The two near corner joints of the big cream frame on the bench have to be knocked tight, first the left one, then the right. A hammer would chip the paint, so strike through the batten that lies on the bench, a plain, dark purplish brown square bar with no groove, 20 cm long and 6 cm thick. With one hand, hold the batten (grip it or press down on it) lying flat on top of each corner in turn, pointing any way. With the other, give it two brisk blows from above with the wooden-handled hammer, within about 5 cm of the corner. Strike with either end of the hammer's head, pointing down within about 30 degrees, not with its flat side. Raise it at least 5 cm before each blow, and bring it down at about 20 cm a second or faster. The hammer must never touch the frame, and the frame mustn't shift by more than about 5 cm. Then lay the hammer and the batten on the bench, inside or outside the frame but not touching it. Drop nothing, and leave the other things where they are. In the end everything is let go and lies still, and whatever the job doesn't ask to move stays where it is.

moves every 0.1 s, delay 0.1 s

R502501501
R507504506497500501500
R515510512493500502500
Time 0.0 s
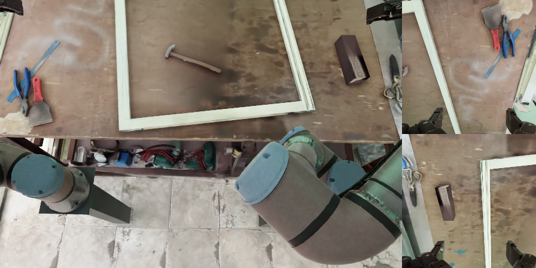C570 R619657387500587549400500500087 L374656390501587550400500502087

R525517521489500503500
R533525531484500503500
R541536540480500503500
R547549549476499503500
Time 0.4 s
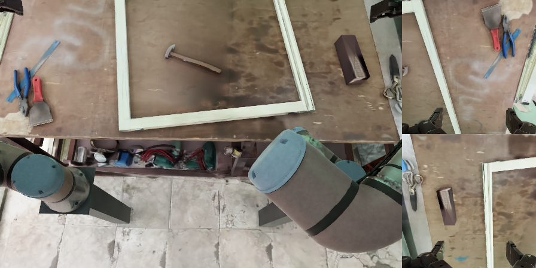C570 R627662394498593538400497501087 L374656390501587550400500502087

R550562557472498503500
R551576564470497502500
R549590569468496501500
R544603571467495500500
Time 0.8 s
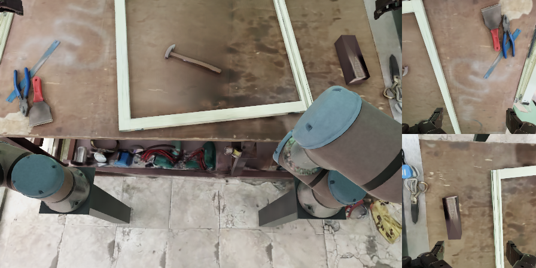C570 R638676406495598518400495500087 L374656390501587550400500502087

R532583555475496499500
R527590553475495498500
R522596551475494497500
R518607551474493496500
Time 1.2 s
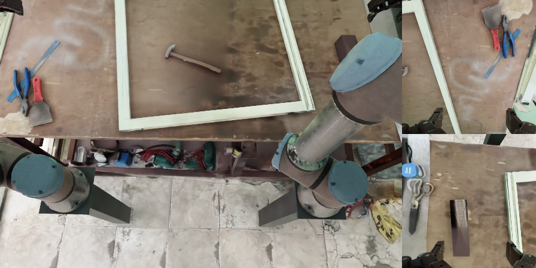C570 R646698420496600495400496497087 L374656390501587550400500502087

R514613550473493495500
R510612544475493495500
R505603537478493495500
R502587528482494495500
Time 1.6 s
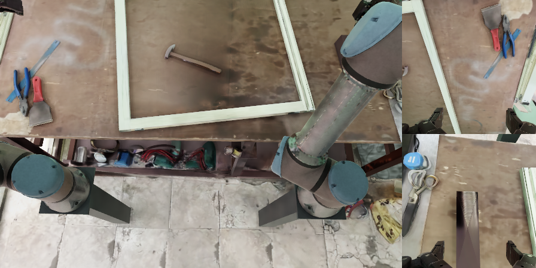C570 R650727433501596472400498491087 L374656390501587550400500502087

R500566520487495496500
R500543513491496498500
R499525507495498499500
R500513504
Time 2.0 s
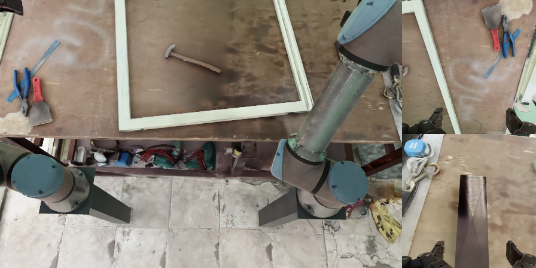C570 R650739436504593464401500488087 L374656390501587550400500502087

R500507502
R500503501
R500502501
hold
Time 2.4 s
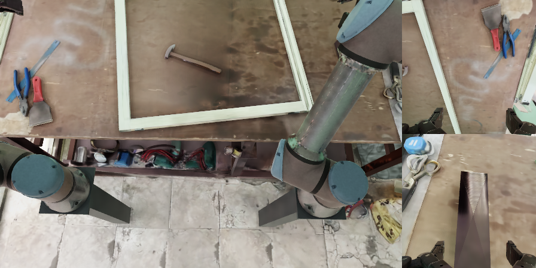C570 R650740437504593463401500488087 L374656390501587550400500502087

hold
L503501503500502501500
L513503512498506502500
L528507525496514505500
L548513542494523508500
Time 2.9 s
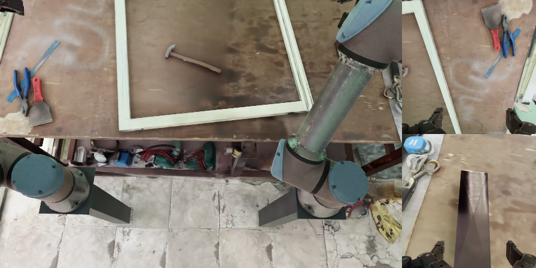C570 R650740437504593463401500488087 L376656391502587549400499505087

L571521557492533511500
L594532568490542514500
L579527556492535512500
L597538559491541513500
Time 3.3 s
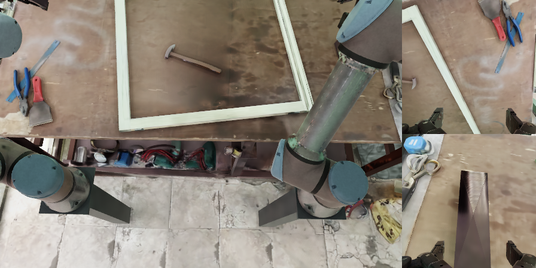C570 R650740437504593463401500488087 L395663407506591541407490536087

L614550560490546514500
L595543547492538511500
L616558548491545513500
L587545534493534510500
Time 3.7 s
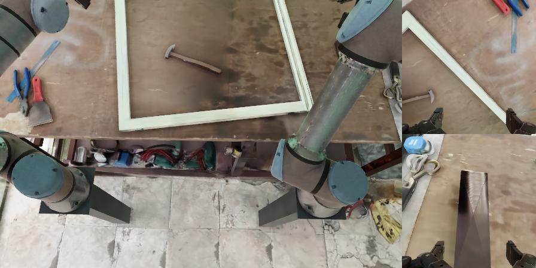C570 R650740437504593463401500488087 L419674419509595531426485566087

L610561533492541511500
L630579529491549513500
L608567522492540510500
L625584515491547511500
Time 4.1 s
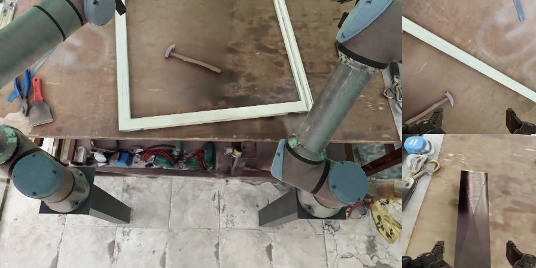C570 R650740437504593463401500488087 L443687426509597522451485586087

L592564508493534508500
L606580501492540509500
L579562499494530507500
L594578492493536507500
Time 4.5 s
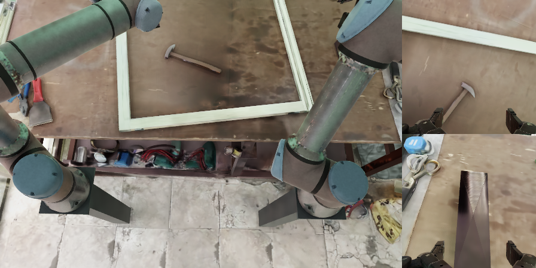C570 R650740437504593463401500488087 L470707427507599512485489598087

L601590484492540508500
L582575485494533506500
L584581479493534506500
L576579476494532506500
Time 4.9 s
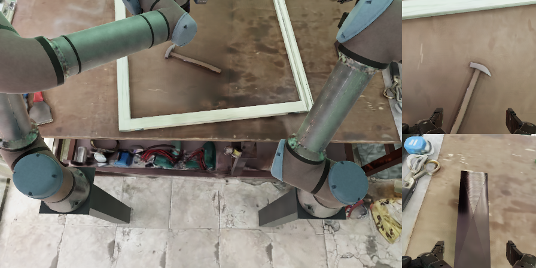C570 R650740437504593463401500488087 L488723424504600506511494599087

L569574475494530505500
L555561478495524504500
L537542484497516503500
L522525490498510502500
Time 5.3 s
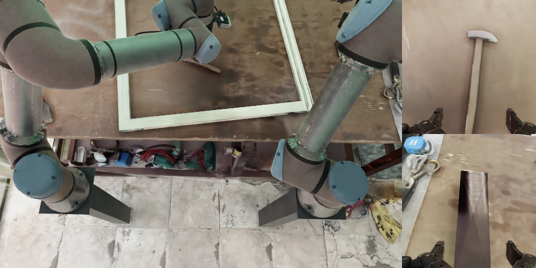C570 R650740437504593463401500488087 L504741418500600500535500594087

L512513495499505501500
L506506498
L503503499
L502502500
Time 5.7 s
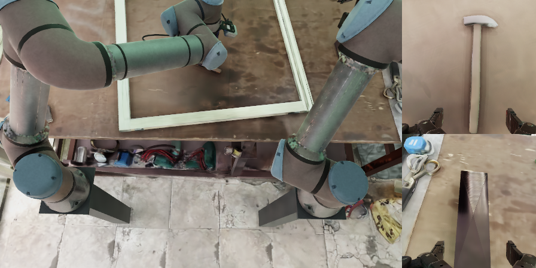C570 R650740437504593463401500488087 L506743417499600500538500593087

hold
hold
hold
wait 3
R500502500 L499503500500500500460
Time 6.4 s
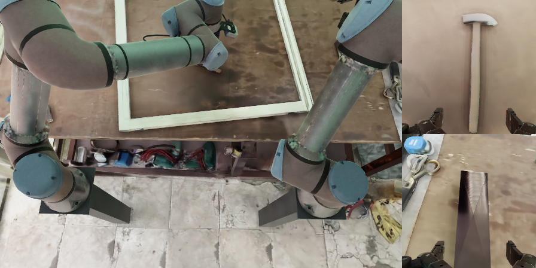C570 R650740437504593463401500488087 L507743417500600500538500593087

R500503500 L499507501500500500460
R500505499 L498510501500500500460
R500506499 L498513501
R501507499500501500500 L497513501500500500469
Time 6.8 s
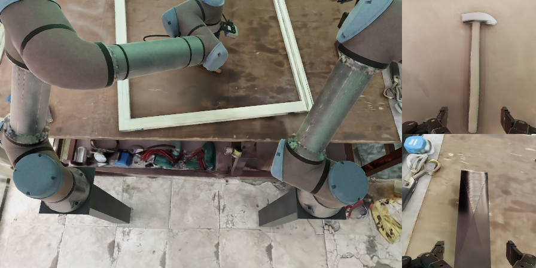C570 R650741437504593463401500488087 L507745418500600500538500593054

R501507499 L497513501500500500483
R501507499 L497512501
R501507499 L497511500
R501506499 L498510500
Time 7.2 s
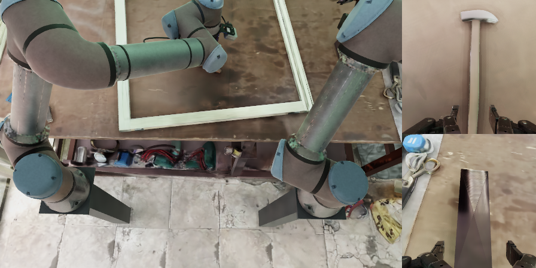C570 R650742437504593463401500488087 L506747418500600500538500593044

R500506499499501500500 L498509500
R500505499 L498509500
R500505499 L498508500
R500504499 L498507500
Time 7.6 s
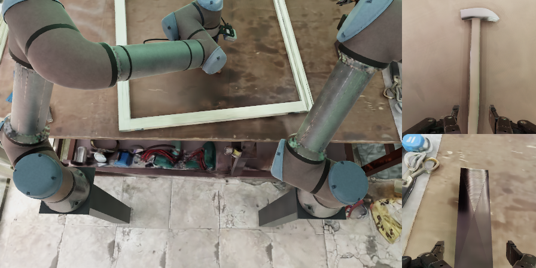C570 R650743437504593463401500489087 L506749418500600500538500593044

R501504499 L498507500
R501503499500501500500 L498506500
R501503499 L498506500
R501504499 L498506500
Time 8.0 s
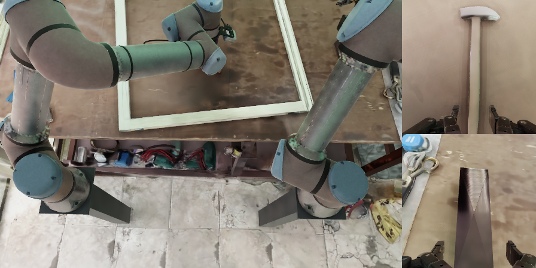C570 R650744436504593463401500489087 L506750418500600500538500593044

R500504499 L498506500
R500503499 L498506500
R500503499 L498506500
R500503499 L498506500
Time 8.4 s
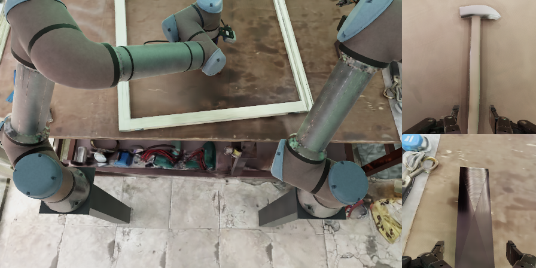C570 R650744436504593463401500490087 L506751418500600500538500593044

R500503500 L498505500
R500503500 L497505500500501500500
L498505500
L498504500
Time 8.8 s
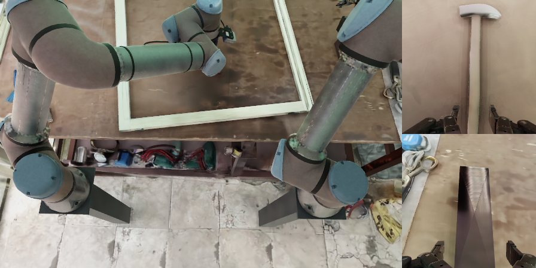C570 R650745436504593463401500490087 L506752418500600500538500592044

L498503500
L498502500
L498502500
L498501500
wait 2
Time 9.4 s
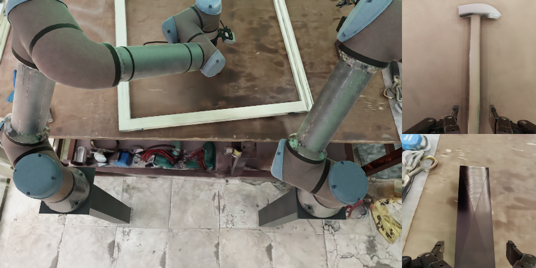C570 R650745436504593463401500490087 L506753419500600500539500592044

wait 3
R500505498 L500503500
R501511495 L500507500
R501516493 L501510500
R501520492 L501512500
R501521491 L501513500
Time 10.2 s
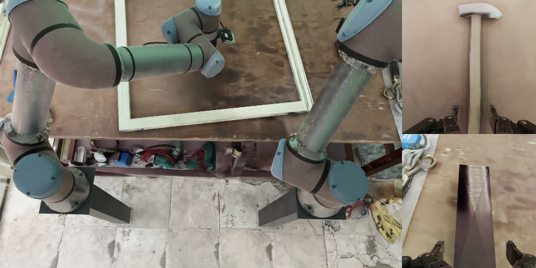C570 R650748435504593463401500490087 L505755419500600500539500592044

R501522491 L501513500
R501519492 L501512500
R501516493 L501510500
R501511495 L500507500
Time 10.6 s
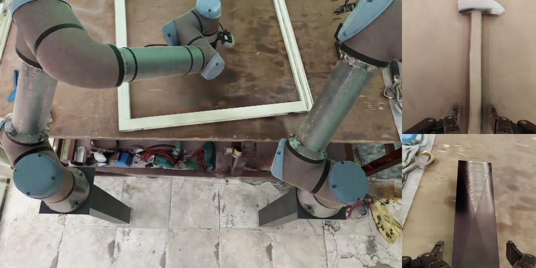C570 R650752433504593463401500490087 L505757419500600500539500592044

R501507497 L500504500
R501504498 L500502500
R501503499
R501502499500501500460 L501500500500500500460
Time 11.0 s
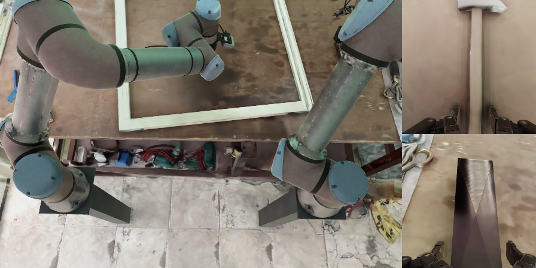C570 R651754433504593463401500490087 L505758418500600500539500592044

R500502499500501500460 L501500500500500500460
R500501499500501500460 L501500500500500500460
hold
R500500500500500500460 L501500500500500500468
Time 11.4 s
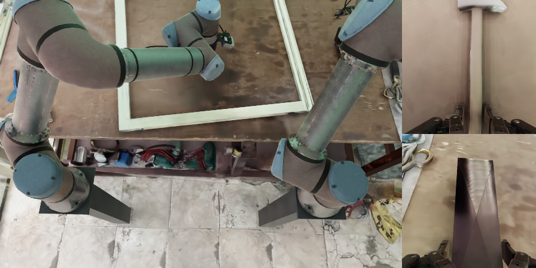C570 R651754432504593463400500491061 L505759418500600500539500592018

R500500500500500500460 L501499500500500500482
R500500500500500500460 L501499500500500500482
R500500500500500500460 L500499500500500500482
hold
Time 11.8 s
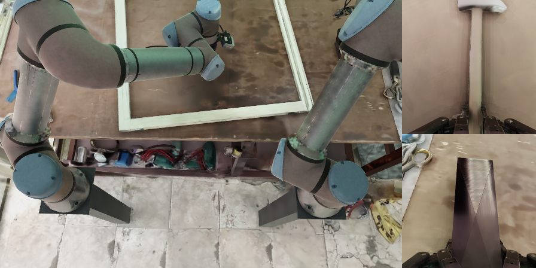C570 R651754432503593463400500491060 L505758418500600500539500592018

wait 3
R500494500 L500494500
R500488500 L500488500
R500484500 L500482500506501504490
R500480501 L500478501512503508490
R501478502 L500476502518504512490
R500479502 L499475502521505514490
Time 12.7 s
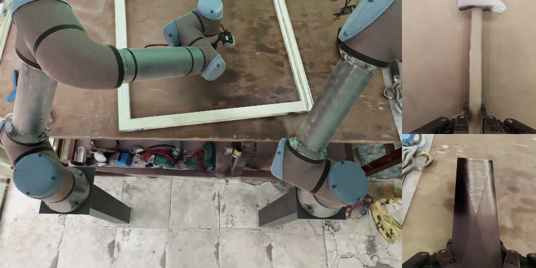C570 R651751432503592462400500491060 L506754419495600508541495591018

R500479502 L498476502523505515490
R500479501 L498475502524505516490
R500479501 L498475502525505516490
R500479501 L498474502525505516490
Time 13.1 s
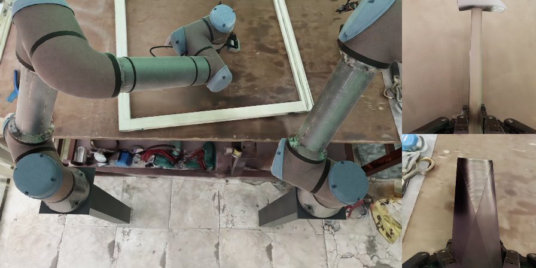C570 R651747432503592462400500491060 L505749419484596525545485588018

R500479501 L499474502526506516490
R500479502 L499474502525506516490
R501479502 L499474502525506516490
R501480502 L499474502525506516490
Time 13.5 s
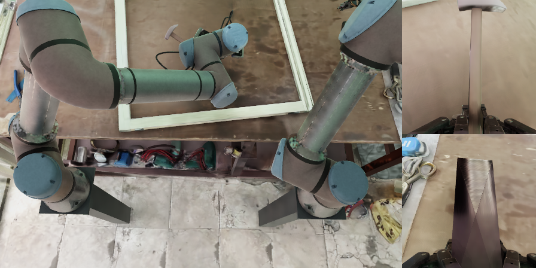C570 R651743432503592462400500491060 L505742420472584547553472580018

R500484502 L499480501519504512490
R500488501 L500485501514503509490
R500491501 L500491500508502505490
R500493501 L500495500504501503490
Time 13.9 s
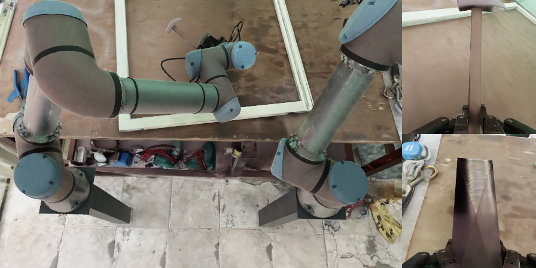C570 R651741432503592462400500491060 L505738420467575558557467575018

R500495501 L499498500
R500495501
R500496501
R500497501
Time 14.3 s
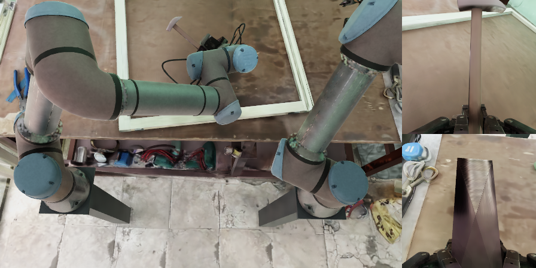C570 R651740432503593462400500491060 L505738420467573559558466574018

hold
hold
hold
hold
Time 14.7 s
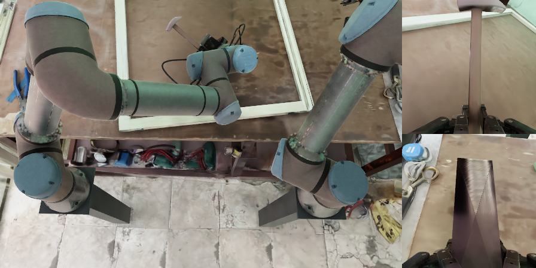C570 R651739433503593463400500491060 L505738420467573559558466574018

hold
L501500495
L502500479501501501490
L503501456503503502490
L503501429505505504490
L498501403508507505490
L491500383511509506490
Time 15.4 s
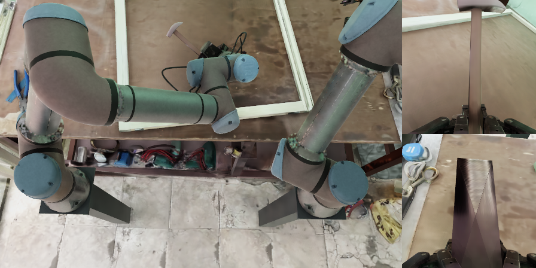C570 R651739433503593463400500491060 L505738405467570563561466571018

L480499370515512506490
L480498397513510505490
L470497396516513504490
L460495399518516502490
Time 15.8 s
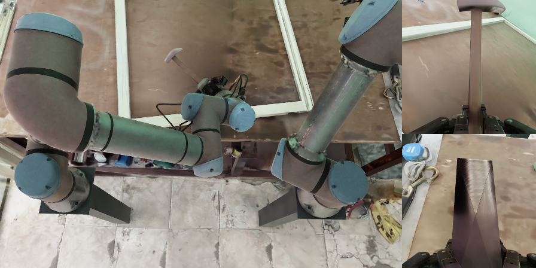C570 R651739433504593463400500491060 L501738380469563572568462563018

L449493398521520500490
L440490403524524498490
L436489415526527495490
L437488432526530493490
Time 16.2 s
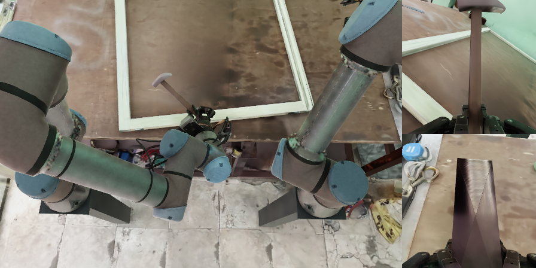C570 R651739433503593463400500491060 L489736355482549585577453543018

L442488449524531490490
L450488465522531489490
L460489477519530488490
L469491487516527488490
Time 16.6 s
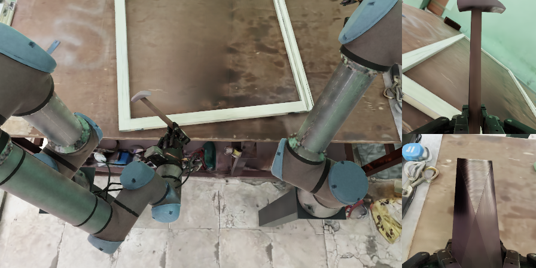C570 R651739432503593463400500491060 L475733343508531595580441513018

L479493493512523490490
L486495497508518492490
L493496498505512495490
L496498499503507497490
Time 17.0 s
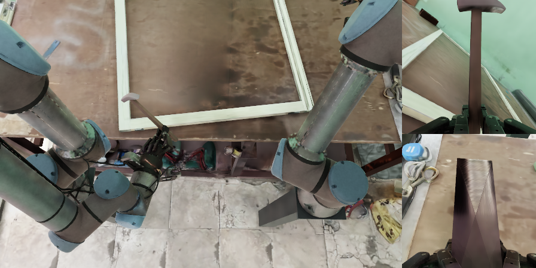C570 R651739432503593463400500491060 L470732341527521594575434493018

L499499499502504499490
L500499500
hold
hold
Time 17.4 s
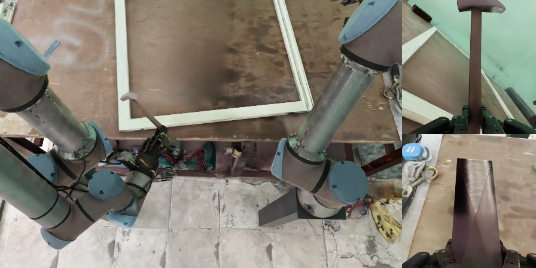C570 R651739432503593463400500491060 L470731341530519593574434490018

R497500502
R486501507501501499490
R469502515502502499490
R446503524504504498490
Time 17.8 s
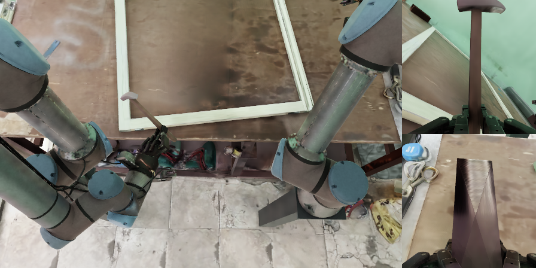C570 R649739433504593463400500491060 L470731341531519593574434489018

R422503532505505497490
R397504537506507497490
R373505539507508497490
R395504530506507498490
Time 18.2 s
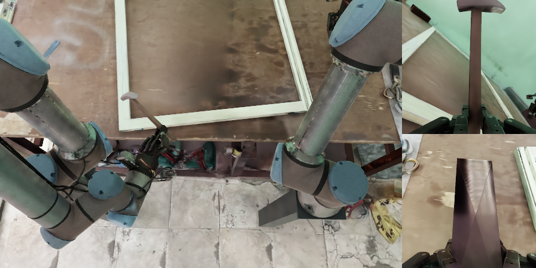C570 R626740442504594467400503497060 L470731341531519593574434489018

R378504527507508498490
R361504522507509498490
R385503516506507499490
R362503510506509500490
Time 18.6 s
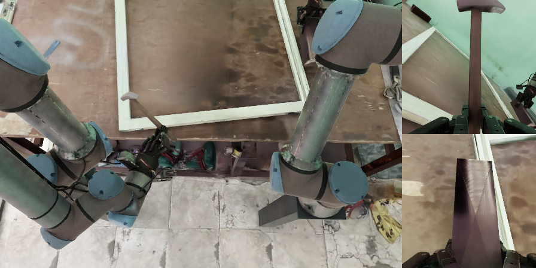C570 R600741447504596471400505503060 L470731341530519593574434489018

R397502505504506500490
R370502498505508501490
R345502487505510501490
R370502487504508501490
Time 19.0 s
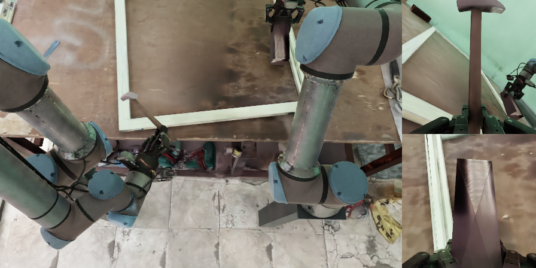C570 R571742448502597475401505509060 L470731341530519593574434489018

R348501473503509502490
R387501477502507502490
R365500463502508502490
R398500470501506502490
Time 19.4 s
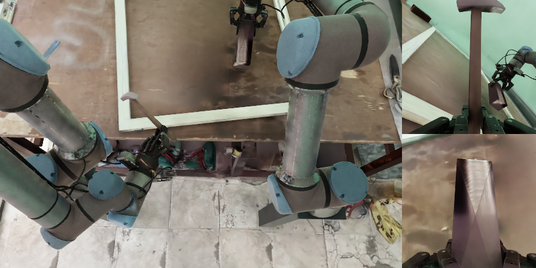C570 R539742443499597477401503516060 L470731341530519593574434489018

R373500453501508502490
R403499462501506502490
R380499444500508503490
R408499455500506502490
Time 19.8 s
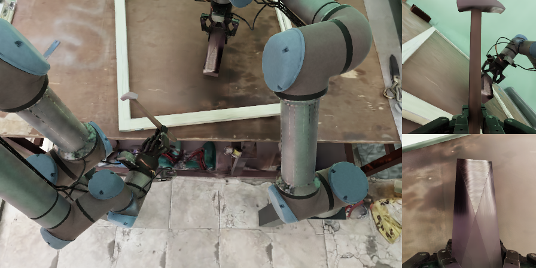C570 R512742433497597478403502522060 L470731341530519593574434489018

R388498437499507503490
R375498419498508503490
R398498431498507502490
R390497417497507502490
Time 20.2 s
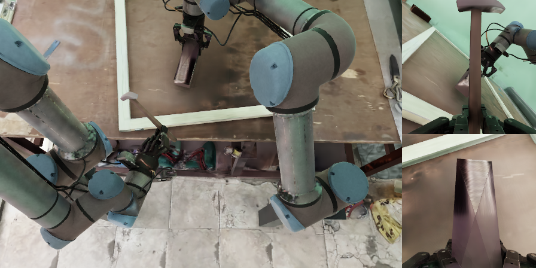C570 R485742418493597477404500528060 L470731341530519593574434489018

R392497409496508502490
R416497426497506502490
R416497419496506502490
R423497418496505502490
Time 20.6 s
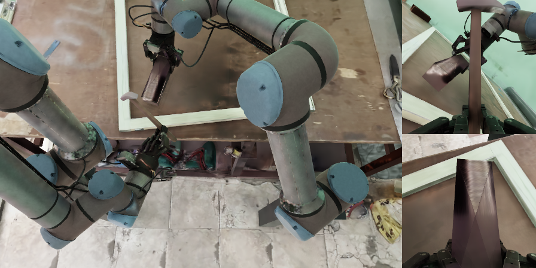C570 R460741396491596475406500534060 L470731341530519593574434489018

R428497419496505501490
R438497426496505501490
R453497442497504501490
R469498461
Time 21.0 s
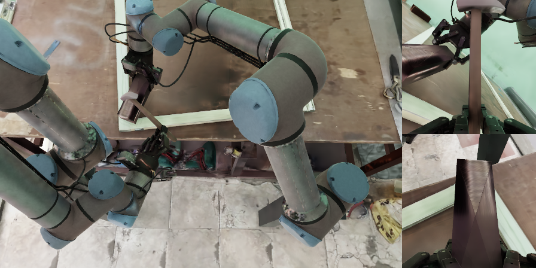C570 R446741380489595472407500538060 L470731341530519593574434489018

R481498477
R490499488
R494499494
R497500497
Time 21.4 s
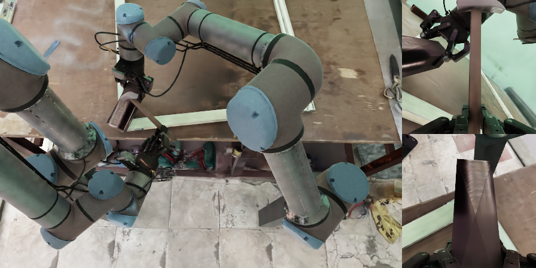C570 R442741375488595472408500539060 L470731341530519593574434489018

R498500499
hold
hold
hold
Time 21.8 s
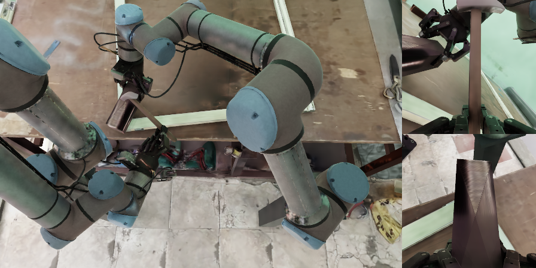C570 R441741374488595472408500539060 L470731341530519593574434489018

hold
R499505500
R499511500498499500490
R498516500498500501490
R499514499
R499514500
R501515500
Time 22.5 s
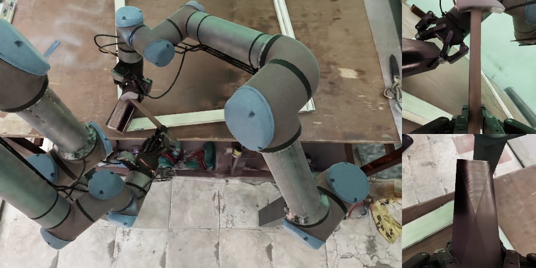C570 R441744374487595470408500539060 L470731341530519593574434489018

R501515500
R501514500
R502512501
R502509501
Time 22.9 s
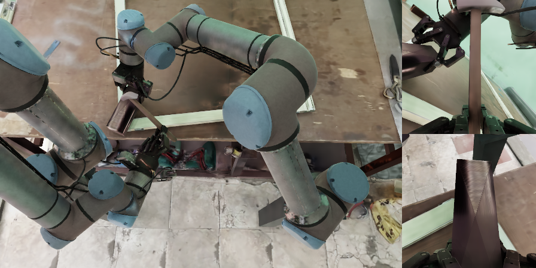C570 R440747374487595470408500539060 L470731341530519593574434489018

R502507500 L500500500493495477490
R502504500 L500500500485491455490
R502503500 L500500500478487434490
R502502500 L500500500474484421490
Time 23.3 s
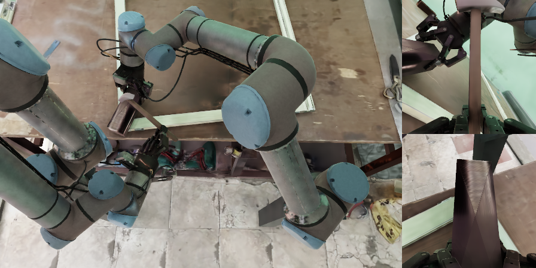C570 R441748374487594470408499539060 L470731341531519593552414500018

R501502500 L500500500472482413490
R501501500 L499500500470481410490
R501501500 L499500500484490451490
L499500500497498492490
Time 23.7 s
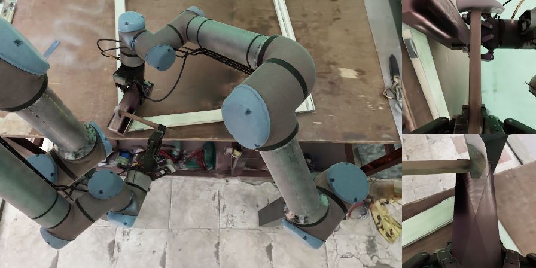C570 R441749374487594470408500539060 L470731341531519593495402522020

L500500500510506531481
L500501500520512560480
L500500500525516577481
L500500500528518586490
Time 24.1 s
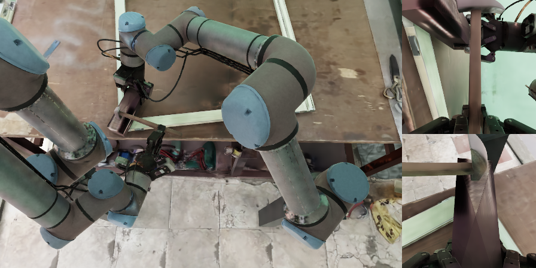C570 R441749374487594470408500539060 L470731341530519593532406509018

L500500500515509546490
L500500500502501505490
L500500500489493466490
L500500500480487438490
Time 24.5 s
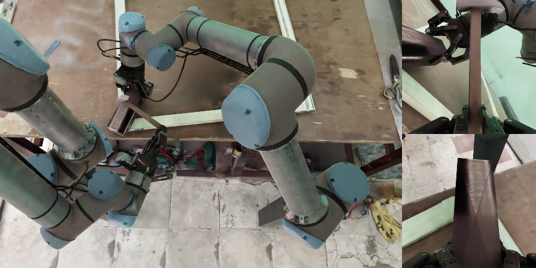C570 R441749374487594470408500539060 L470731341530519593553415500018

L500500500475484421490
L500500500472482413490
L500500500485491454490
L500500499498499495490
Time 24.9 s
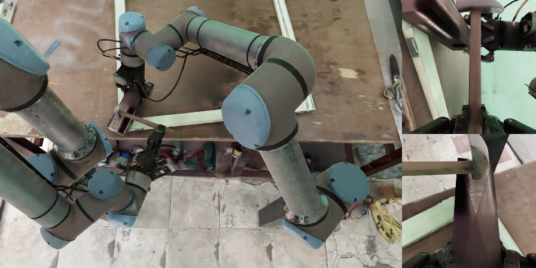C570 R441749374487594470408500539060 L470731341530519593493403522020

L500500499511507533481
L500500500520512562480
R500496500 L500500500523514570481
R500494500 L500500500523514569482
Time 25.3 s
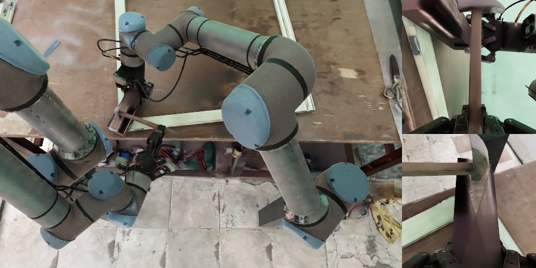C570 R441749374487594470408500539060 L470731341530519593531405509018

R500491500 L501500500520513563482
R499490501 L501500500516511551482
R499485501 L501497499511507536490
R499481501 L501493500507505522490
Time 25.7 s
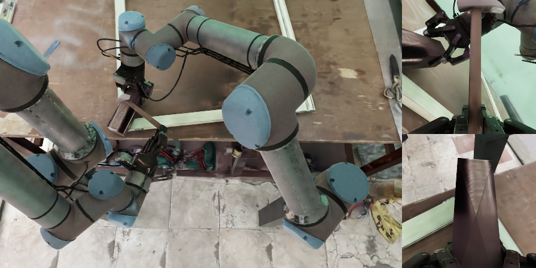C570 R441747374487594470408500539060 L470731341530519593567426493018

R499477501 L500490500504502512490
R500477501 L500489500502501505490
R500481501 L500491500
R500487500 L500494500
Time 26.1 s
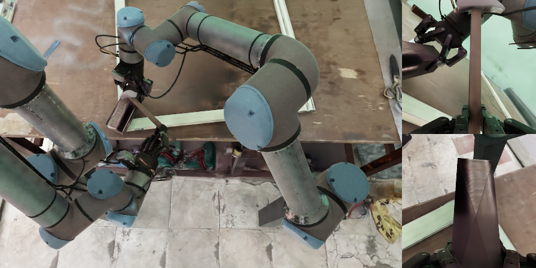C570 R441743374487594470408500539060 L470729341530519593574433490018

R500491501 L500497499
R500495501
R499496501
R499497501
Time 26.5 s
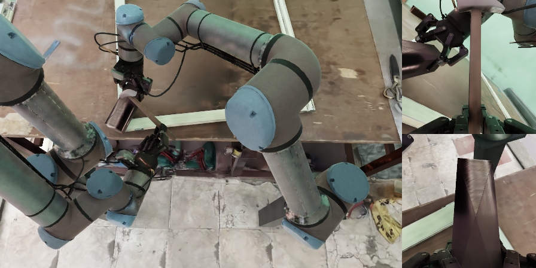C570 R441741374487594470408500539060 L470728341530519593574433489018

R499497501
hold
hold
hold
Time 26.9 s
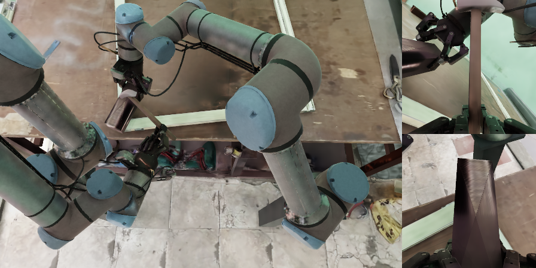C570 R441741374487594470408500539060 L470728341530519593574433489018

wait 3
L502499500
L505497500501501500490
L512494499502503500490
L519490497503504499490
L528486495504506499490
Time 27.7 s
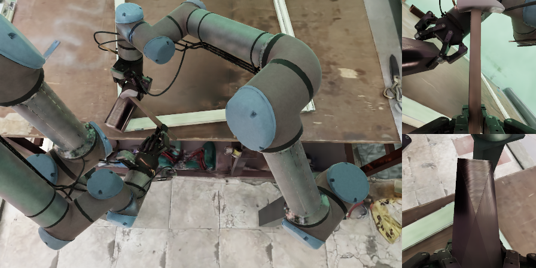C570 R441740374487594470408500539060 L471728341532518593573433488018

L537481494505508498490
L546478492507510498490
L554474490508512497490
L562472488509514497490
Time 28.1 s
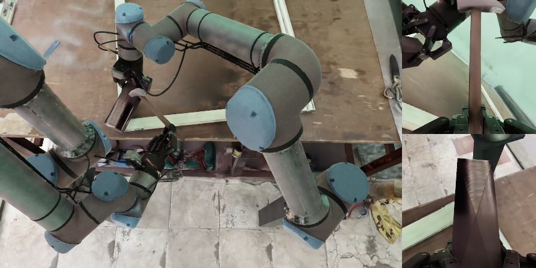C570 R441740374487594470408500539060 L482722339540512591571433478018

L570470487509516497490
L577469485510517498490
L583469484510519498490
L589470482510520499490
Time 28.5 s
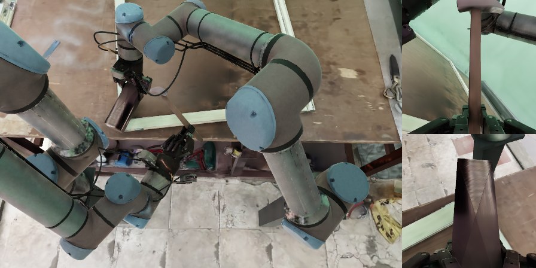C570 R441740374487594470408500539060 L500715335552504585565433463018

L593472482510522500490
L597475481510523500490
L600478481510524501490
L601482481509525502490
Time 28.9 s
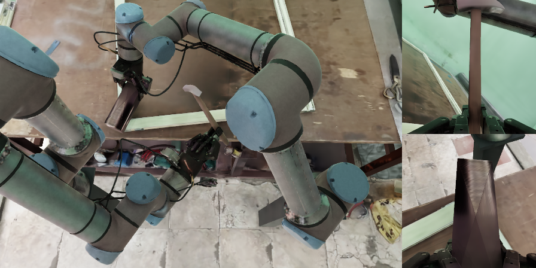C570 R441740374487594470408500539060 L523708331567497574557437447018

L602487482509526503490
L601492483508527504490
L600498485507528505490
L597504487506528506490
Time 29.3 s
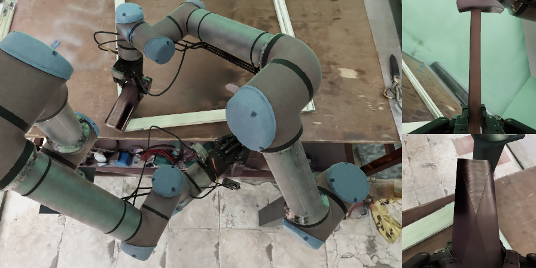C570 R441740374487594470408500539060 L547706326582495557545443431018

L592509490505529506490
L587514492503529507490
L581519495502529508490
L574523498500528508490
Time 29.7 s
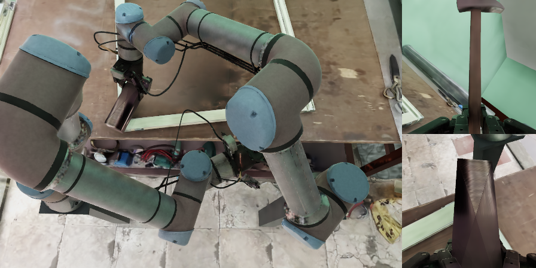C570 R441740374487594470408500539060 L569709324593498536530448420018

L566526501499528509490
L558529504498527509490
L550530507497527509490
L542531509496526509490
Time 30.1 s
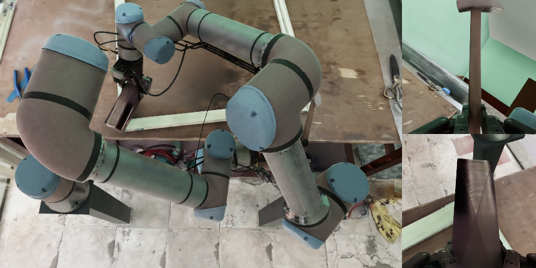C570 R441740374487594470408500539060 L583714324599505516516448416018

L534531512495525509490
L526530514494524508490
L518529515493523508490
L512527516493522508490
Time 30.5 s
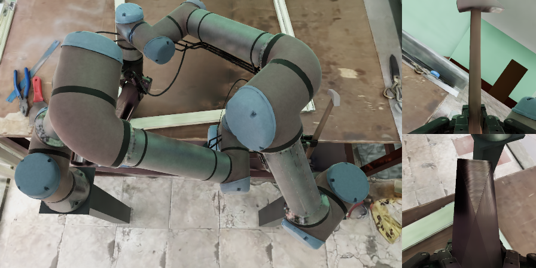C570 R441741374487594470408500539060 L591722327599513493501445416018

L506524517492520507490
L501522517492519507490
L497519517492517506490
L494517516493516505490
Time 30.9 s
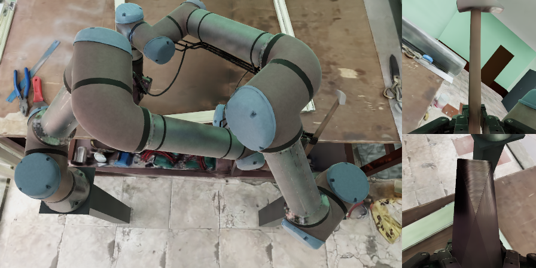C570 R441741374487594470408500539060 L592727330596517478492440420018

L493514515493514504490
L492512514494512504490
L492510512495510503490
L493507510496508503490
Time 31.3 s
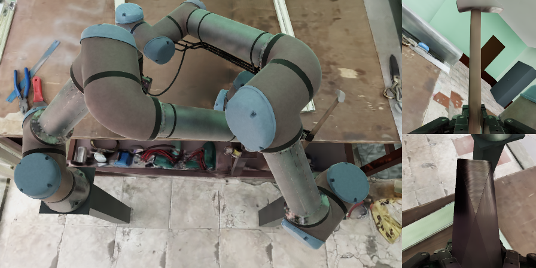C570 R441741374487594470408500539060 L591731334592519465485435425018

L494505507497505502490
L496503505498503501490
L498502503
L499501502
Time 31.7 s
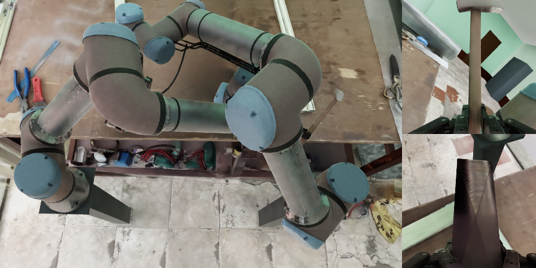C570 R441741374487594470408500539060 L589731335590519462483434427018

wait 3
R503500501
R509500506500498500490
R519500514501496500490
R531499524503493500490
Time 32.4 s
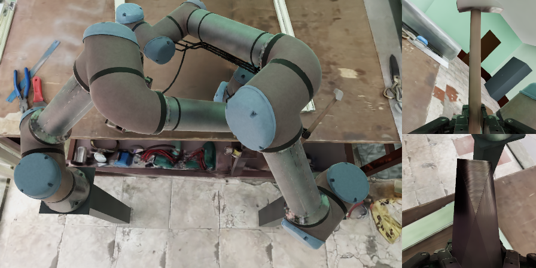C570 R442741375487594470408500538060 L589732336590519462483434427018

R545497534504491501490
R559497542506489501490
R573496548507486501490
R586496553507484501490
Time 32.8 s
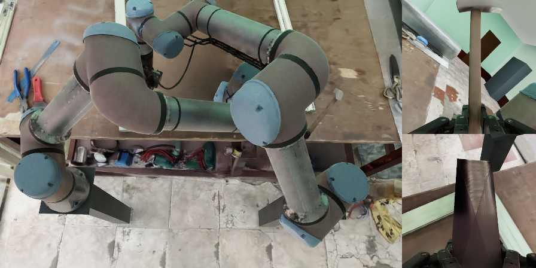C570 R453741383489595472405498531060 L589732336590519462483434427018

R598496554508481500490
R609496554507480499490
R619496551507478499490
R594497538505483499490
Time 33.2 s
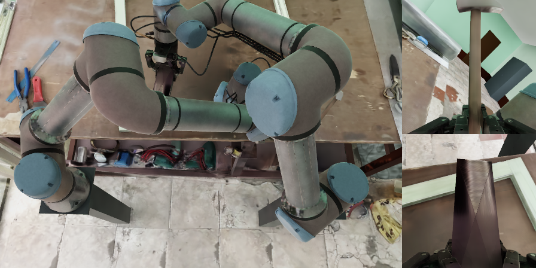C570 R480740398494597477401497514060 L589732336590519462483434427018

R599497534505481498490
R605497529504480498490
R619498526504477497490
R630498521503475497490
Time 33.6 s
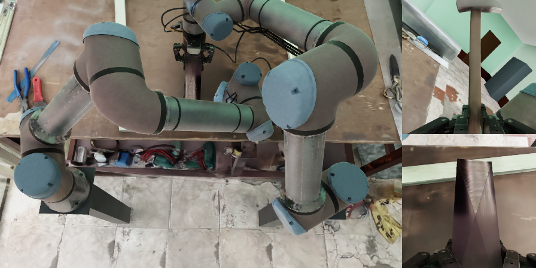C570 R501740405498598479400498499060 L589732336590519462483434427018

R603498513502481497490
R605498507500480497490
R606499501499480497490
R613499495498478497490
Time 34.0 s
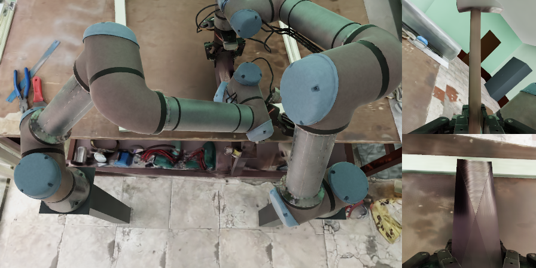C570 R532740408505598481402501480060 L589732336590519462483434427018

R618500489497476497490
R617500482496476497490
R611500476495476497490
R603501472495477497490
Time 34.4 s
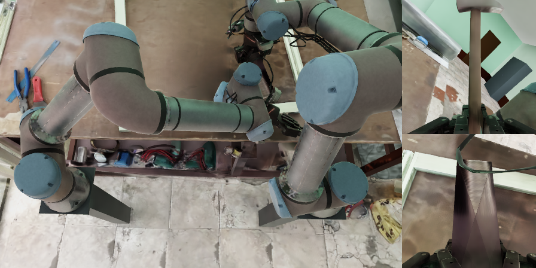C570 R556740405511597480407502463060 L589732336590519462483434427018

R593501470494479498490
R582501469494481498490
R570501470494484499490
R558501473495486499490
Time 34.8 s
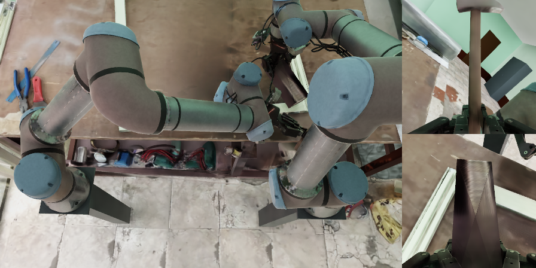C570 R578740398516596477415502447060 L589732336590519462483434427018

R545500477496489499490
R532500483497492499490
R521500489498495500490
R512500494
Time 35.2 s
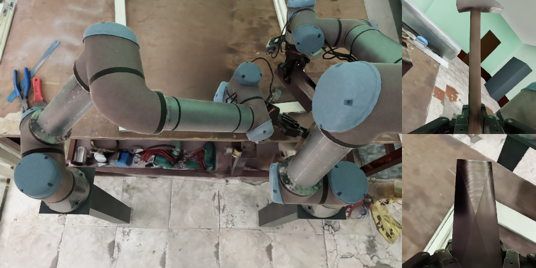C570 R588741393519595475420500440060 L589732336590519462483434427018

R506499497
R503499499
R502499499
hold
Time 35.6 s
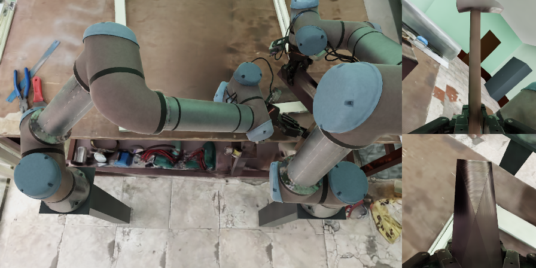C570 R589741392519595475421500439060 L589732336590519462483434427018

hold
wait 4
R500506501
R501512501499500499490
R501517502
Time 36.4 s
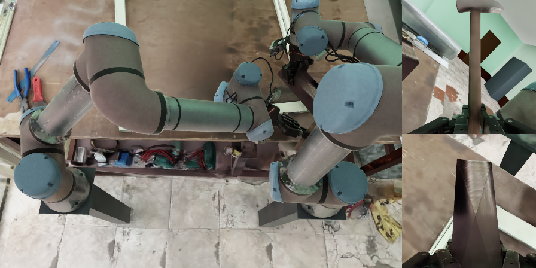C570 R590741392519595475421500439060 L589732336590519462483434427018

R501518501
R501518501
R500517500
R500515500
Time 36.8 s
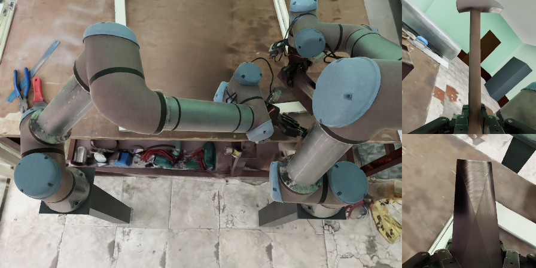C570 R590745393519595474420500439060 L589732336590519462483434427018

R500514500
R500511500
R500510500
R500507500 L500500500478496509490
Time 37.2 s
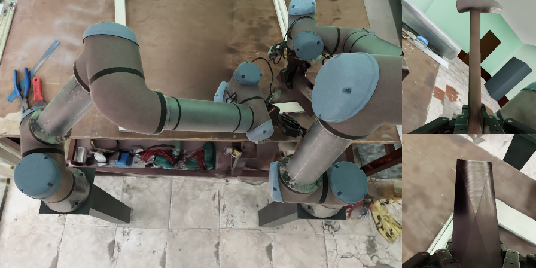C570 R590748393520595474421500439060 L589732336590519462483434427018

R499505500 L500500500457491519490
R499503500 L500500500437487527490
R499502499 L500500500423484533490
L501499501416482536490
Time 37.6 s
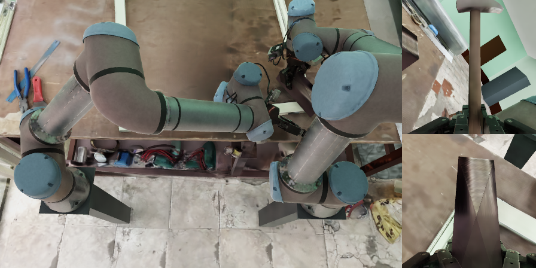C570 R590749393520595474421500439059 L589732335590520461500411455018

L501499501412481537490
L501499501452490520490
L501499500492498503490
L501500500530506487481
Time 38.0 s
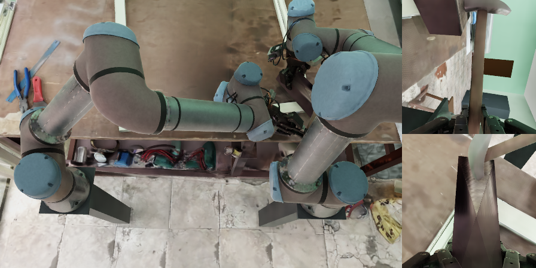C570 R590749393520595474421500439059 L589731335590519461522403504020

L500501500558512475480
L500501500575516468481
L500500500583518465482
L500500500544509481482
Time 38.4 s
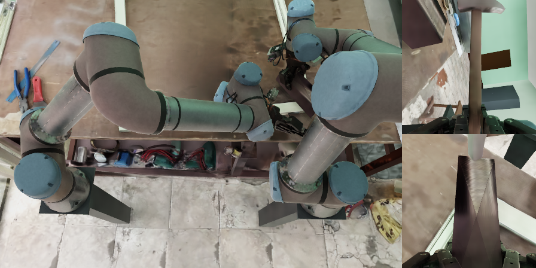C570 R590749392520595474421500439059 L589732335590519461502408460018

L500500501505501498482
L501500501467493514490
L500501501440487526490
L500501501424484532490
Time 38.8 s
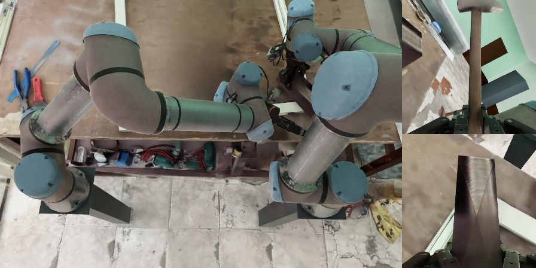C570 R590749392519595474421500439059 L589732335590519461505406465018

L501500501416482536490
L501500501455490519490
L501500501495499502490
L500501501533507486481
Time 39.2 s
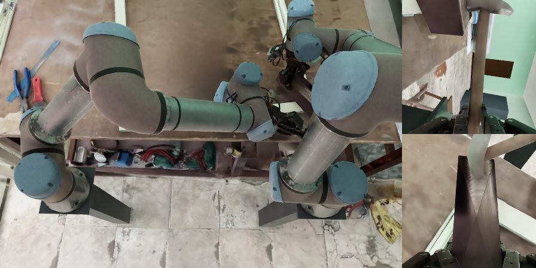C570 R590749392519595474421500439059 L589731335590519461523403506021

L500501501560512475480
R501497501 L500501501568514471480
R501494501 L501501501567514471482
R501491501 L500501501561513474482
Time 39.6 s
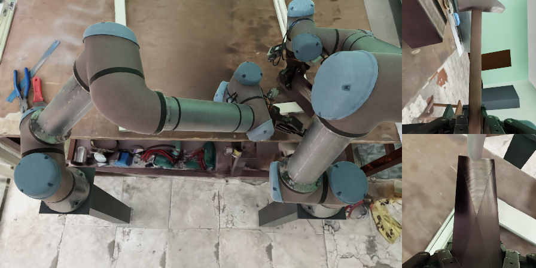C570 R590749392519595474421500439059 L589731335590519461500410455018

R501490501 L500501500549510479482
R500486501 L500498501534507485490
R500483501 L500494501521504491490
R500479501 L500491500511502495490
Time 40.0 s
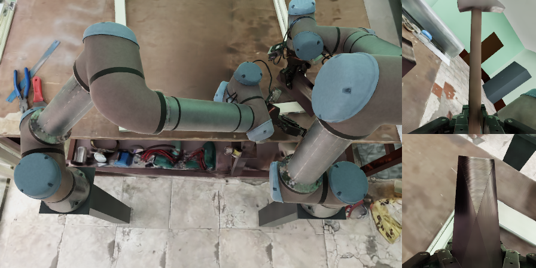C570 R590746392519595474421500439059 L589731335590519461485430431018

R500479501 L500489500506501498490
R500483501 L501490500503501499490
R500488501 L501493501
R500493500 L501494501
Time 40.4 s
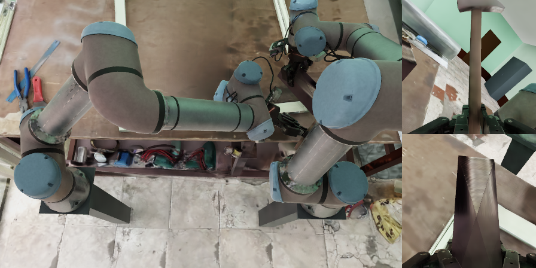C570 R590742392519595474421500439059 L589730335590520461484433427018

R500496500 L501496501
R500498500 L501497501
L501497501
L501498501
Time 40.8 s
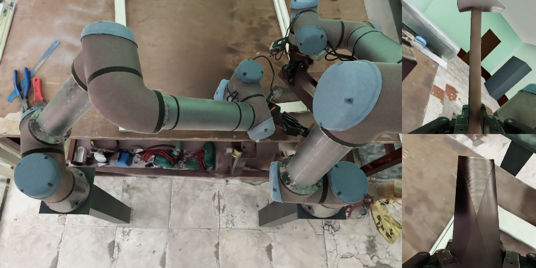C570 R590741392519595474421500439059 L589729335590520461483433427018

hold
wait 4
R503501503 L495501504501499503490
R506501505500501500490 L491503508502499506490
R508501507 L487504512503499508490
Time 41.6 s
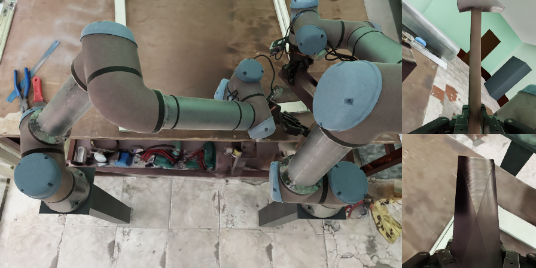C570 R590741393519595474420500439059 L589729336590521462484434427018

R510501509500502500490 L484504514503500510490
R511501509 L483504515504500511490
R511501509500503500490 L482505516504500511490
R512501509 L482505516504500511490
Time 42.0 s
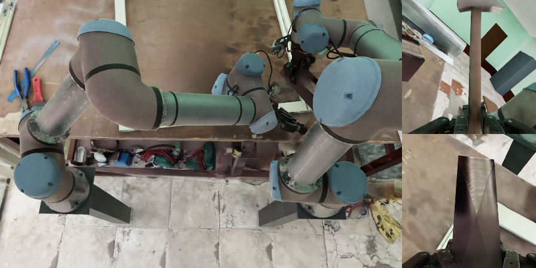C570 R593741395519595474419500441059 L585730340588530463490435425018

R512501510 L482505517504500512490
R512501510500503500490 L481505517504500512490
R512502510 L482505517504500512490
R512502510 L481507517504499512490
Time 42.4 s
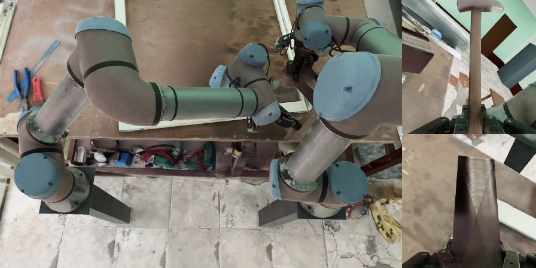C570 R595741397519595474418500442059 L581730343585538464495437423018

R512502509500503500490 L481508517504499512490
R512502509 L481508517504499512490
R512502509 L481509517504500512490
R511502509500503500490 L481509516504500512490
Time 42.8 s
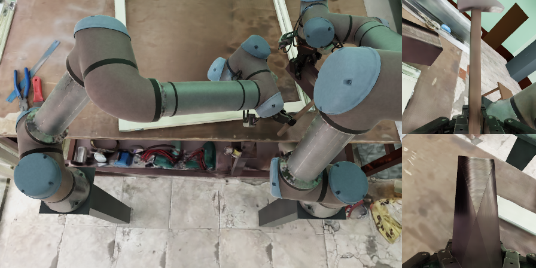C570 R598742399518595473417500444059 L577731348581547466502439420018

R511502510 L481509516504500512490
R511502510 L481509516504499512490
R512502510500502500490 L481508517504499512490
R512502510500502500490 L481508517504499512490
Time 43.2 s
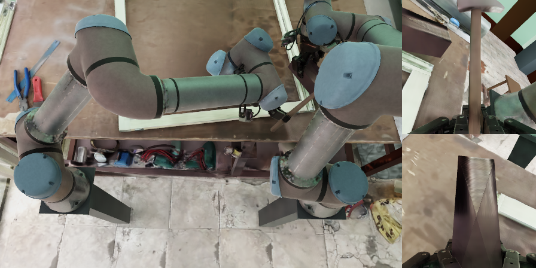C570 R601742402517595473416500446059 L572733352576557468508443418018

R512502509500503500490 L481508517504499512490
R512502509 L481509517504500512490
R512502509 L481509517504500512490
R512502509500503500490 L481509517504500512490
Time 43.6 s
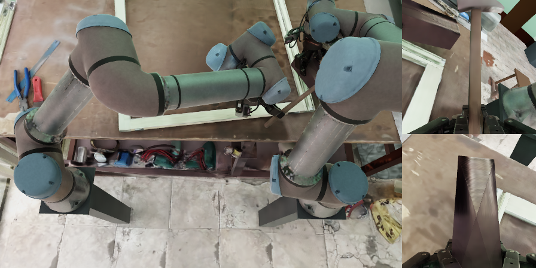C570 R604742404517595473415500447059 L567734356570565471514447416018

R512502510 L481509517504499513490
R511502510 L481509516504499512490
R511502510500502500490 L481509516504499512490
R511503509500502500490 L481509516504499512490
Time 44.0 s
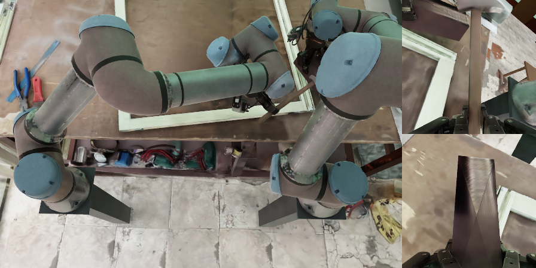C570 R606743406517595473414500449059 L564736360564572473519451415018

R512503509500503500490 L481509517504500512490
R512503509 L481509517504500512490
R512503509 L481509517504500512490
R512503509500503501490 L481510517504499512490
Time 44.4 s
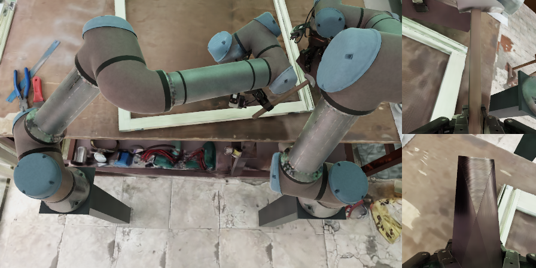C570 R609743408516595472413500451059 L559737364556579476524457413018

R511503509 L481510517504499512490
R511503509 L481510517504499512490
R511503509500502500490 L481510516504499513490
R511503509500502500490 L481510516504499512490
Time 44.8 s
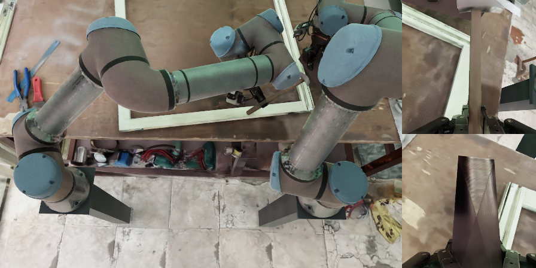C570 R612744411515595472412500452059 L554739368549585479529462412018

R511504509500503500490 L481510516505499512490
R512504509 L481510516505499512490
R512504510 L481510517505500512490
R512504510500503500490 L481510517504500512490
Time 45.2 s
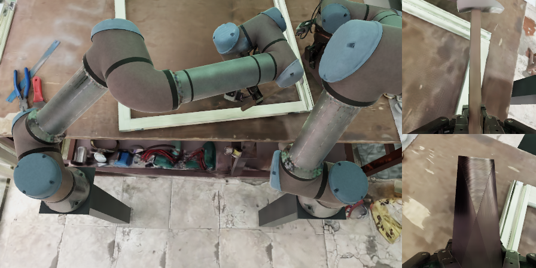C570 R615745413515595472411500454059 L550741372540590483533469411018

R511504510 L481510516504500512490
R511504509 L481511516504499512490
R511505509500503500490 L481511516504499512490
R511505509 L481511516504499512490
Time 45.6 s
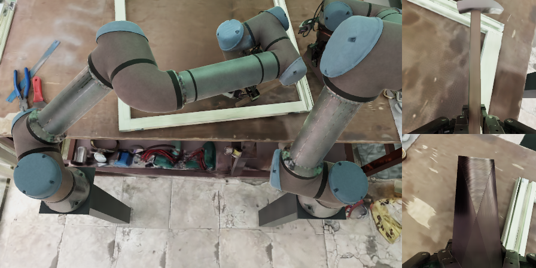C570 R617745415514595472410500456059 L546742376532594487536475410018

R511505509 L481511516505499513490
R511505509500503500490 L481511516505499512490
R511506509 L481512516505499512490
R511506509500503501490 L481512516504499512490
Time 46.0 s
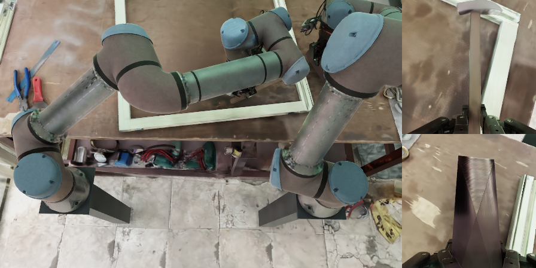C570 R620746417514595472410500457059 L541745380523597491539483409018

R511506509 L481513516504499512490
R510507509500503501490 L482513516504499512490
R510506508 L482513515504499512490
R508505506 L486511512503500509490
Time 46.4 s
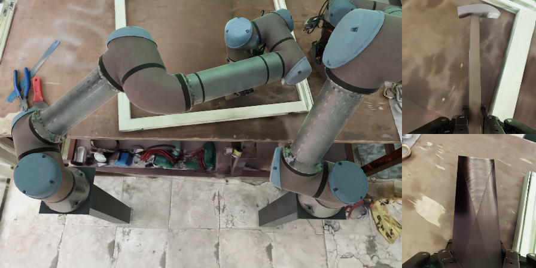C570 R623748419512595472409500459059 L537747384513599495541489409018

R507506506 L487511510503500508490
R506506505500502500490 L489511509503500507490
R505507505 L489511509503500507490
R505507505 L490511508502500507490
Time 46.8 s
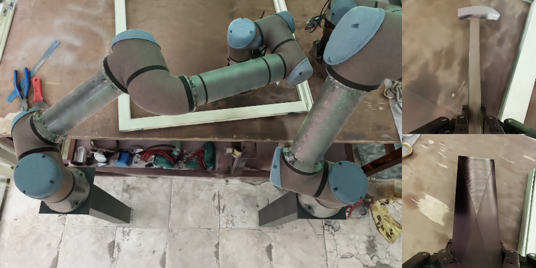C570 R624749420512595471408500460059 L535749386508600497541494409018

R505506504 L490511507502500506490
R504506504 L491510507502500506490
R504505503 L492510506502499505490
R504505503500501500490 L492509506502499505490
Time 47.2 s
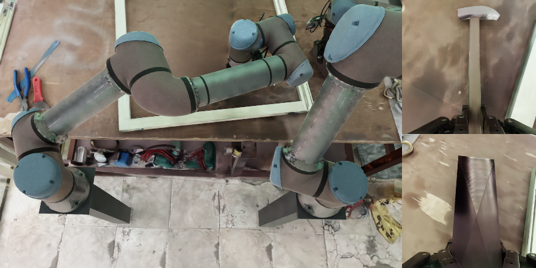C570 R625750421512595471408500461059 L533751388503600499541498409018

R504505503 L493509505501499504490
R503504502 L494508504501500503490
R502504502 L495508503
R502504501 L496508503
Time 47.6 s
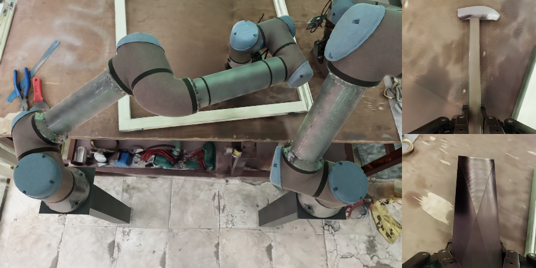C570 R626751422512595471408500461059 L531752389501600500542500409018

R501504501 L496508502
R501504501 L497508502
R501504501 L497508501
R501504501 L497508501
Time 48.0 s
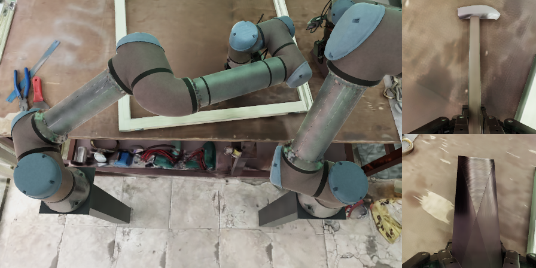C570 R626752422512595471408500461059 L531753390501600500541500409018

R501503501 L497508501
R501503501 L497508501
R501503500 L497508501
R501503500 L497508501
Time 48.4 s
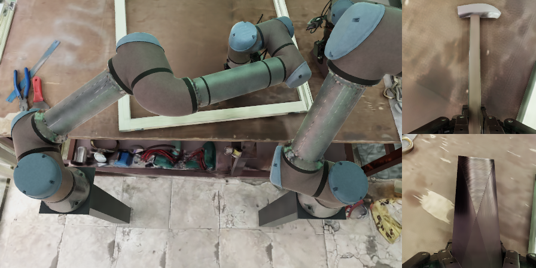C570 R626752422512595471408500461059 L531754390501600500541500409018

R501503500 L497508501
R501503500 L497508501
R500503500 L497508501
R500503500 L497508500
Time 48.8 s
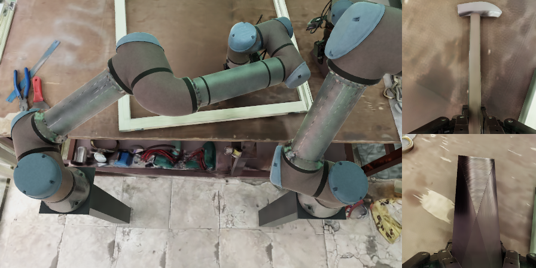C570 R627753423512595471408500462059 L531755390501600500541500409018

R500502500 L497507500
L497506500
L498505500
L498504500
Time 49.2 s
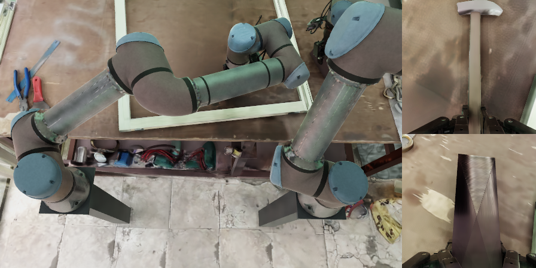C570 R627754423512595471408500462059 L530756390501600500541500409018

L498504500
L499503500
L499502500
hold
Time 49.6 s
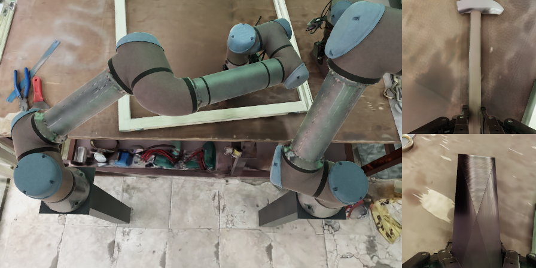C570 R627754423512595471408500462059 L530757390500600500541500409018

hold
hold
hold
R500499500500500500529 L500499500500500500538
R500499500501500500529 L500499500500500500538
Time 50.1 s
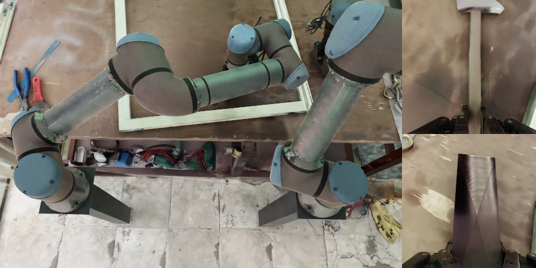C570 R627754422512595471408500462059 L530757390500600500542500409018

R500499500501500500529 L501498500500500500538
R500499500501500500529 L501498500500500500538
R500498501501500500527 L501497500500500500531
R500498501500501500510 L501497500500500500515
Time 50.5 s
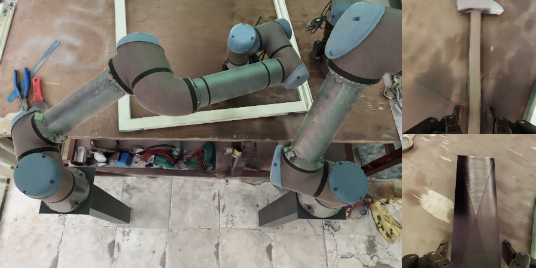C570 R627753422512595472408500461088 L530756390500600500542500409055

R500492500 L500492500
R500487500 L500487500
R500481500 L500482500
R500477501 L500478500
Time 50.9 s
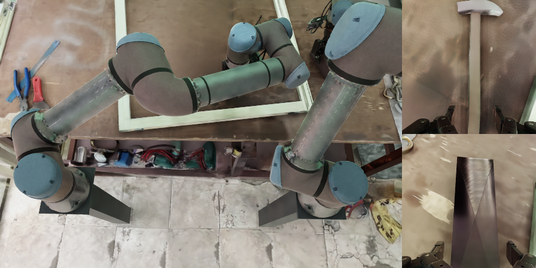C570 R626752422512595472408500462088 L530755390500600500542500409056

R500476501 L501474500
R500475501 L501473500
R500475501 L501473500
R500476501 L501474500
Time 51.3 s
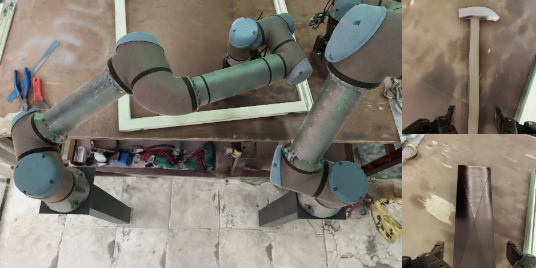C570 R626746422512595472407500462088 L530749390500600500542500409056

R500475500 L500474500500500500532
R500475500 L500474500500500500532
R500475500 L500473500500500500532
R500477501 L501475500500500500532
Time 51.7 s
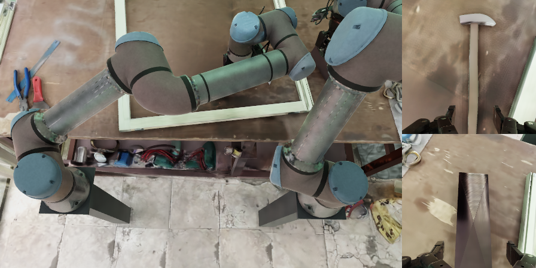C570 R626740422512595472407500462088 L530744390499600500542500409068

R500483501 L501481500500500499520
R500488501 L501487500500500499505
R500493501 L500493500
R500496500 L500495500
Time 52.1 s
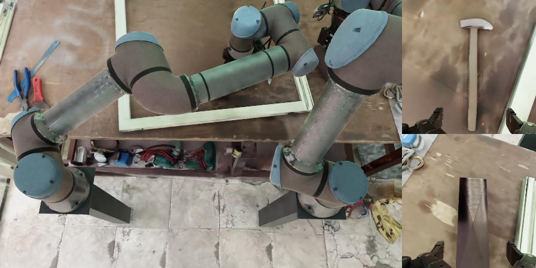C570 R626736422512595472407500462088 L530740390499600500542500409088

R500498500 L500496500
L500497500
hold
hold
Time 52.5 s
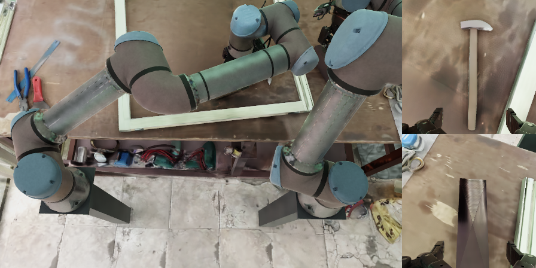C570 R626736422512595471407500462088 L530739390500600500542500409088

hold
hold
hold
hold
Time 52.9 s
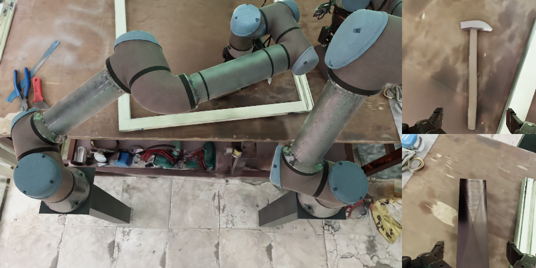C570 R626736422512595471407500462088 L530738390500600500541500409088

hold
hold
hold
hold
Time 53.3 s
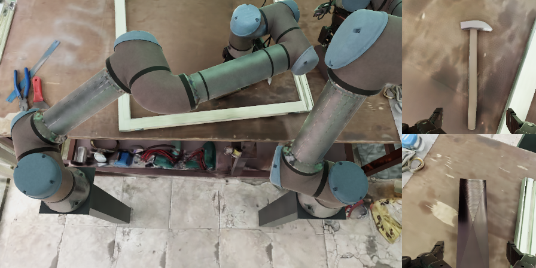C570 R626736422512595471407500462088 L530738390500600500541500409088

hold
hold
hold
hold
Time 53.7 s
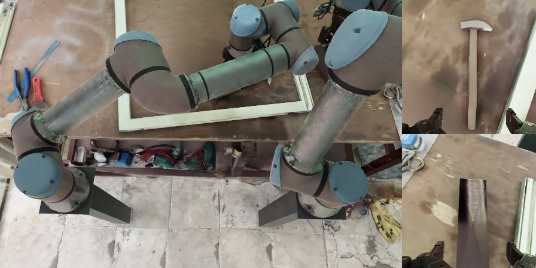C570 R626736422512595471407500462088 L530738390500600500541500409088

done
